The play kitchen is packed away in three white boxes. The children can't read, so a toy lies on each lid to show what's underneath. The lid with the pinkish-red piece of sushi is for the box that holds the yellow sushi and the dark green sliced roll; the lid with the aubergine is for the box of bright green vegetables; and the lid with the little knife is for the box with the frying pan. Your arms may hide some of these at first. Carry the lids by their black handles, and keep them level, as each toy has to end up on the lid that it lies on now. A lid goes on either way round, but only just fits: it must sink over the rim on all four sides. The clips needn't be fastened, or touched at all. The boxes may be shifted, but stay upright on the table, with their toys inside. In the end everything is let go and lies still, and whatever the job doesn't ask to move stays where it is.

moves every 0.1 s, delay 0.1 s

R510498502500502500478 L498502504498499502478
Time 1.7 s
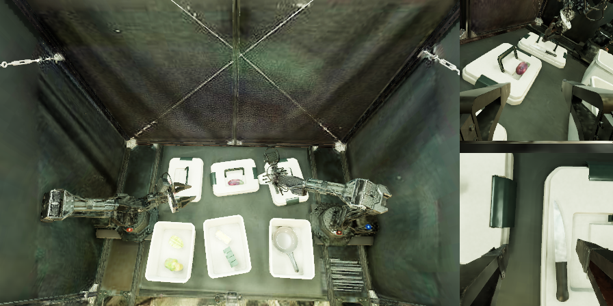C564 R542785363489587548597499524062 L453766335590526535458537583062

R520496503500503500478 L496504508496497504478
R531492506501506502486 L493506515494494506486
R539490508502508503500 L493505518493493506500
R541489509502510503500 L494502520492492505500
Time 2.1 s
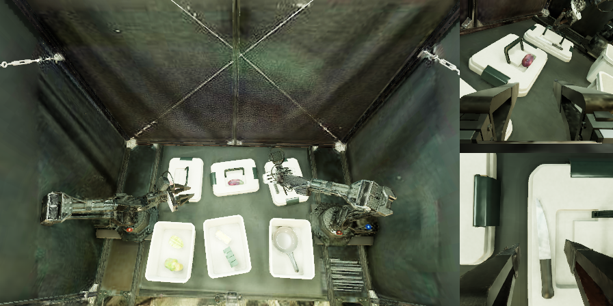C564 R551784364491587549598499519041 L450770338586535536451539578040

R542490508502510503500 L495501519492492505500
R542490508502511503500 L495500518492492506500
R543491508502512503500 L496500518492492506500
R530494506502508503500 L498497514494494503500
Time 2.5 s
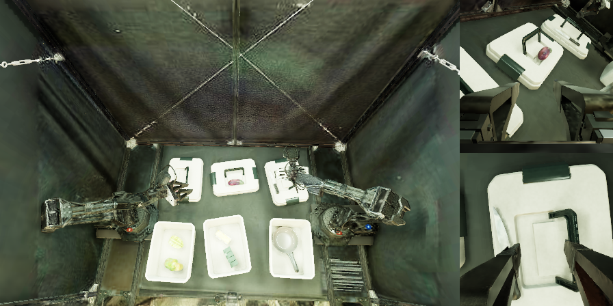C564 R566781366495585552600502507041 L447773343579546540441543568040

R530494506502509503500 L498497513494495503500
R534493506503510503500 L498498514492494504500
R541492507503513503500 L497500517491493505500
R530494506502510502500 L498499514493495503500
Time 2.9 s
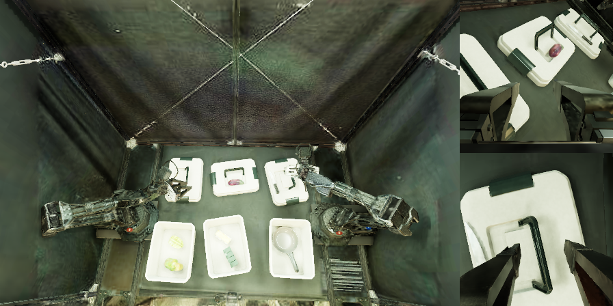C564 R578778368498583555600506495041 L446775347573555540434545559040

R530494506502511502500 L498498514493495504500
R534494506503512502500 L498499514491494505500
R539493506503514503500 L497500516490493505500
R536493506503513503500 L496501518489492506500
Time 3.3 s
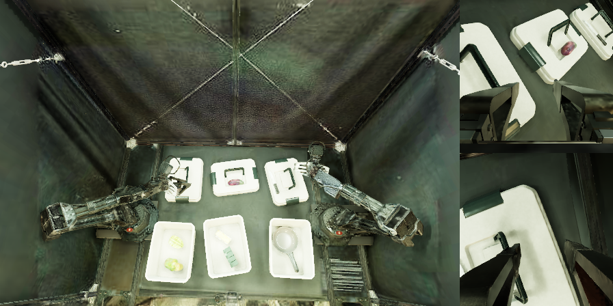C564 R589776370504581558598509481041 L444777350567564538427547550040

R533495505503513502500 L494502520486491508500
R520497504502508501500 L494502521484491509500
R509499502501504500500 L494503521484491509500
R503501501 L494504520484491508500
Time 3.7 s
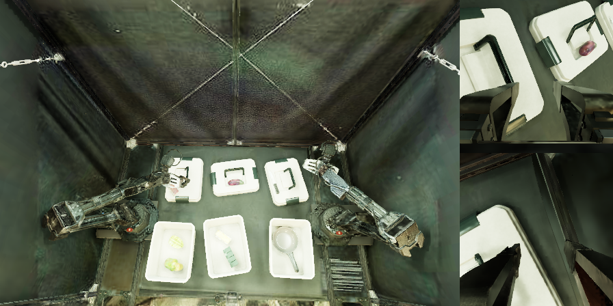C564 R597774371509580559595511471041 L441780356555578531417546532040

L494504520484491508500
L495505519483491508500
L496506518484492508500
L498502514489495505500
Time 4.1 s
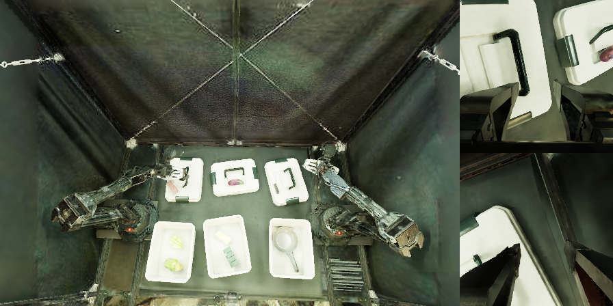C564 R597775371509580560595511471041 L439784361543589517410541514040

L499501512491497504500
L500501511492497503500
L500501511493497503500
L500500510493497502500
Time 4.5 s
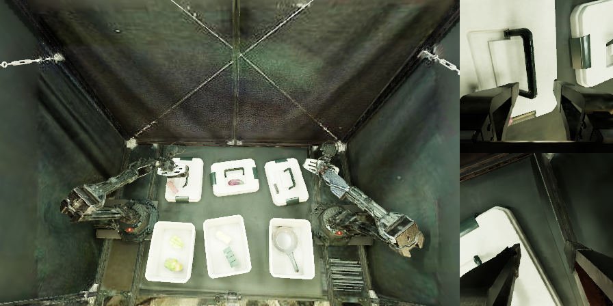C564 R597775371509580560595511471041 L438787363536593507407536506040

L502497509496498501500
L502498508496498501500
L503499508496498501500
L502501507495498502500
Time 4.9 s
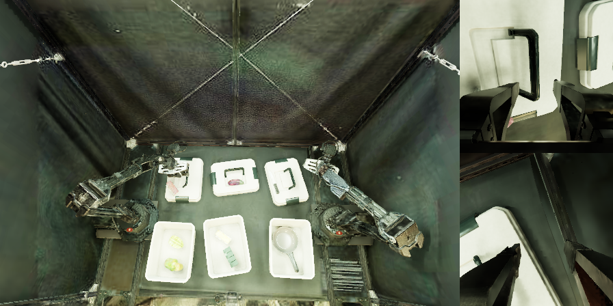C564 R597775371509580559595511471041 L438789364533594501406533503040

L502498507497498501500
L502495507
L502494507
L502493506
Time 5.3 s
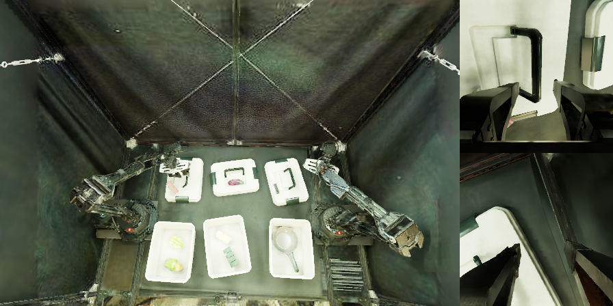C564 R597775371509580560595511471041 L438791364531595497405531501040

L502493506
L501494505
L501496504
L501497502
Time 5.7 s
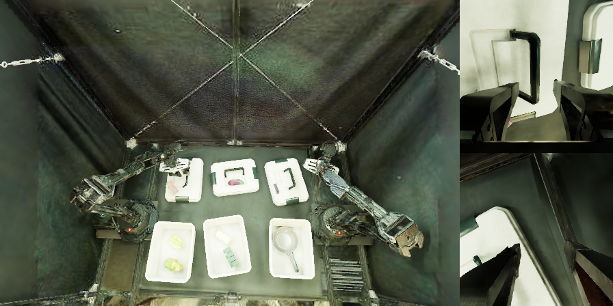C564 R597775371509580560595511471041 L438790365532595498405532500040

hold
hold
hold
hold
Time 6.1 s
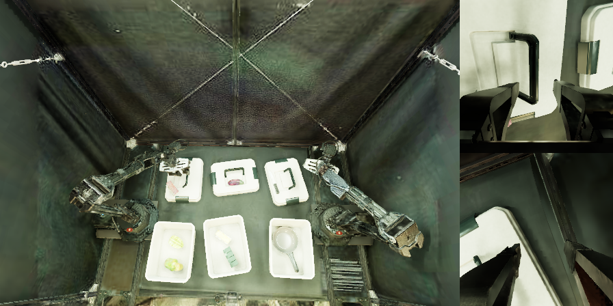C564 R597775371509580560595511471041 L438789365532595499405532500040

hold
L502508500
L503514500
L502514499
L501515495
L500516494
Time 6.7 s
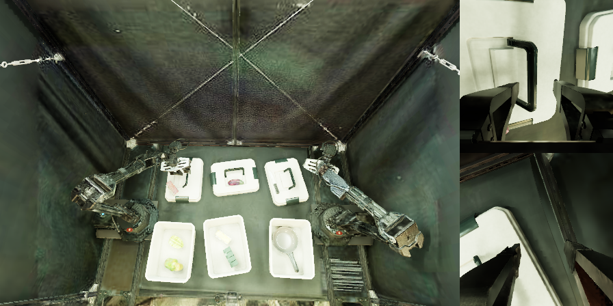C564 R597775371509580560595511471041 L439791367533594501406533499040

L500517493
L500517492
L499514492
L499514492498502501489
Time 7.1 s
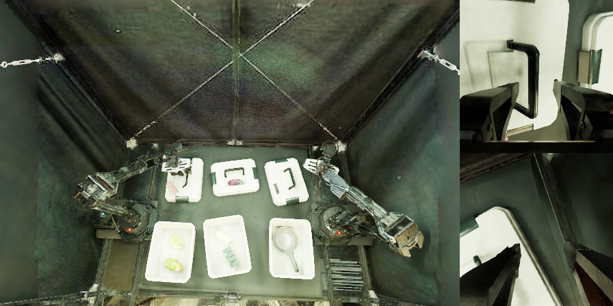C564 R597775371509580560595511471041 L440794368533594501406533499040

L500514492498502501489
L499514492498502501493
L498511492
L498509491
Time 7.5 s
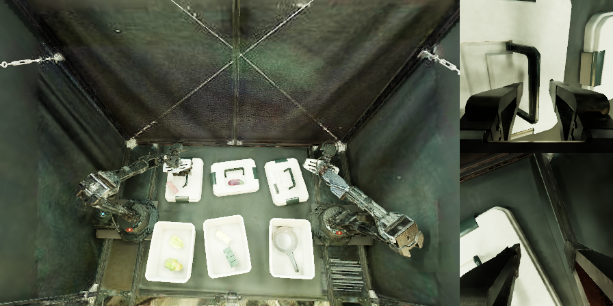C564 R597775371509580560595511471041 L441796368534594501406534499030

L497508491
L497508492
L498507492
L498507492
L498505493
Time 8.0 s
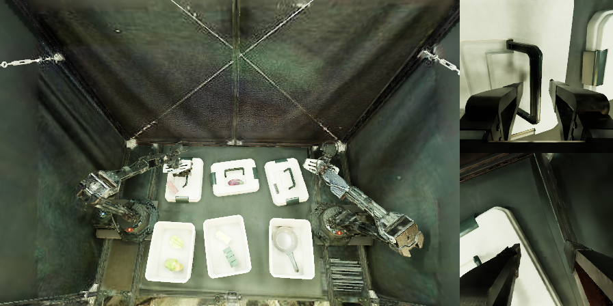C564 R597775371509580560595511471041 L440797366533594500406533499030

L499503496
L499502499
hold
hold
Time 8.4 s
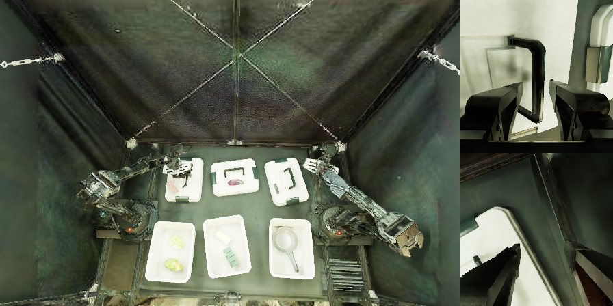C564 R597775371509580560595511471041 L440798366533594499405533500030

hold
hold
L500499500500500500469
L500499500500500500469
L500499500500500500482
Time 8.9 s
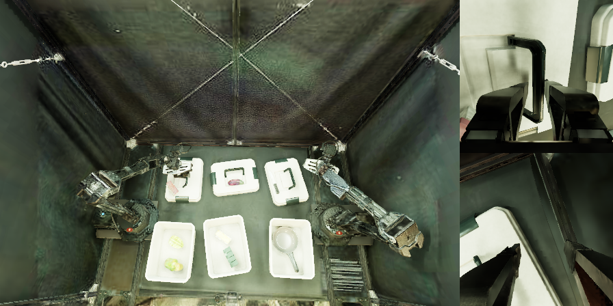C564 R597775371509580560595511471041 L440798366533594499406533500013

L500500500500500500487
L500500500500500500487
L500500500500500500487
L501493497
L503486496
L509471489
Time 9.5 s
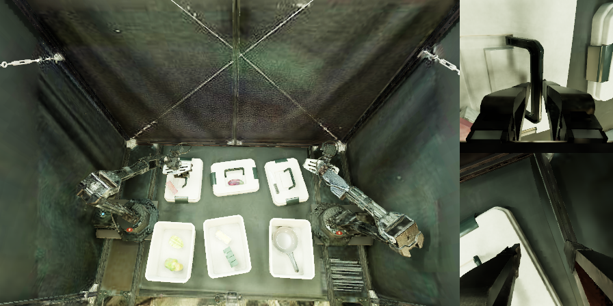C564 R597775371509580560595511471041 L440797364532595498405532500013

L514460486
L521447481502499498490
L524440478503498498490
L527438473503498498490
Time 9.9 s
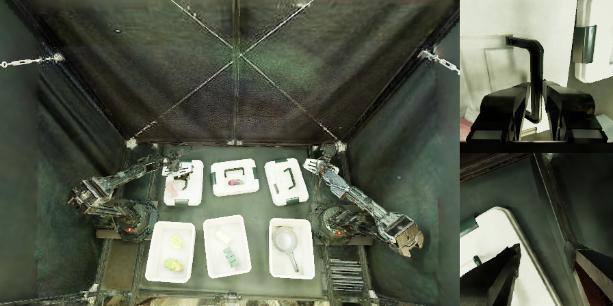C564 R597775371509580560595511471041 L444784357531595498405531497013

L528439471503498498490
L530445466502497498490
L533449462502497498490
L532460463502498497490
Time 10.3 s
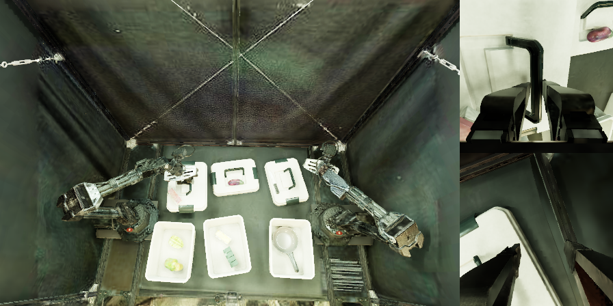C564 R597775371509580560595511471041 L453767344530595499405530493013

L530469466502499497490
L527475470502498497490
L521481481502498498490
L521485479
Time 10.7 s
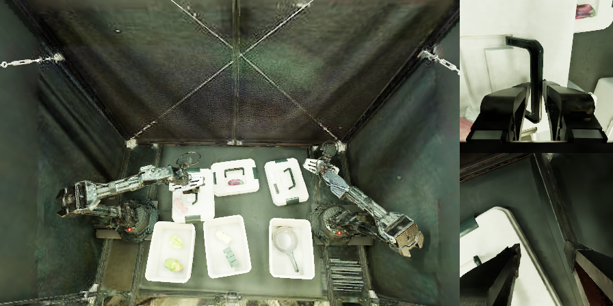C564 R597775371509580560595511471041 L461760332531595501405531493013

L524487476501498498490
L528487470501498498490
L523488476
L522490476501498498490
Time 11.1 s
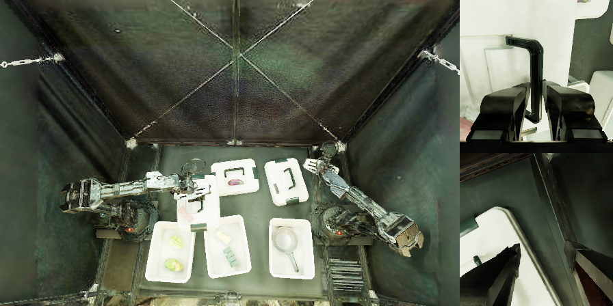C564 R597775371509580560595511471041 L468758322531595501405531491013

L525491475501497497490
L528492469501498497490
L523492475
L523492476500499497490
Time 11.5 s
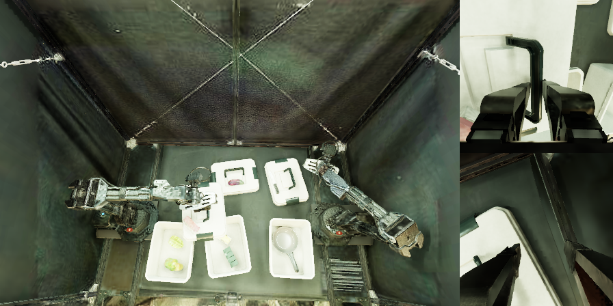C564 R597775371509580560595511471041 L474758312530595503405530490013

L526491474500497497490
L529491468500497497490
L522491474
L522492474
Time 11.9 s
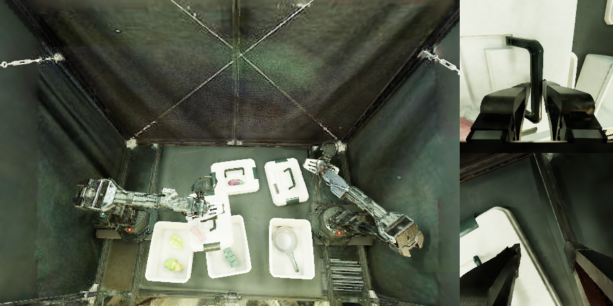C564 R597775371509580560595511471041 L481758303530595503406531488013

L525492473500498497490
L528493468500497498490
L522492473
L521494475500499497490
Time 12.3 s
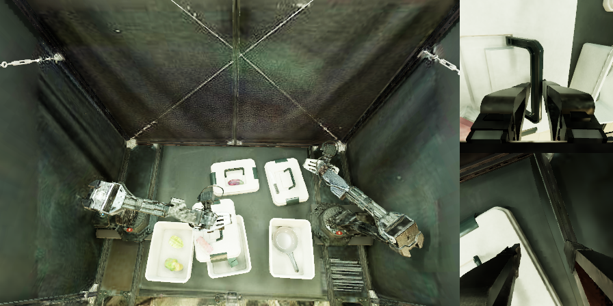C564 R597775371509580560595511471041 L487759293530595504406530486013

L522493478500499496490
L521494477500499497490
L517493480500499497490
L514495485500499497490
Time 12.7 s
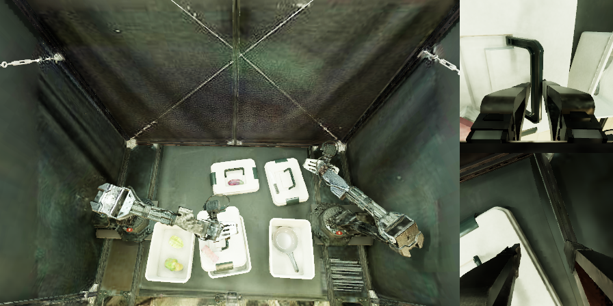C564 R597775371509580560595511471041 L493760286530595505406530485013

L513496488499499497490
L512496491499499497490
L511495492499499496490
L509493494499499496490
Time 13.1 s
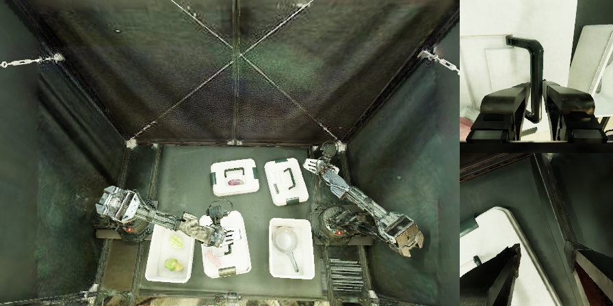C564 R597775371509580560595511471041 L495763283529595505406530485013

L508490496499499496490
L506489498500499497490
L506489498499499496490
L505489499499500497490
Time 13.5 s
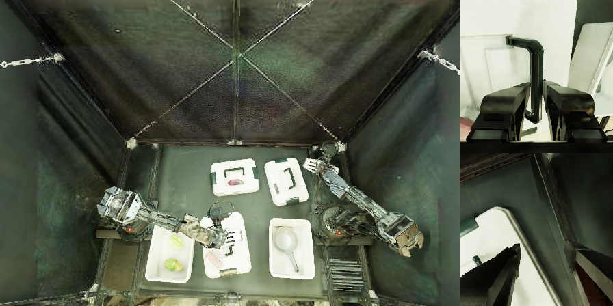C564 R597775371509580560595511471041 L495763282530595505406530485013

L505489499499500497490
L504490499
L502496500
L501501500
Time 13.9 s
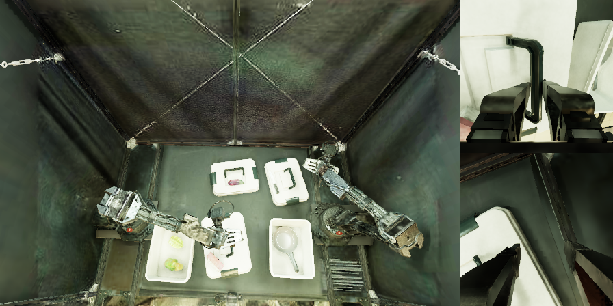C564 R597775371509580560595511471041 L497761282531595505406532484013

L501505500
L499507501
L498508501
L497507502
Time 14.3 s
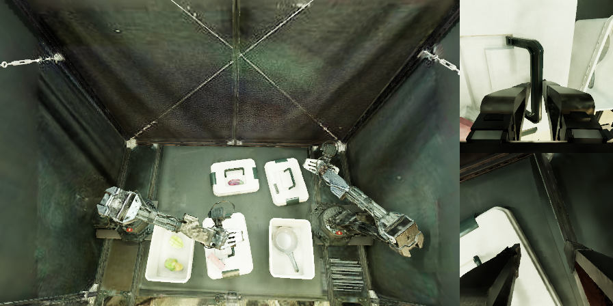C564 R597775371509580560595511471041 L498762281533594504407533484013

L497506502
L497506503
L496505502
L497504501
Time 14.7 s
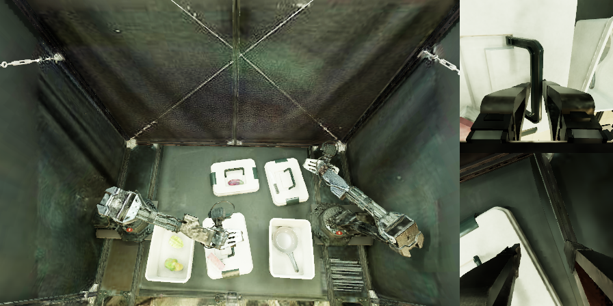C564 R597775371509580560595511471041 L497763281533594504407533484013

L498503500
hold
hold
hold
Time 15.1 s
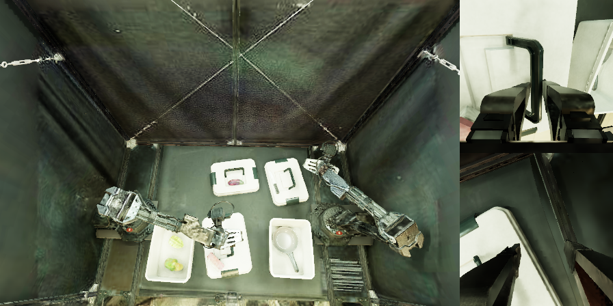C564 R597775371509580560595511471041 L497763282532595504407532484013

hold
L500503500
L500506500501500499490
L500508499
L500509499
L499509498
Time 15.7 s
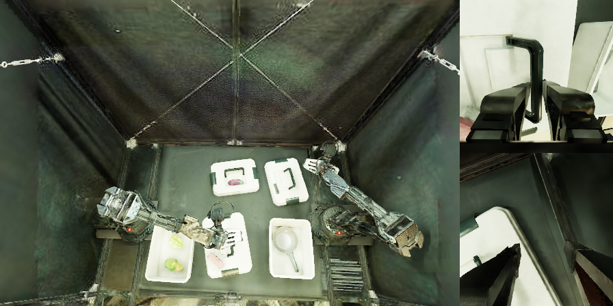C564 R597775371509580560595511471041 L497766282533594505407533484013

L499509498
L499509499
L500509499
L500510499
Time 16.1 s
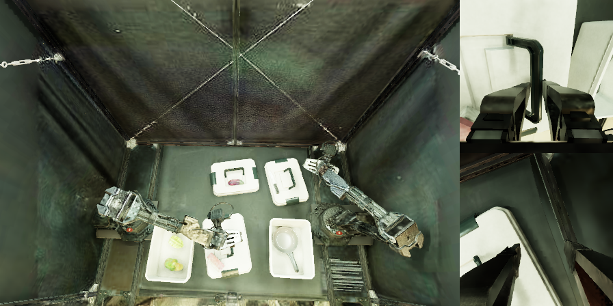C564 R597775371509580560595511471041 L497768282533594505407534484013

L500511500
L500510500
L500507500
L499505500
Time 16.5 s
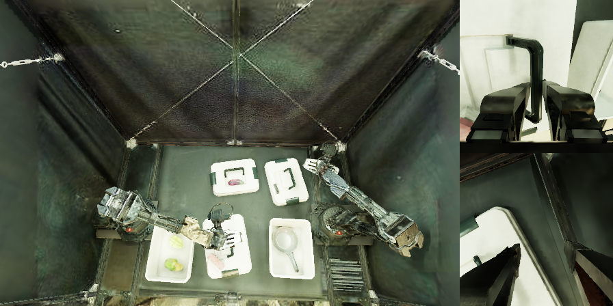C564 R597775371509580560595511471041 L497769282534594505407534484013

L499505500
L499505500
L499505500
L499505500
L500503500
L500503500
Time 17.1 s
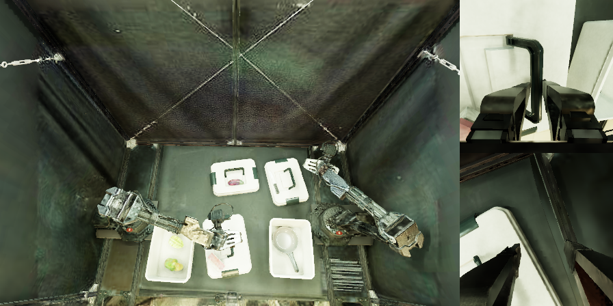C564 R597775371509580560595511471041 L497770282534594505407534484013

L499503500
L500503500
L500503500
L500502500
L500502500
hold
L500502500
hold
L500502500
hold
L500502500
L500502500
L500502500
R497500499498497500500 L500501500500500501514
R494501498496495500500 L500500500500500501507
R489503496491492500500 L499499500500499501517
R484505495488490500500 L500490499499500498510
R481505494485489502500 L503480503498500495515
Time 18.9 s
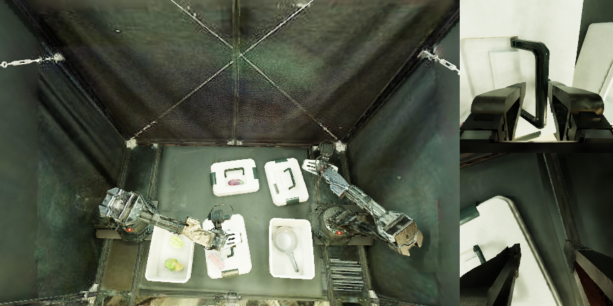C564 R594776370505585552598507479041 L496772282531595506406532484029

R481505493484488503500 L506471507497500492510
R484504495485490505500 L510468520498503492506
R485504496487491506500 L514471534500506495500
R487503496489493506500 L516475540501507496500
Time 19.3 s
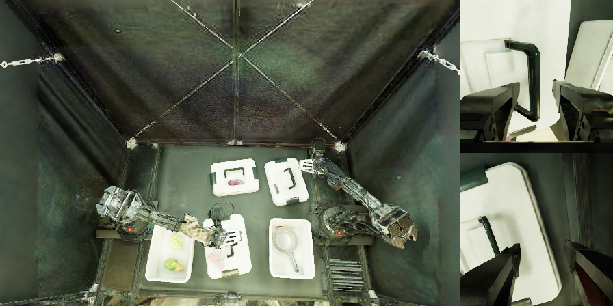C564 R589779368496593535599508493041 L497767286534594504407535489038

R487503496491493507500 L516477542501509497500
R487502496491492507500 L516479542501511497500
R487502497491493508500 L516482545502512498500
R487503497491492509500 L515486548502512498500
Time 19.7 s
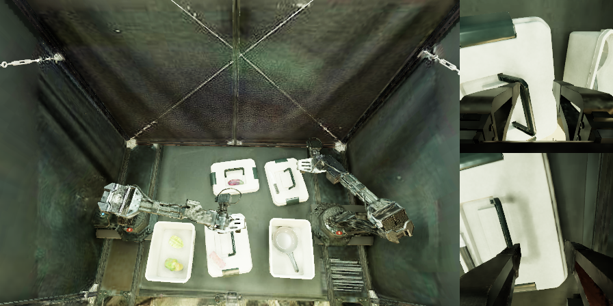C564 R585780367486596523599514502041 L501764299534594501406534504039

R486503497491492511500 L513488546502514498500
R488503498492494510500 L511489536501512498500
R487504497492494511500 L509490536501513497500
R486504496492492513500 L509491538501516497500
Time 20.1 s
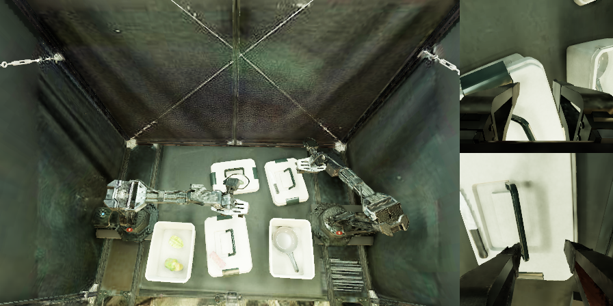C564 R581783365474596510596525509041 L504764312532595497407531521039

R489503497494494511500 L508490532501512497500
R488505498494495513500 L507491535501512496500
R486507498493495515500 L506493537501516496500
R490505498494497512500 L506492530501512496500
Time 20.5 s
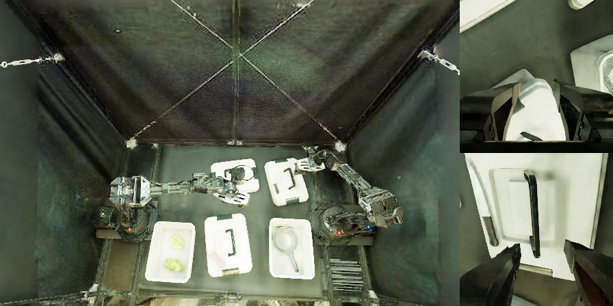C564 R578785364460592499590540515041 L505766323530595492414531540039

R492505499495499510500 L504492534500512495500
R493506498495498510500 L504493535501516494500
R495504498496499507500 L504493528501511495500
R497501499498500504500 L503494533501511494500
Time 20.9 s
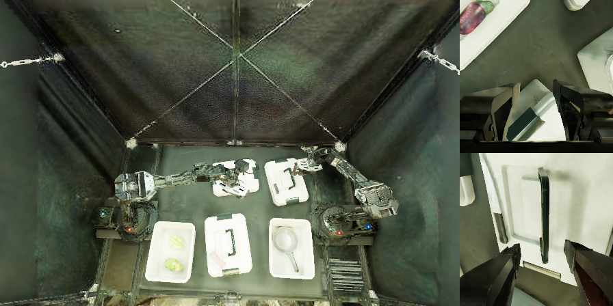C564 R576788364451587493586550514041 L505768334530595488422531553039

R498499499 L503495534501516493500
R498499499 L503494527500512494500
R498498499 L501495533500511493500
R498498499 L501497534500515492500
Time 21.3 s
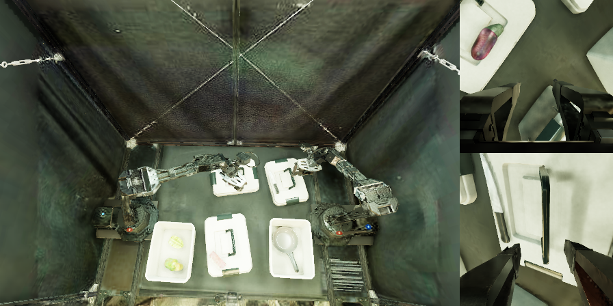C564 R576788364450586492585550514041 L504771343530594482433534566039

R499498499 L502495527501511493500
L501497531500510492500
L500499534501514490500
L500498528500511491500
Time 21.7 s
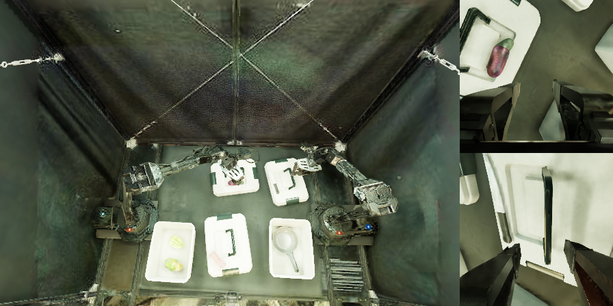C564 R575788364450586492585551514041 L503775351531592476449537577039

L499499532500510491500
L499501534500513490500
L499501530501511491500
L498502530500508490500
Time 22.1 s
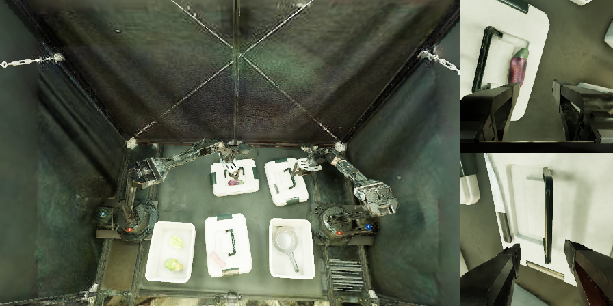C564 R575788364449586493585551514041 L501780361532590470463541583039

L499501528501508490500
L499500526501508490500
L500498523501506491500
L502494518501504493500
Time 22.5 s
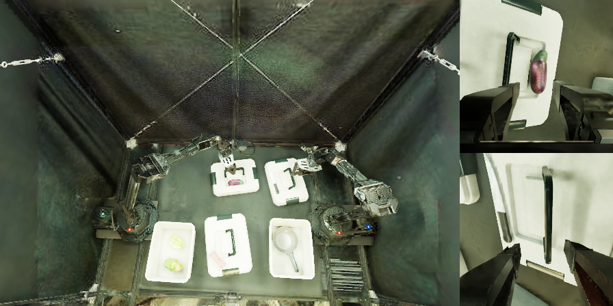C564 R575788364449586493585551514041 L498786368535587466475544586039

L503494514501503494500
L504494511501503494500
L504493511501503494500
L503492511501502494500
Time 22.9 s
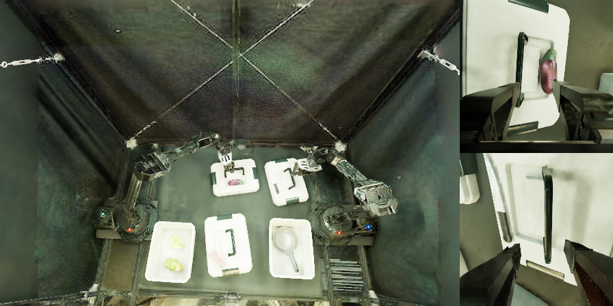C564 R575788364449586492585551514041 L498789370535586463480545587039

L503492511501502494500
L503492511501502494500
L504492511501502494500
L504489510501500494500
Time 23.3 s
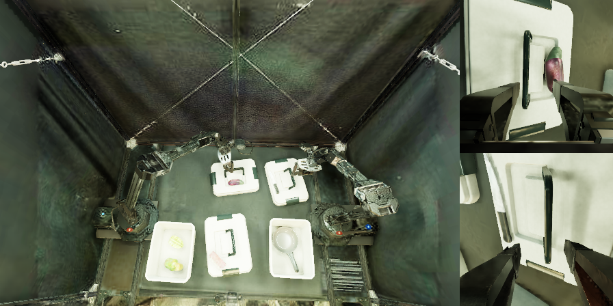C564 R575788364449586492585551514041 L497791372535585461484547587039

L505487508502499495500
L505486507502499495500
L505486506502500496500
L505486506502500496500
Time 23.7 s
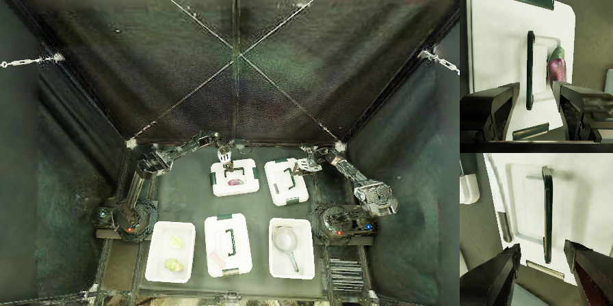C564 R575788364449586492585551514041 L497792372535585461484547587039

L505485506502499496500
L504487505501499496500
L503488504501500497500
L502490504
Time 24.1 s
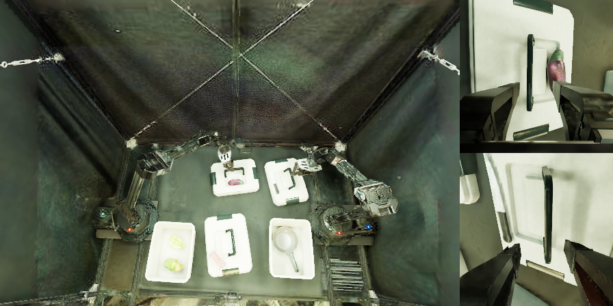C564 R575788364449586492585551514041 L498790374537584461485547587039

L501492502
L500495500
L500498499
hold
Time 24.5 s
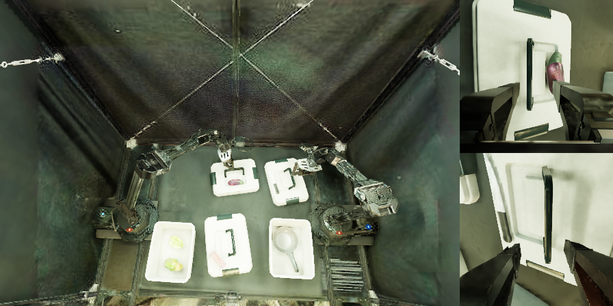C564 R575788364449586492585551514041 L498788374539584462486546588039

hold
hold
R497508500500500501500
R494514499499500502500
R494513499
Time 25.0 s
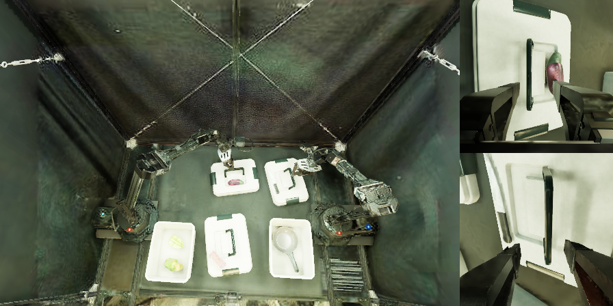C564 R575790364448585493584552514041 L498788374539584462486546588039

R494512498499500502500
R494512497
R494512496499499502500
R494510497
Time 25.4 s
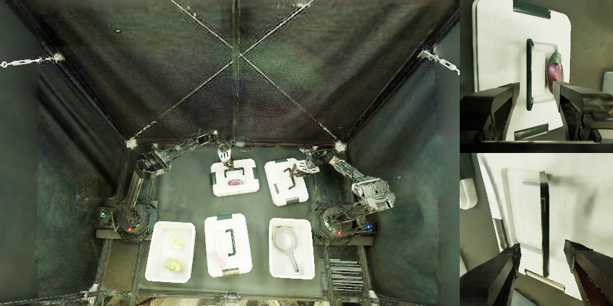C564 R574793364446584493583554513041 L498788374539584462486546588039

R495508498
R495508497500499501490
R495508497500499500490
R495509497500499500494
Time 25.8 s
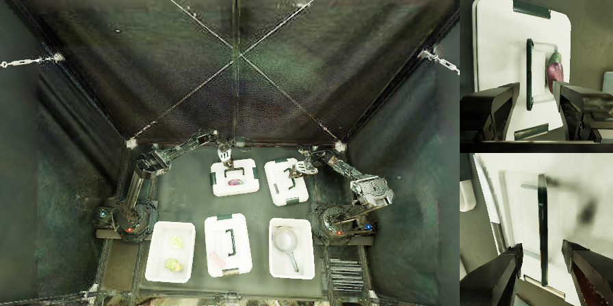C564 R573796364445583493582555513031 L498788374539584462486546588039

R496506497
R497504497
R498502497
R498502497
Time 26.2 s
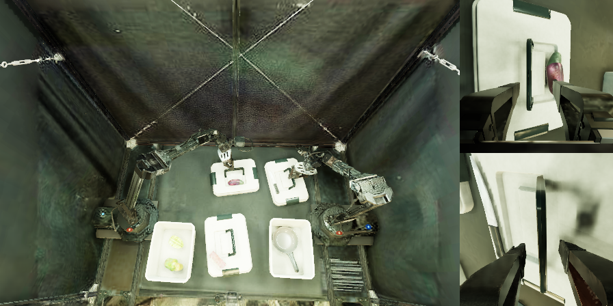C564 R572797363445583493582555513031 L498788374539584462486546588039

R498502497
R498502497
R498501498
hold
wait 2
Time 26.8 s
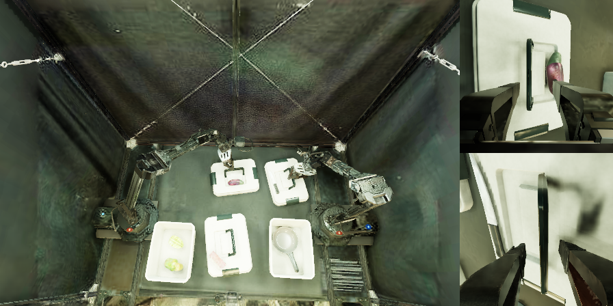C564 R572797363445583492582555514031 L498788374539584462486546588039

hold
R500500500500500500470
R500499500500500500470
R500500500500500500482
hold
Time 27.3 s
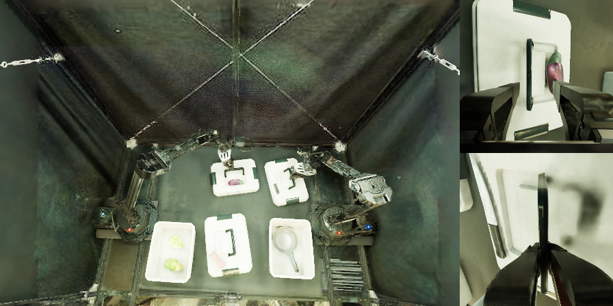C564 R572797363445583492582555514005 L498788374539584462486546588039

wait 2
R499492499
R499485498
R499471495
R499460493
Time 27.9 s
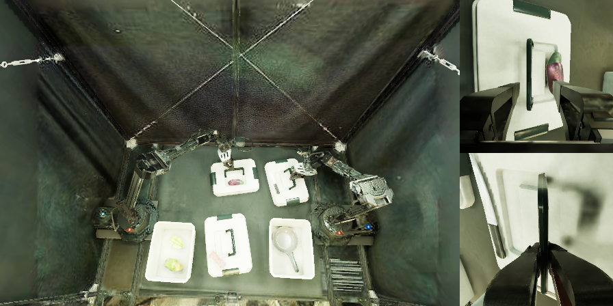C564 R572794361446584491583555513005 L498788374539584462486546588039

R498447491502501500496
R497439489502502500496
R494436486502502501496
R491436483502502501497
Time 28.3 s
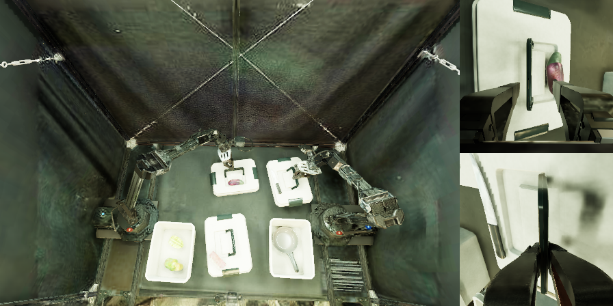C564 R571776356446584492583555510005 L498788374539584462486546588039

R481443478503503500497
R472450474503503500496
R466463475503502501496
R465474478503501501497
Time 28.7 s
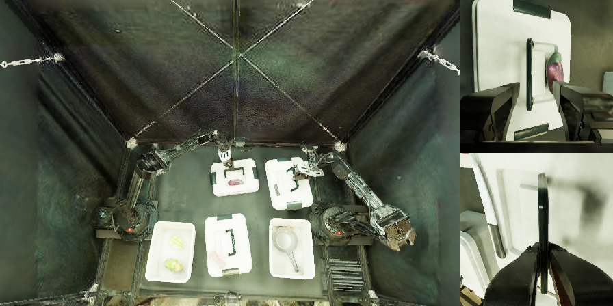C564 R563760346446584494584554507005 L498788374539584462486546588039

R465481481503502501496
R476486490503501501496
R476489490503502502497
R471491489502504502497
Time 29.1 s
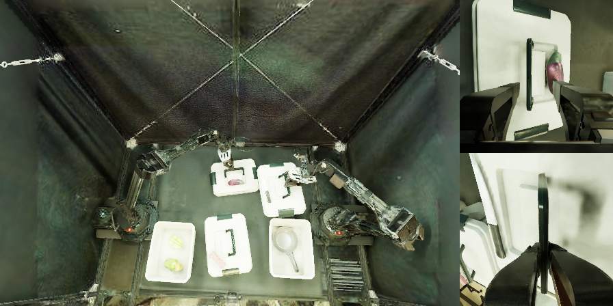C564 R555757340447585495585553505005 L498788374539584462486546588039

R463491482502503502497
R473492488502501502496
R477493486503501501497
R477493482503504501497
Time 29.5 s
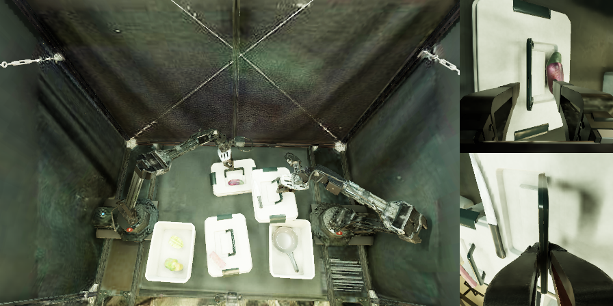C564 R546757333447585497585553503005 L498788374539584462486546588039

R473493475503502502497
R479493468502501502497
R487493467502502502496
R492492468503502502497
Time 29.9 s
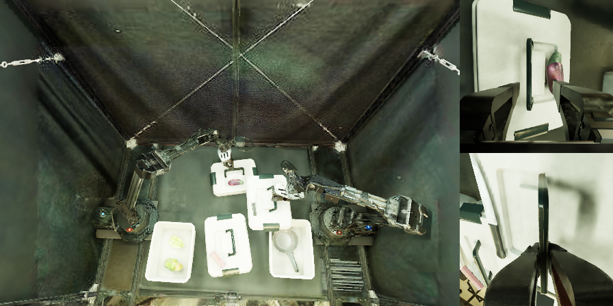C564 R539756322447585500585553500005 L498788374538584462486546588039

R501495467503502502497
R509496466502502502496
R513497465502502502496
R508497478
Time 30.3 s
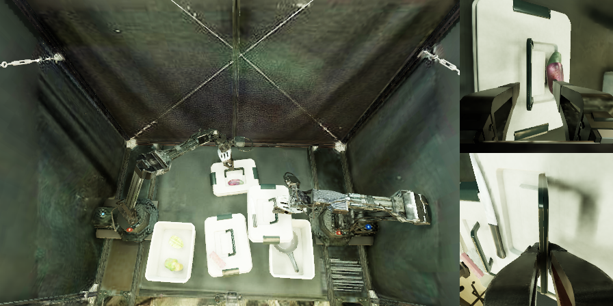C564 R542755308446584502584554497005 L498788374538584462486546588039

R512498480
R516499479502503500497
R521499470
R513498478
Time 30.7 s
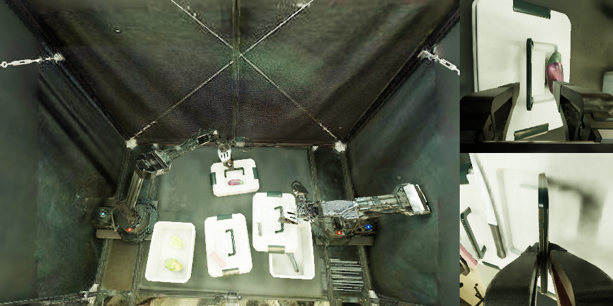C564 R548755299447584503584553496005 L498788374538584462486546588039

R514499480503500501497
R517500480502503501496
R521500470
R514500480
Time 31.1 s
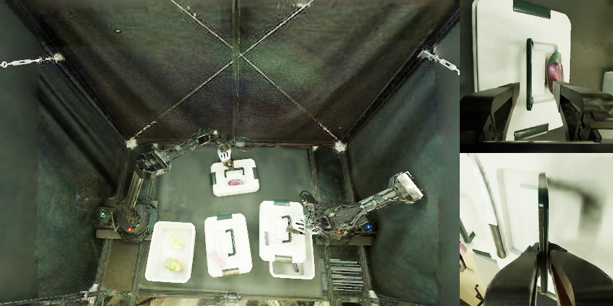C564 R555755290447584504584554494005 L498788374538584462486546588039

R512502483503500501497
R511503485503502501497
R513503480
R509502484
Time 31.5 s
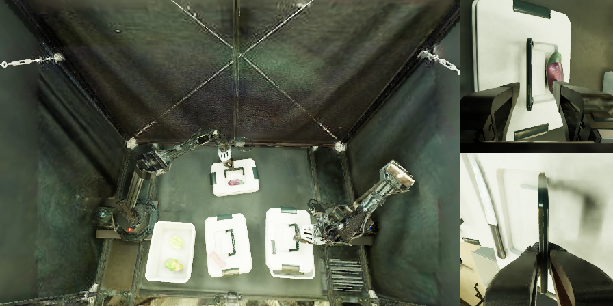C564 R560756282446584505584554495005 L498788374539584462486546588039

R505504490
R503506493
R502507493
R501506494
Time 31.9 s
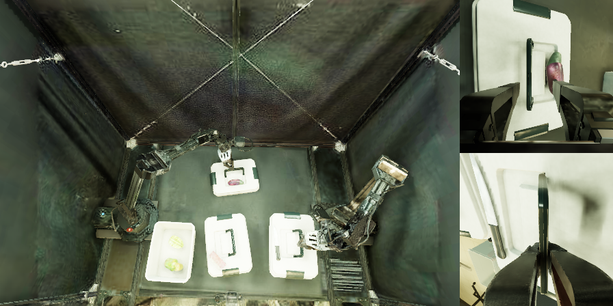C564 R563758279446584505584554495005 L498788374539584462486546588039

R499504497
R498502499
R497501500
R496500501
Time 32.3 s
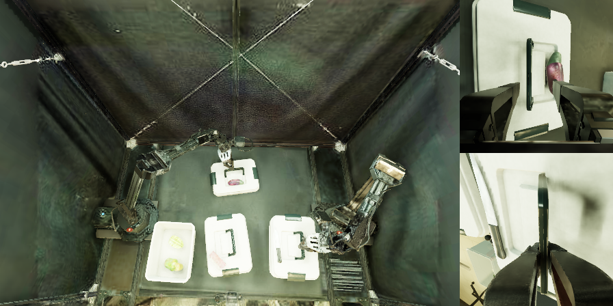C564 R564759278446584505584554495005 L498788374539584462486546588039

R496499501
R497500501
R497500501
R498503500
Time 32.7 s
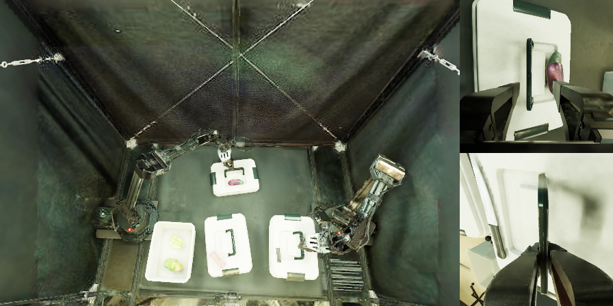C564 R563759278445584506584555496005 L498788374539584462486546588039

R499505500
R499508500
R499507500
R500505500
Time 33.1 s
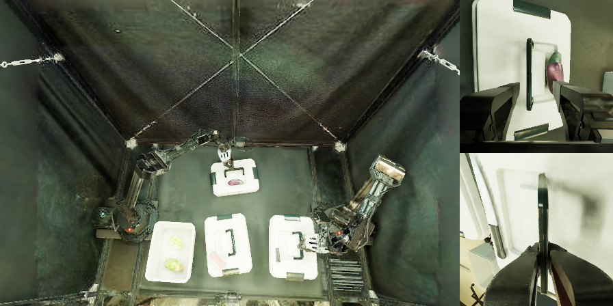C564 R563761278445583506583555496005 L498788374539584462486546588039

R500502501
hold
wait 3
R500503499499501501497
R502506498
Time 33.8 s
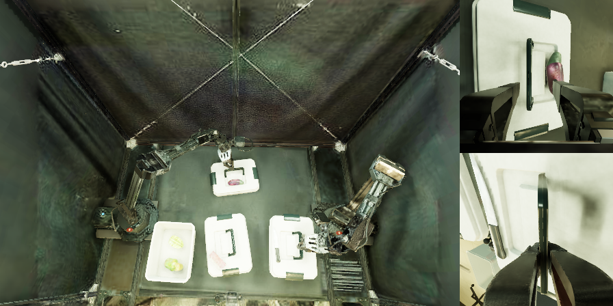C564 R563762278445583507583555495005 L498788374539584462486546588039

R502509498
R501509498
R500510499
R500510500
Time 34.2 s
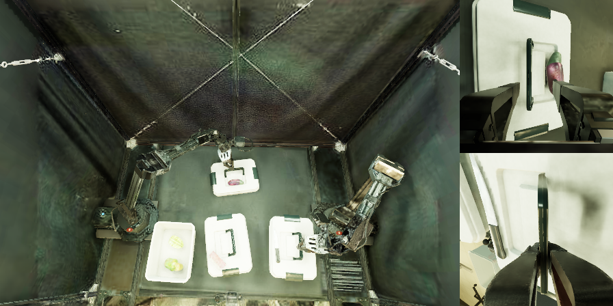C564 R563765277445583506583556495005 L498788374539584462486546588039

R500508500
R500507500
R500508500
R500509500
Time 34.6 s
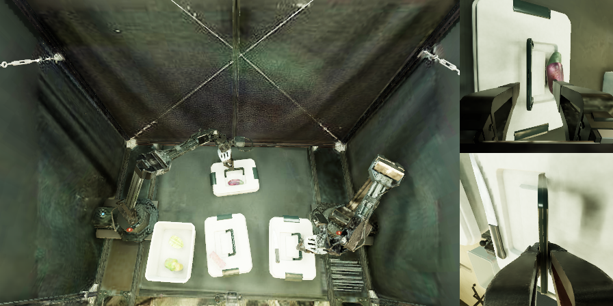C564 R563768277445583506583556495005 L498788374539584462486546588039

R500507500
R500504500
hold
hold
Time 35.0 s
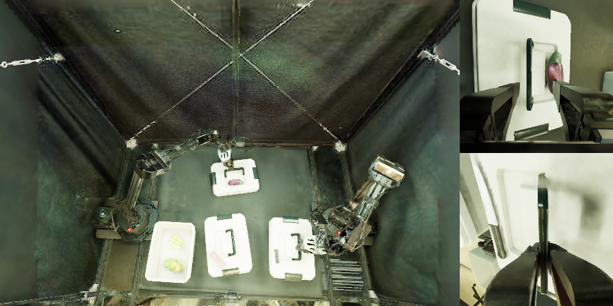C564 R563769277444583506583556495005 L498788374539584462486546588039

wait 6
R501500500500500500516
R501499500500500500516
R502496500500499500525
R502494500500500500514
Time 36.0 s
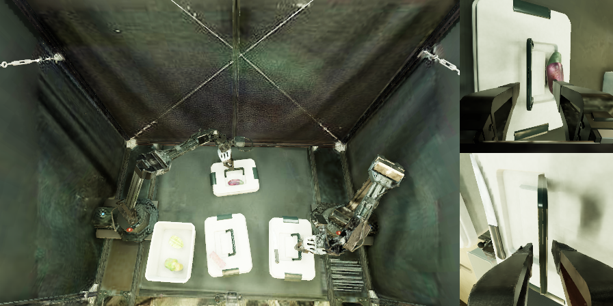C564 R564769278445583507583556495024 L498788374539584462486546588039

R503492499497499502516
R503490497494498504509
R508481496490496506505
R513474497489494507500
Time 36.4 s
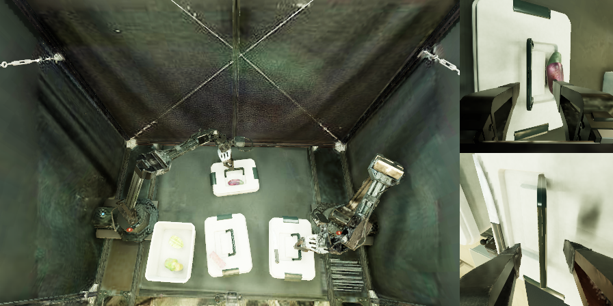C564 R565766278442581502581558493040 L498788374539584462486546588039

R515471497495497503500
R515473498501500499500
R512474498504501497500
R509476498503502498500
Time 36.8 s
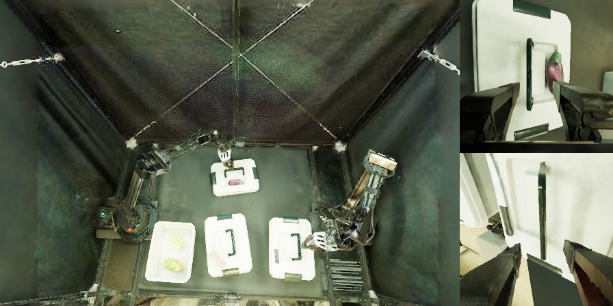C564 R570758277441581499581559495040 L498788374539584462486546588039

R506482498502502498500
R505485497501501499500
R504486497501501499500
R504486497
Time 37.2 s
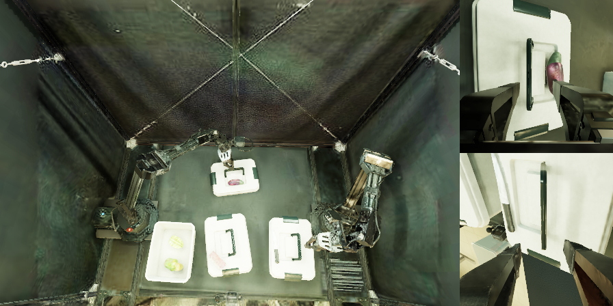C564 R572754278443582504582557495040 L498788374539584462486546588039

R504487497501501499500
R504487497
R504487497501501499500
R503489497
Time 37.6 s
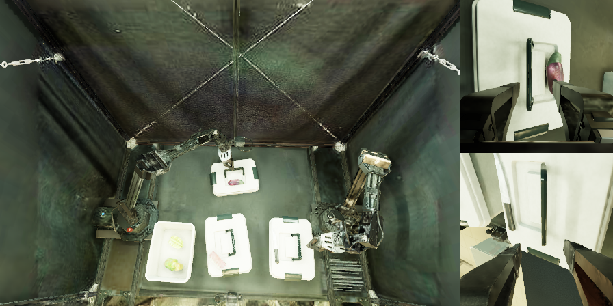C564 R574751277444583506583556495040 L498788374539584462486546588039

R501492497
R500495497
R500495498
R500495497
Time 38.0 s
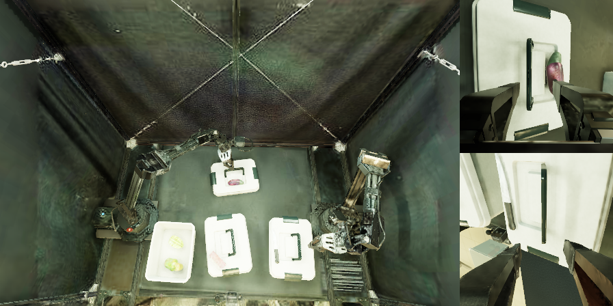C564 R574750277445583507583556496040 L498788374539584462486546588039

R500495498
R500496498
R500498499
hold
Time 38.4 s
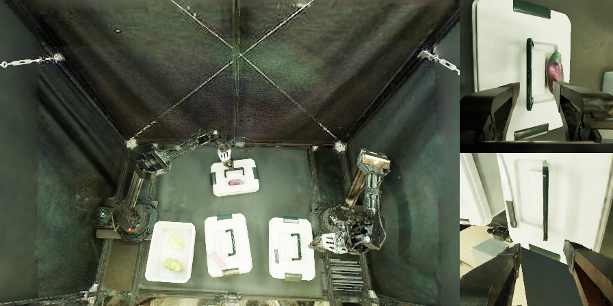C564 R574749277444583506583556495040 L498788374539584462486546588039

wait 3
L502506499
L504513497
L503514496
L503516494
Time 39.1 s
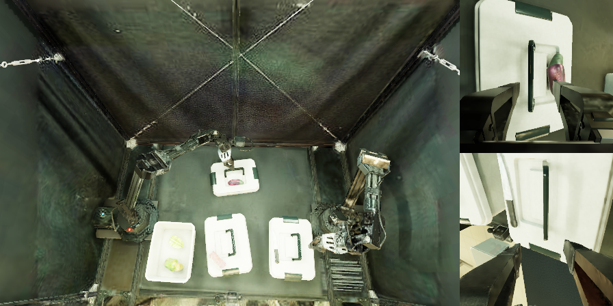C564 R574749277444583506583556495040 L499789375540584463485545588039

L503517493
L503517492
L503517492
L502514493
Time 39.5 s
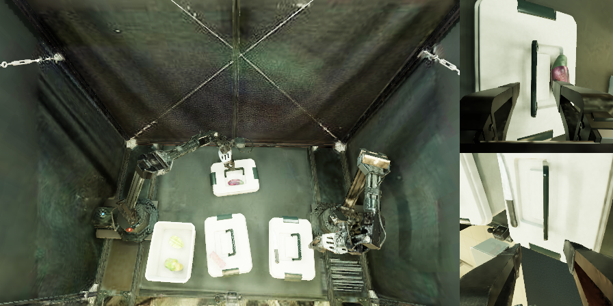C564 R574749277444583506583556495040 L499792374540584463485545588039

L503514493499501501490
L503514493499501501490
L502514492499501501494
L502512493
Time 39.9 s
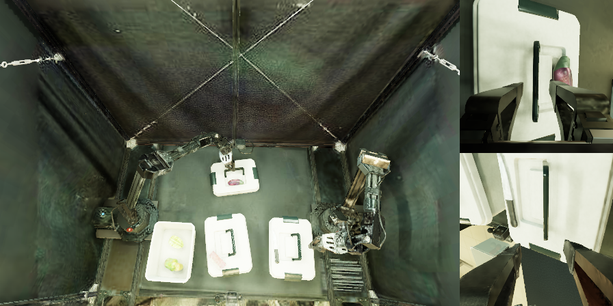C564 R574749277444583506583556495040 L500794374540584464485545588030

L501509494
L501508495
L501507495
L501507495
L501507495
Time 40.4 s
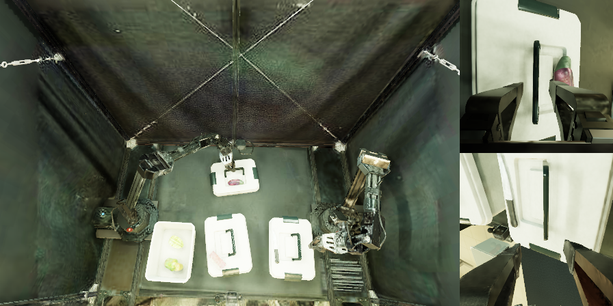C564 R574749277444583506583556495040 L500795373540584463485545588030

L501505495
L500503497
L500502499
hold
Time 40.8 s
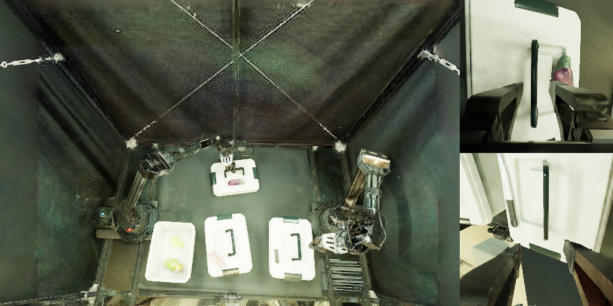C564 R574749277444583506583556495040 L500796372539584462486546588030

hold
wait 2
L500500500500500500469
L500500500500500500469
L500500500500500500482
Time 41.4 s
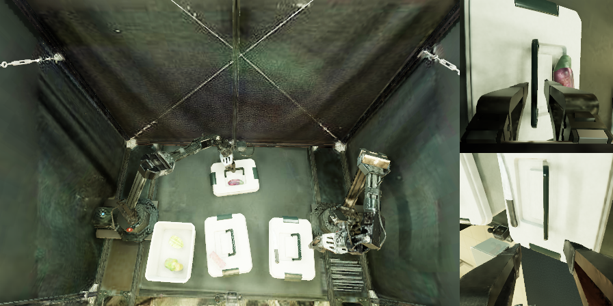C564 R574749277444583506583556495040 L500797372539584462486546588007

L500500500500500500493
L500500500500500500493
L499500499500500500493
L498493497
L496486495
L491472489
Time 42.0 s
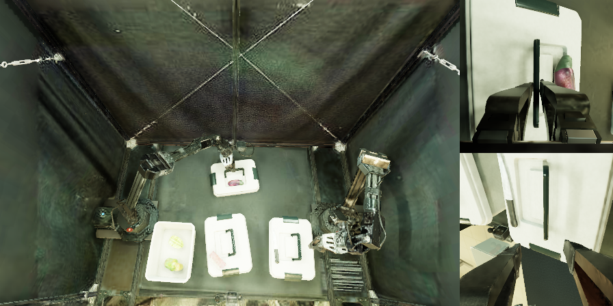C564 R574749277444583506583556495040 L500797371539584462486546587007

L488459484
L486443478
L483436473
L480434470
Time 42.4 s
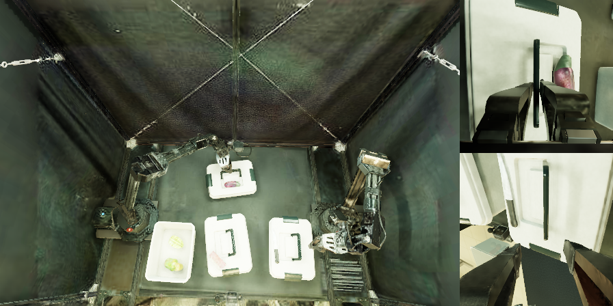C564 R574749277444583506583556495040 L494783365538584462485546587007

L478435469
L476439467
L474442464
L473450461501505499493
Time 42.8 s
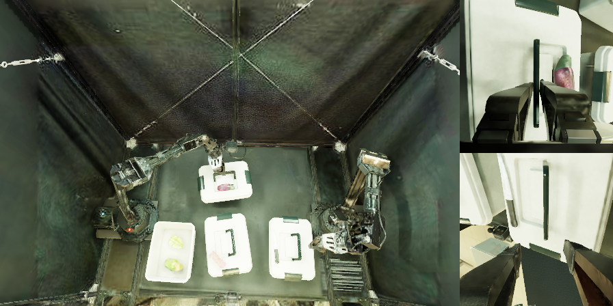C564 R574749277444583506583556495040 L486764353538584462486546588007

L473457460500512499493
L475467462500517499493
L477474463500520499493
L485484476500514500493
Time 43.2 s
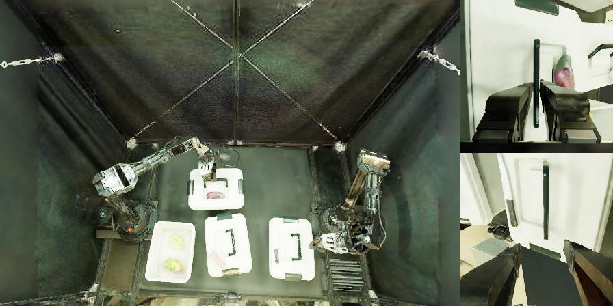C564 R574749277444583506583556495040 L478752340531584456502546589007

L486487477500514500493
L484487475500517499493
L482487471500521499493
L481490468500522499493
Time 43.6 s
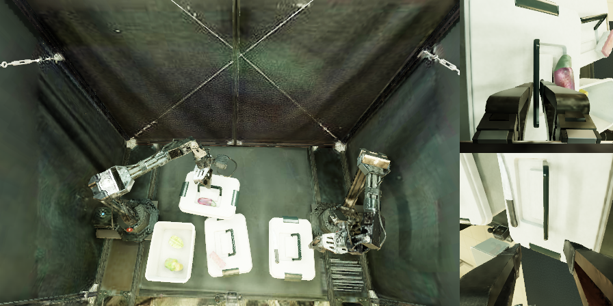C564 R574749277444583506583556495040 L473748331521584450520546586007

L482493468500522500493
L482494470500522500493
L481496470500522500493
L481497470500522500493
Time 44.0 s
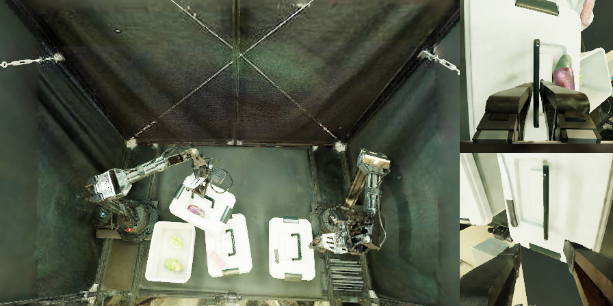C564 R574749277444583506583556495040 L467747320507584446543546578007

L482498470500522500493
L482498471500522500493
L481499470500522500493
L481499470500522500493
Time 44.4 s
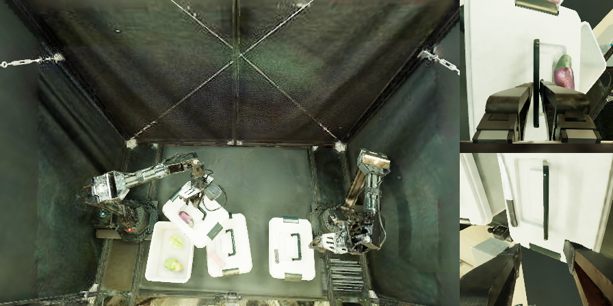C564 R574749277444583506583556495040 L461747310493584446563546563007

L480499470500523501493
L480500470500523501493
L479500469500522501493
L479501468500522500493
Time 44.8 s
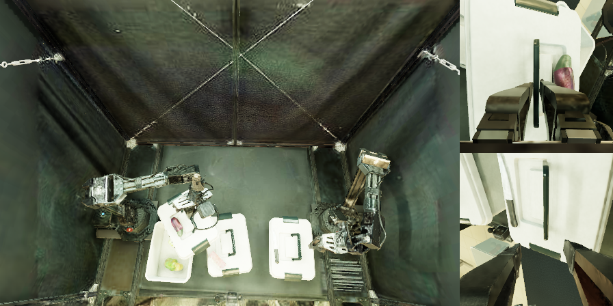C564 R574749277444583506583556495040 L454747299478584451578546543007

L478502468500522500493
L477503467500522501493
L476505466500522501493
L475506466500521501493
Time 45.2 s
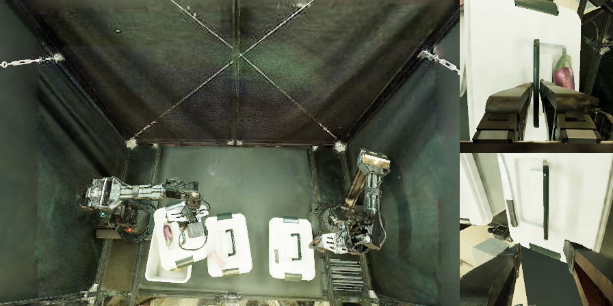C564 R574749277444583506583556495040 L446748287466584458587546521007

L482505476500515501493
L484509479500513501493
L486513481500511500493
L485514480500511500493
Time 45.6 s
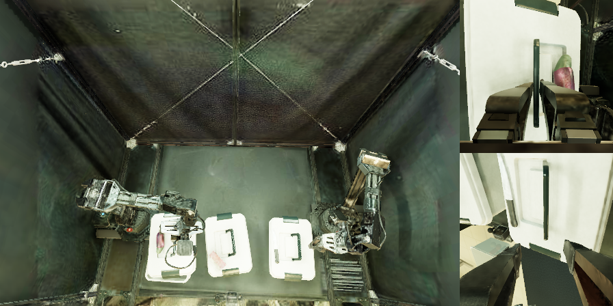C564 R574749277444583506583556495040 L440751278459584465589546505007

L490509486500508500493
L493510491500504501493
L496512495
L496513495
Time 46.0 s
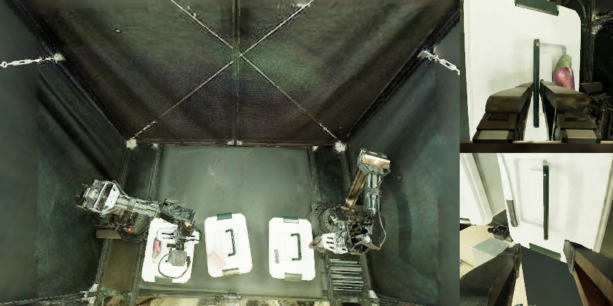C564 R574749277444583506583556495040 L437755274457584468589545499007

L496511495500502501493
L497509495
L498506497
L499504499
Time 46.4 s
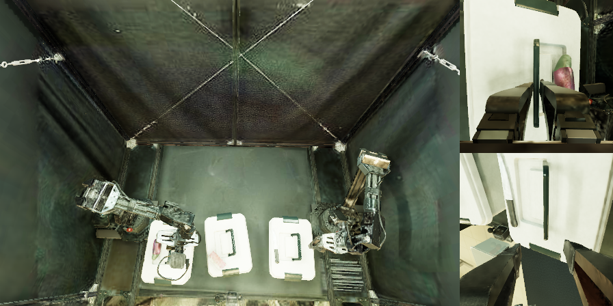C564 R574749277444583506583556495040 L436757272456584469589545497007

hold
hold
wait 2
L500504500
L500506500
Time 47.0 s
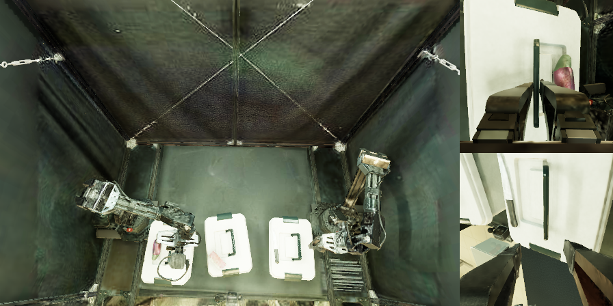C564 R574749277444583506583556495040 L436758272456584469589546497007

L500508500
L500508500
L501506500
L500503500
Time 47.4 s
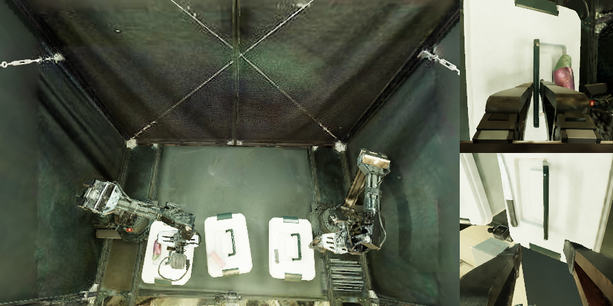C564 R574749277444583506583556495040 L436760272455584469589546497007

hold
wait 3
L501504503
L501507506501501500493
L501509506
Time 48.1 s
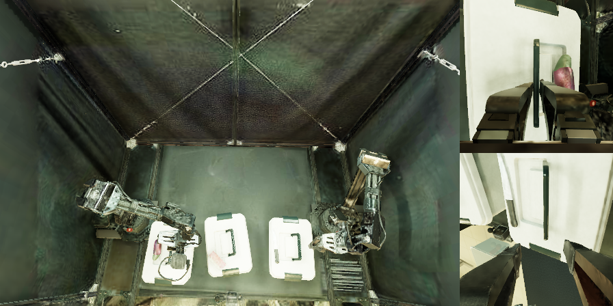C564 R574749277444583506583556495040 L436762273455584469589546496007

L501510504
L501510502
L501510502
L501509502
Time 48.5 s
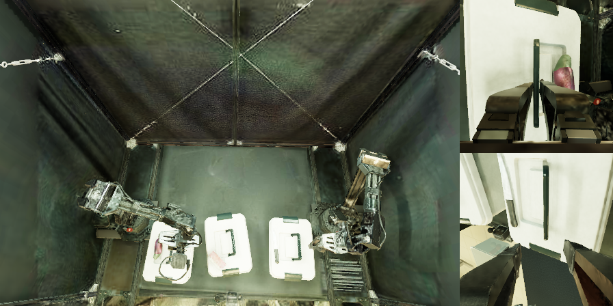C564 R574749277444583506583556495040 L436765273455584470589546495007

L501508502
L501509502
L501509502
L501507502
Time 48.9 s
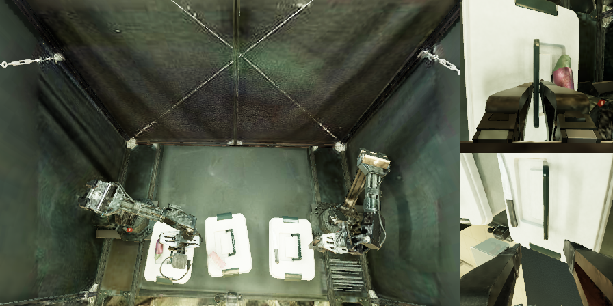C564 R574749277444583506583556495040 L436768273455584470589546495007

L501504502
L500502502
L501501502
L501501503
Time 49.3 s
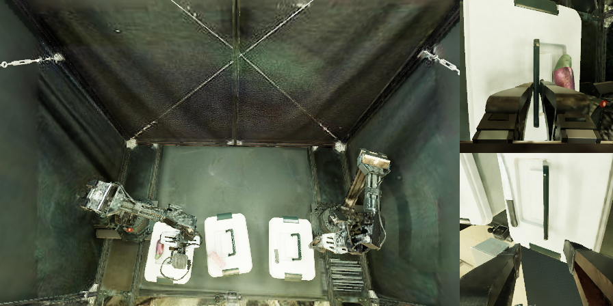C564 R574749277444583506583556495040 L436768273455584470589546496007

L501501502
L501501502
L501501502
L500501502
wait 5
L500499501500500500514
L500499501500500500513
L501497501500500500523
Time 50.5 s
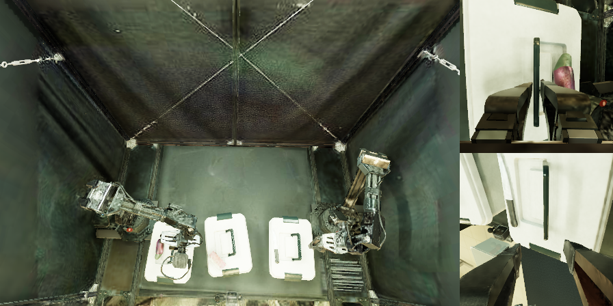C564 R574749277444583506583556495040 L436769274455584470589546497017

L501493498499500499514
L505488497498499496516
L509483498497497491509
L516464502497498494506
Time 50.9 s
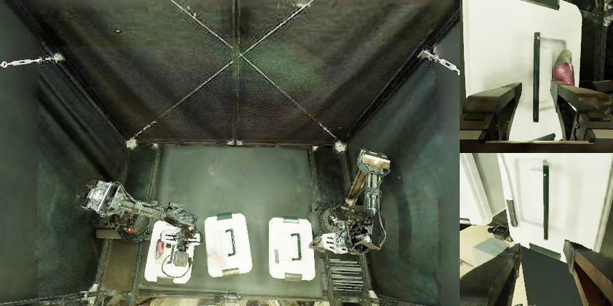C564 R574749277444583506583556495040 L436768275456585470589545498038

L523447504498499498500
L523445504499501501500
L520452503500503503500
L512469499500503501500
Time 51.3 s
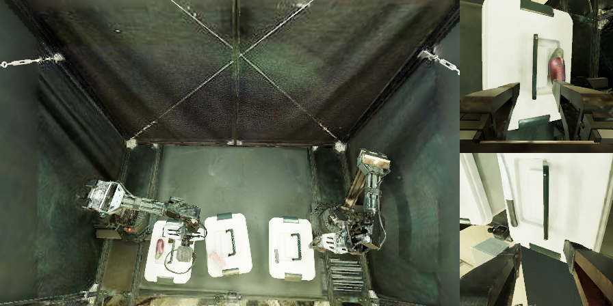C564 R574749277444583506583556495040 L443753278455584470589546497039

L506482497
L504490496
L503492495
L503493495
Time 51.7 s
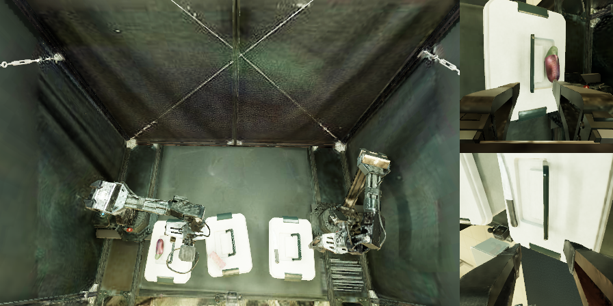C564 R574749277444583506583556495040 L444750279454584471588548497039

L503494495
L502495496
L500496497
L500498497
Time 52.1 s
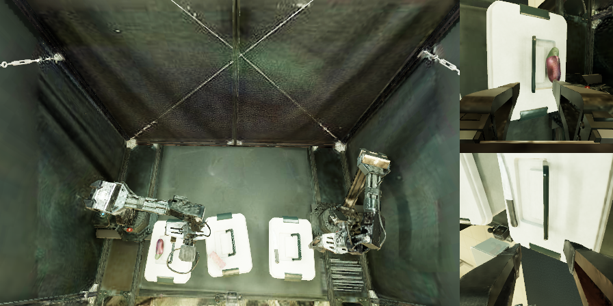C564 R574749277444583506583556495040 L445749278455584470589546497039

L500499498
L500499498
hold
hold
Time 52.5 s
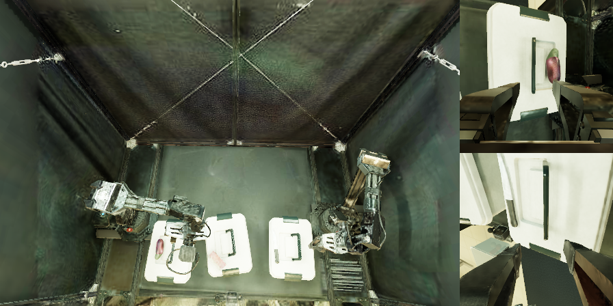C564 R574749277444583506583556495040 L445748278455584470589546496039

hold
hold
hold
hold
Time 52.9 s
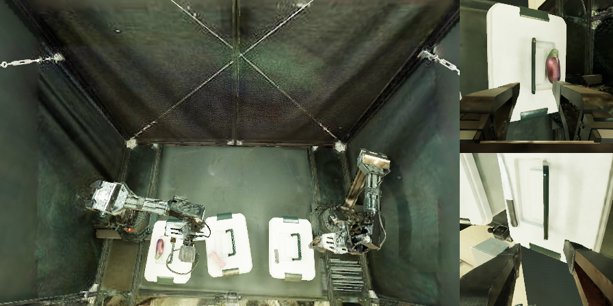C564 R574749277444583506583556495040 L445748278455584470589546496039

hold
hold
hold
hold
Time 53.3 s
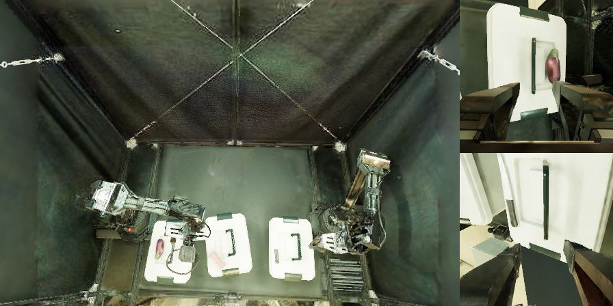C564 R574749277444583506583556495040 L445748278455584470589546496039

hold
hold
hold
hold
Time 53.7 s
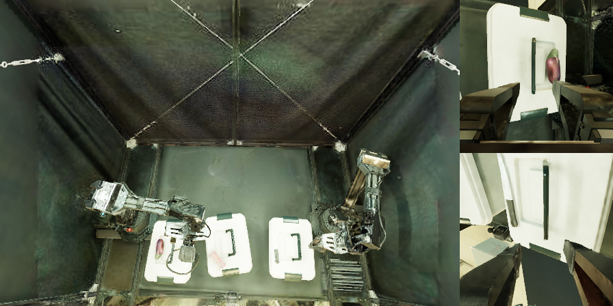C564 R574749277444583506583556495040 L445748278455584470589546496039

done
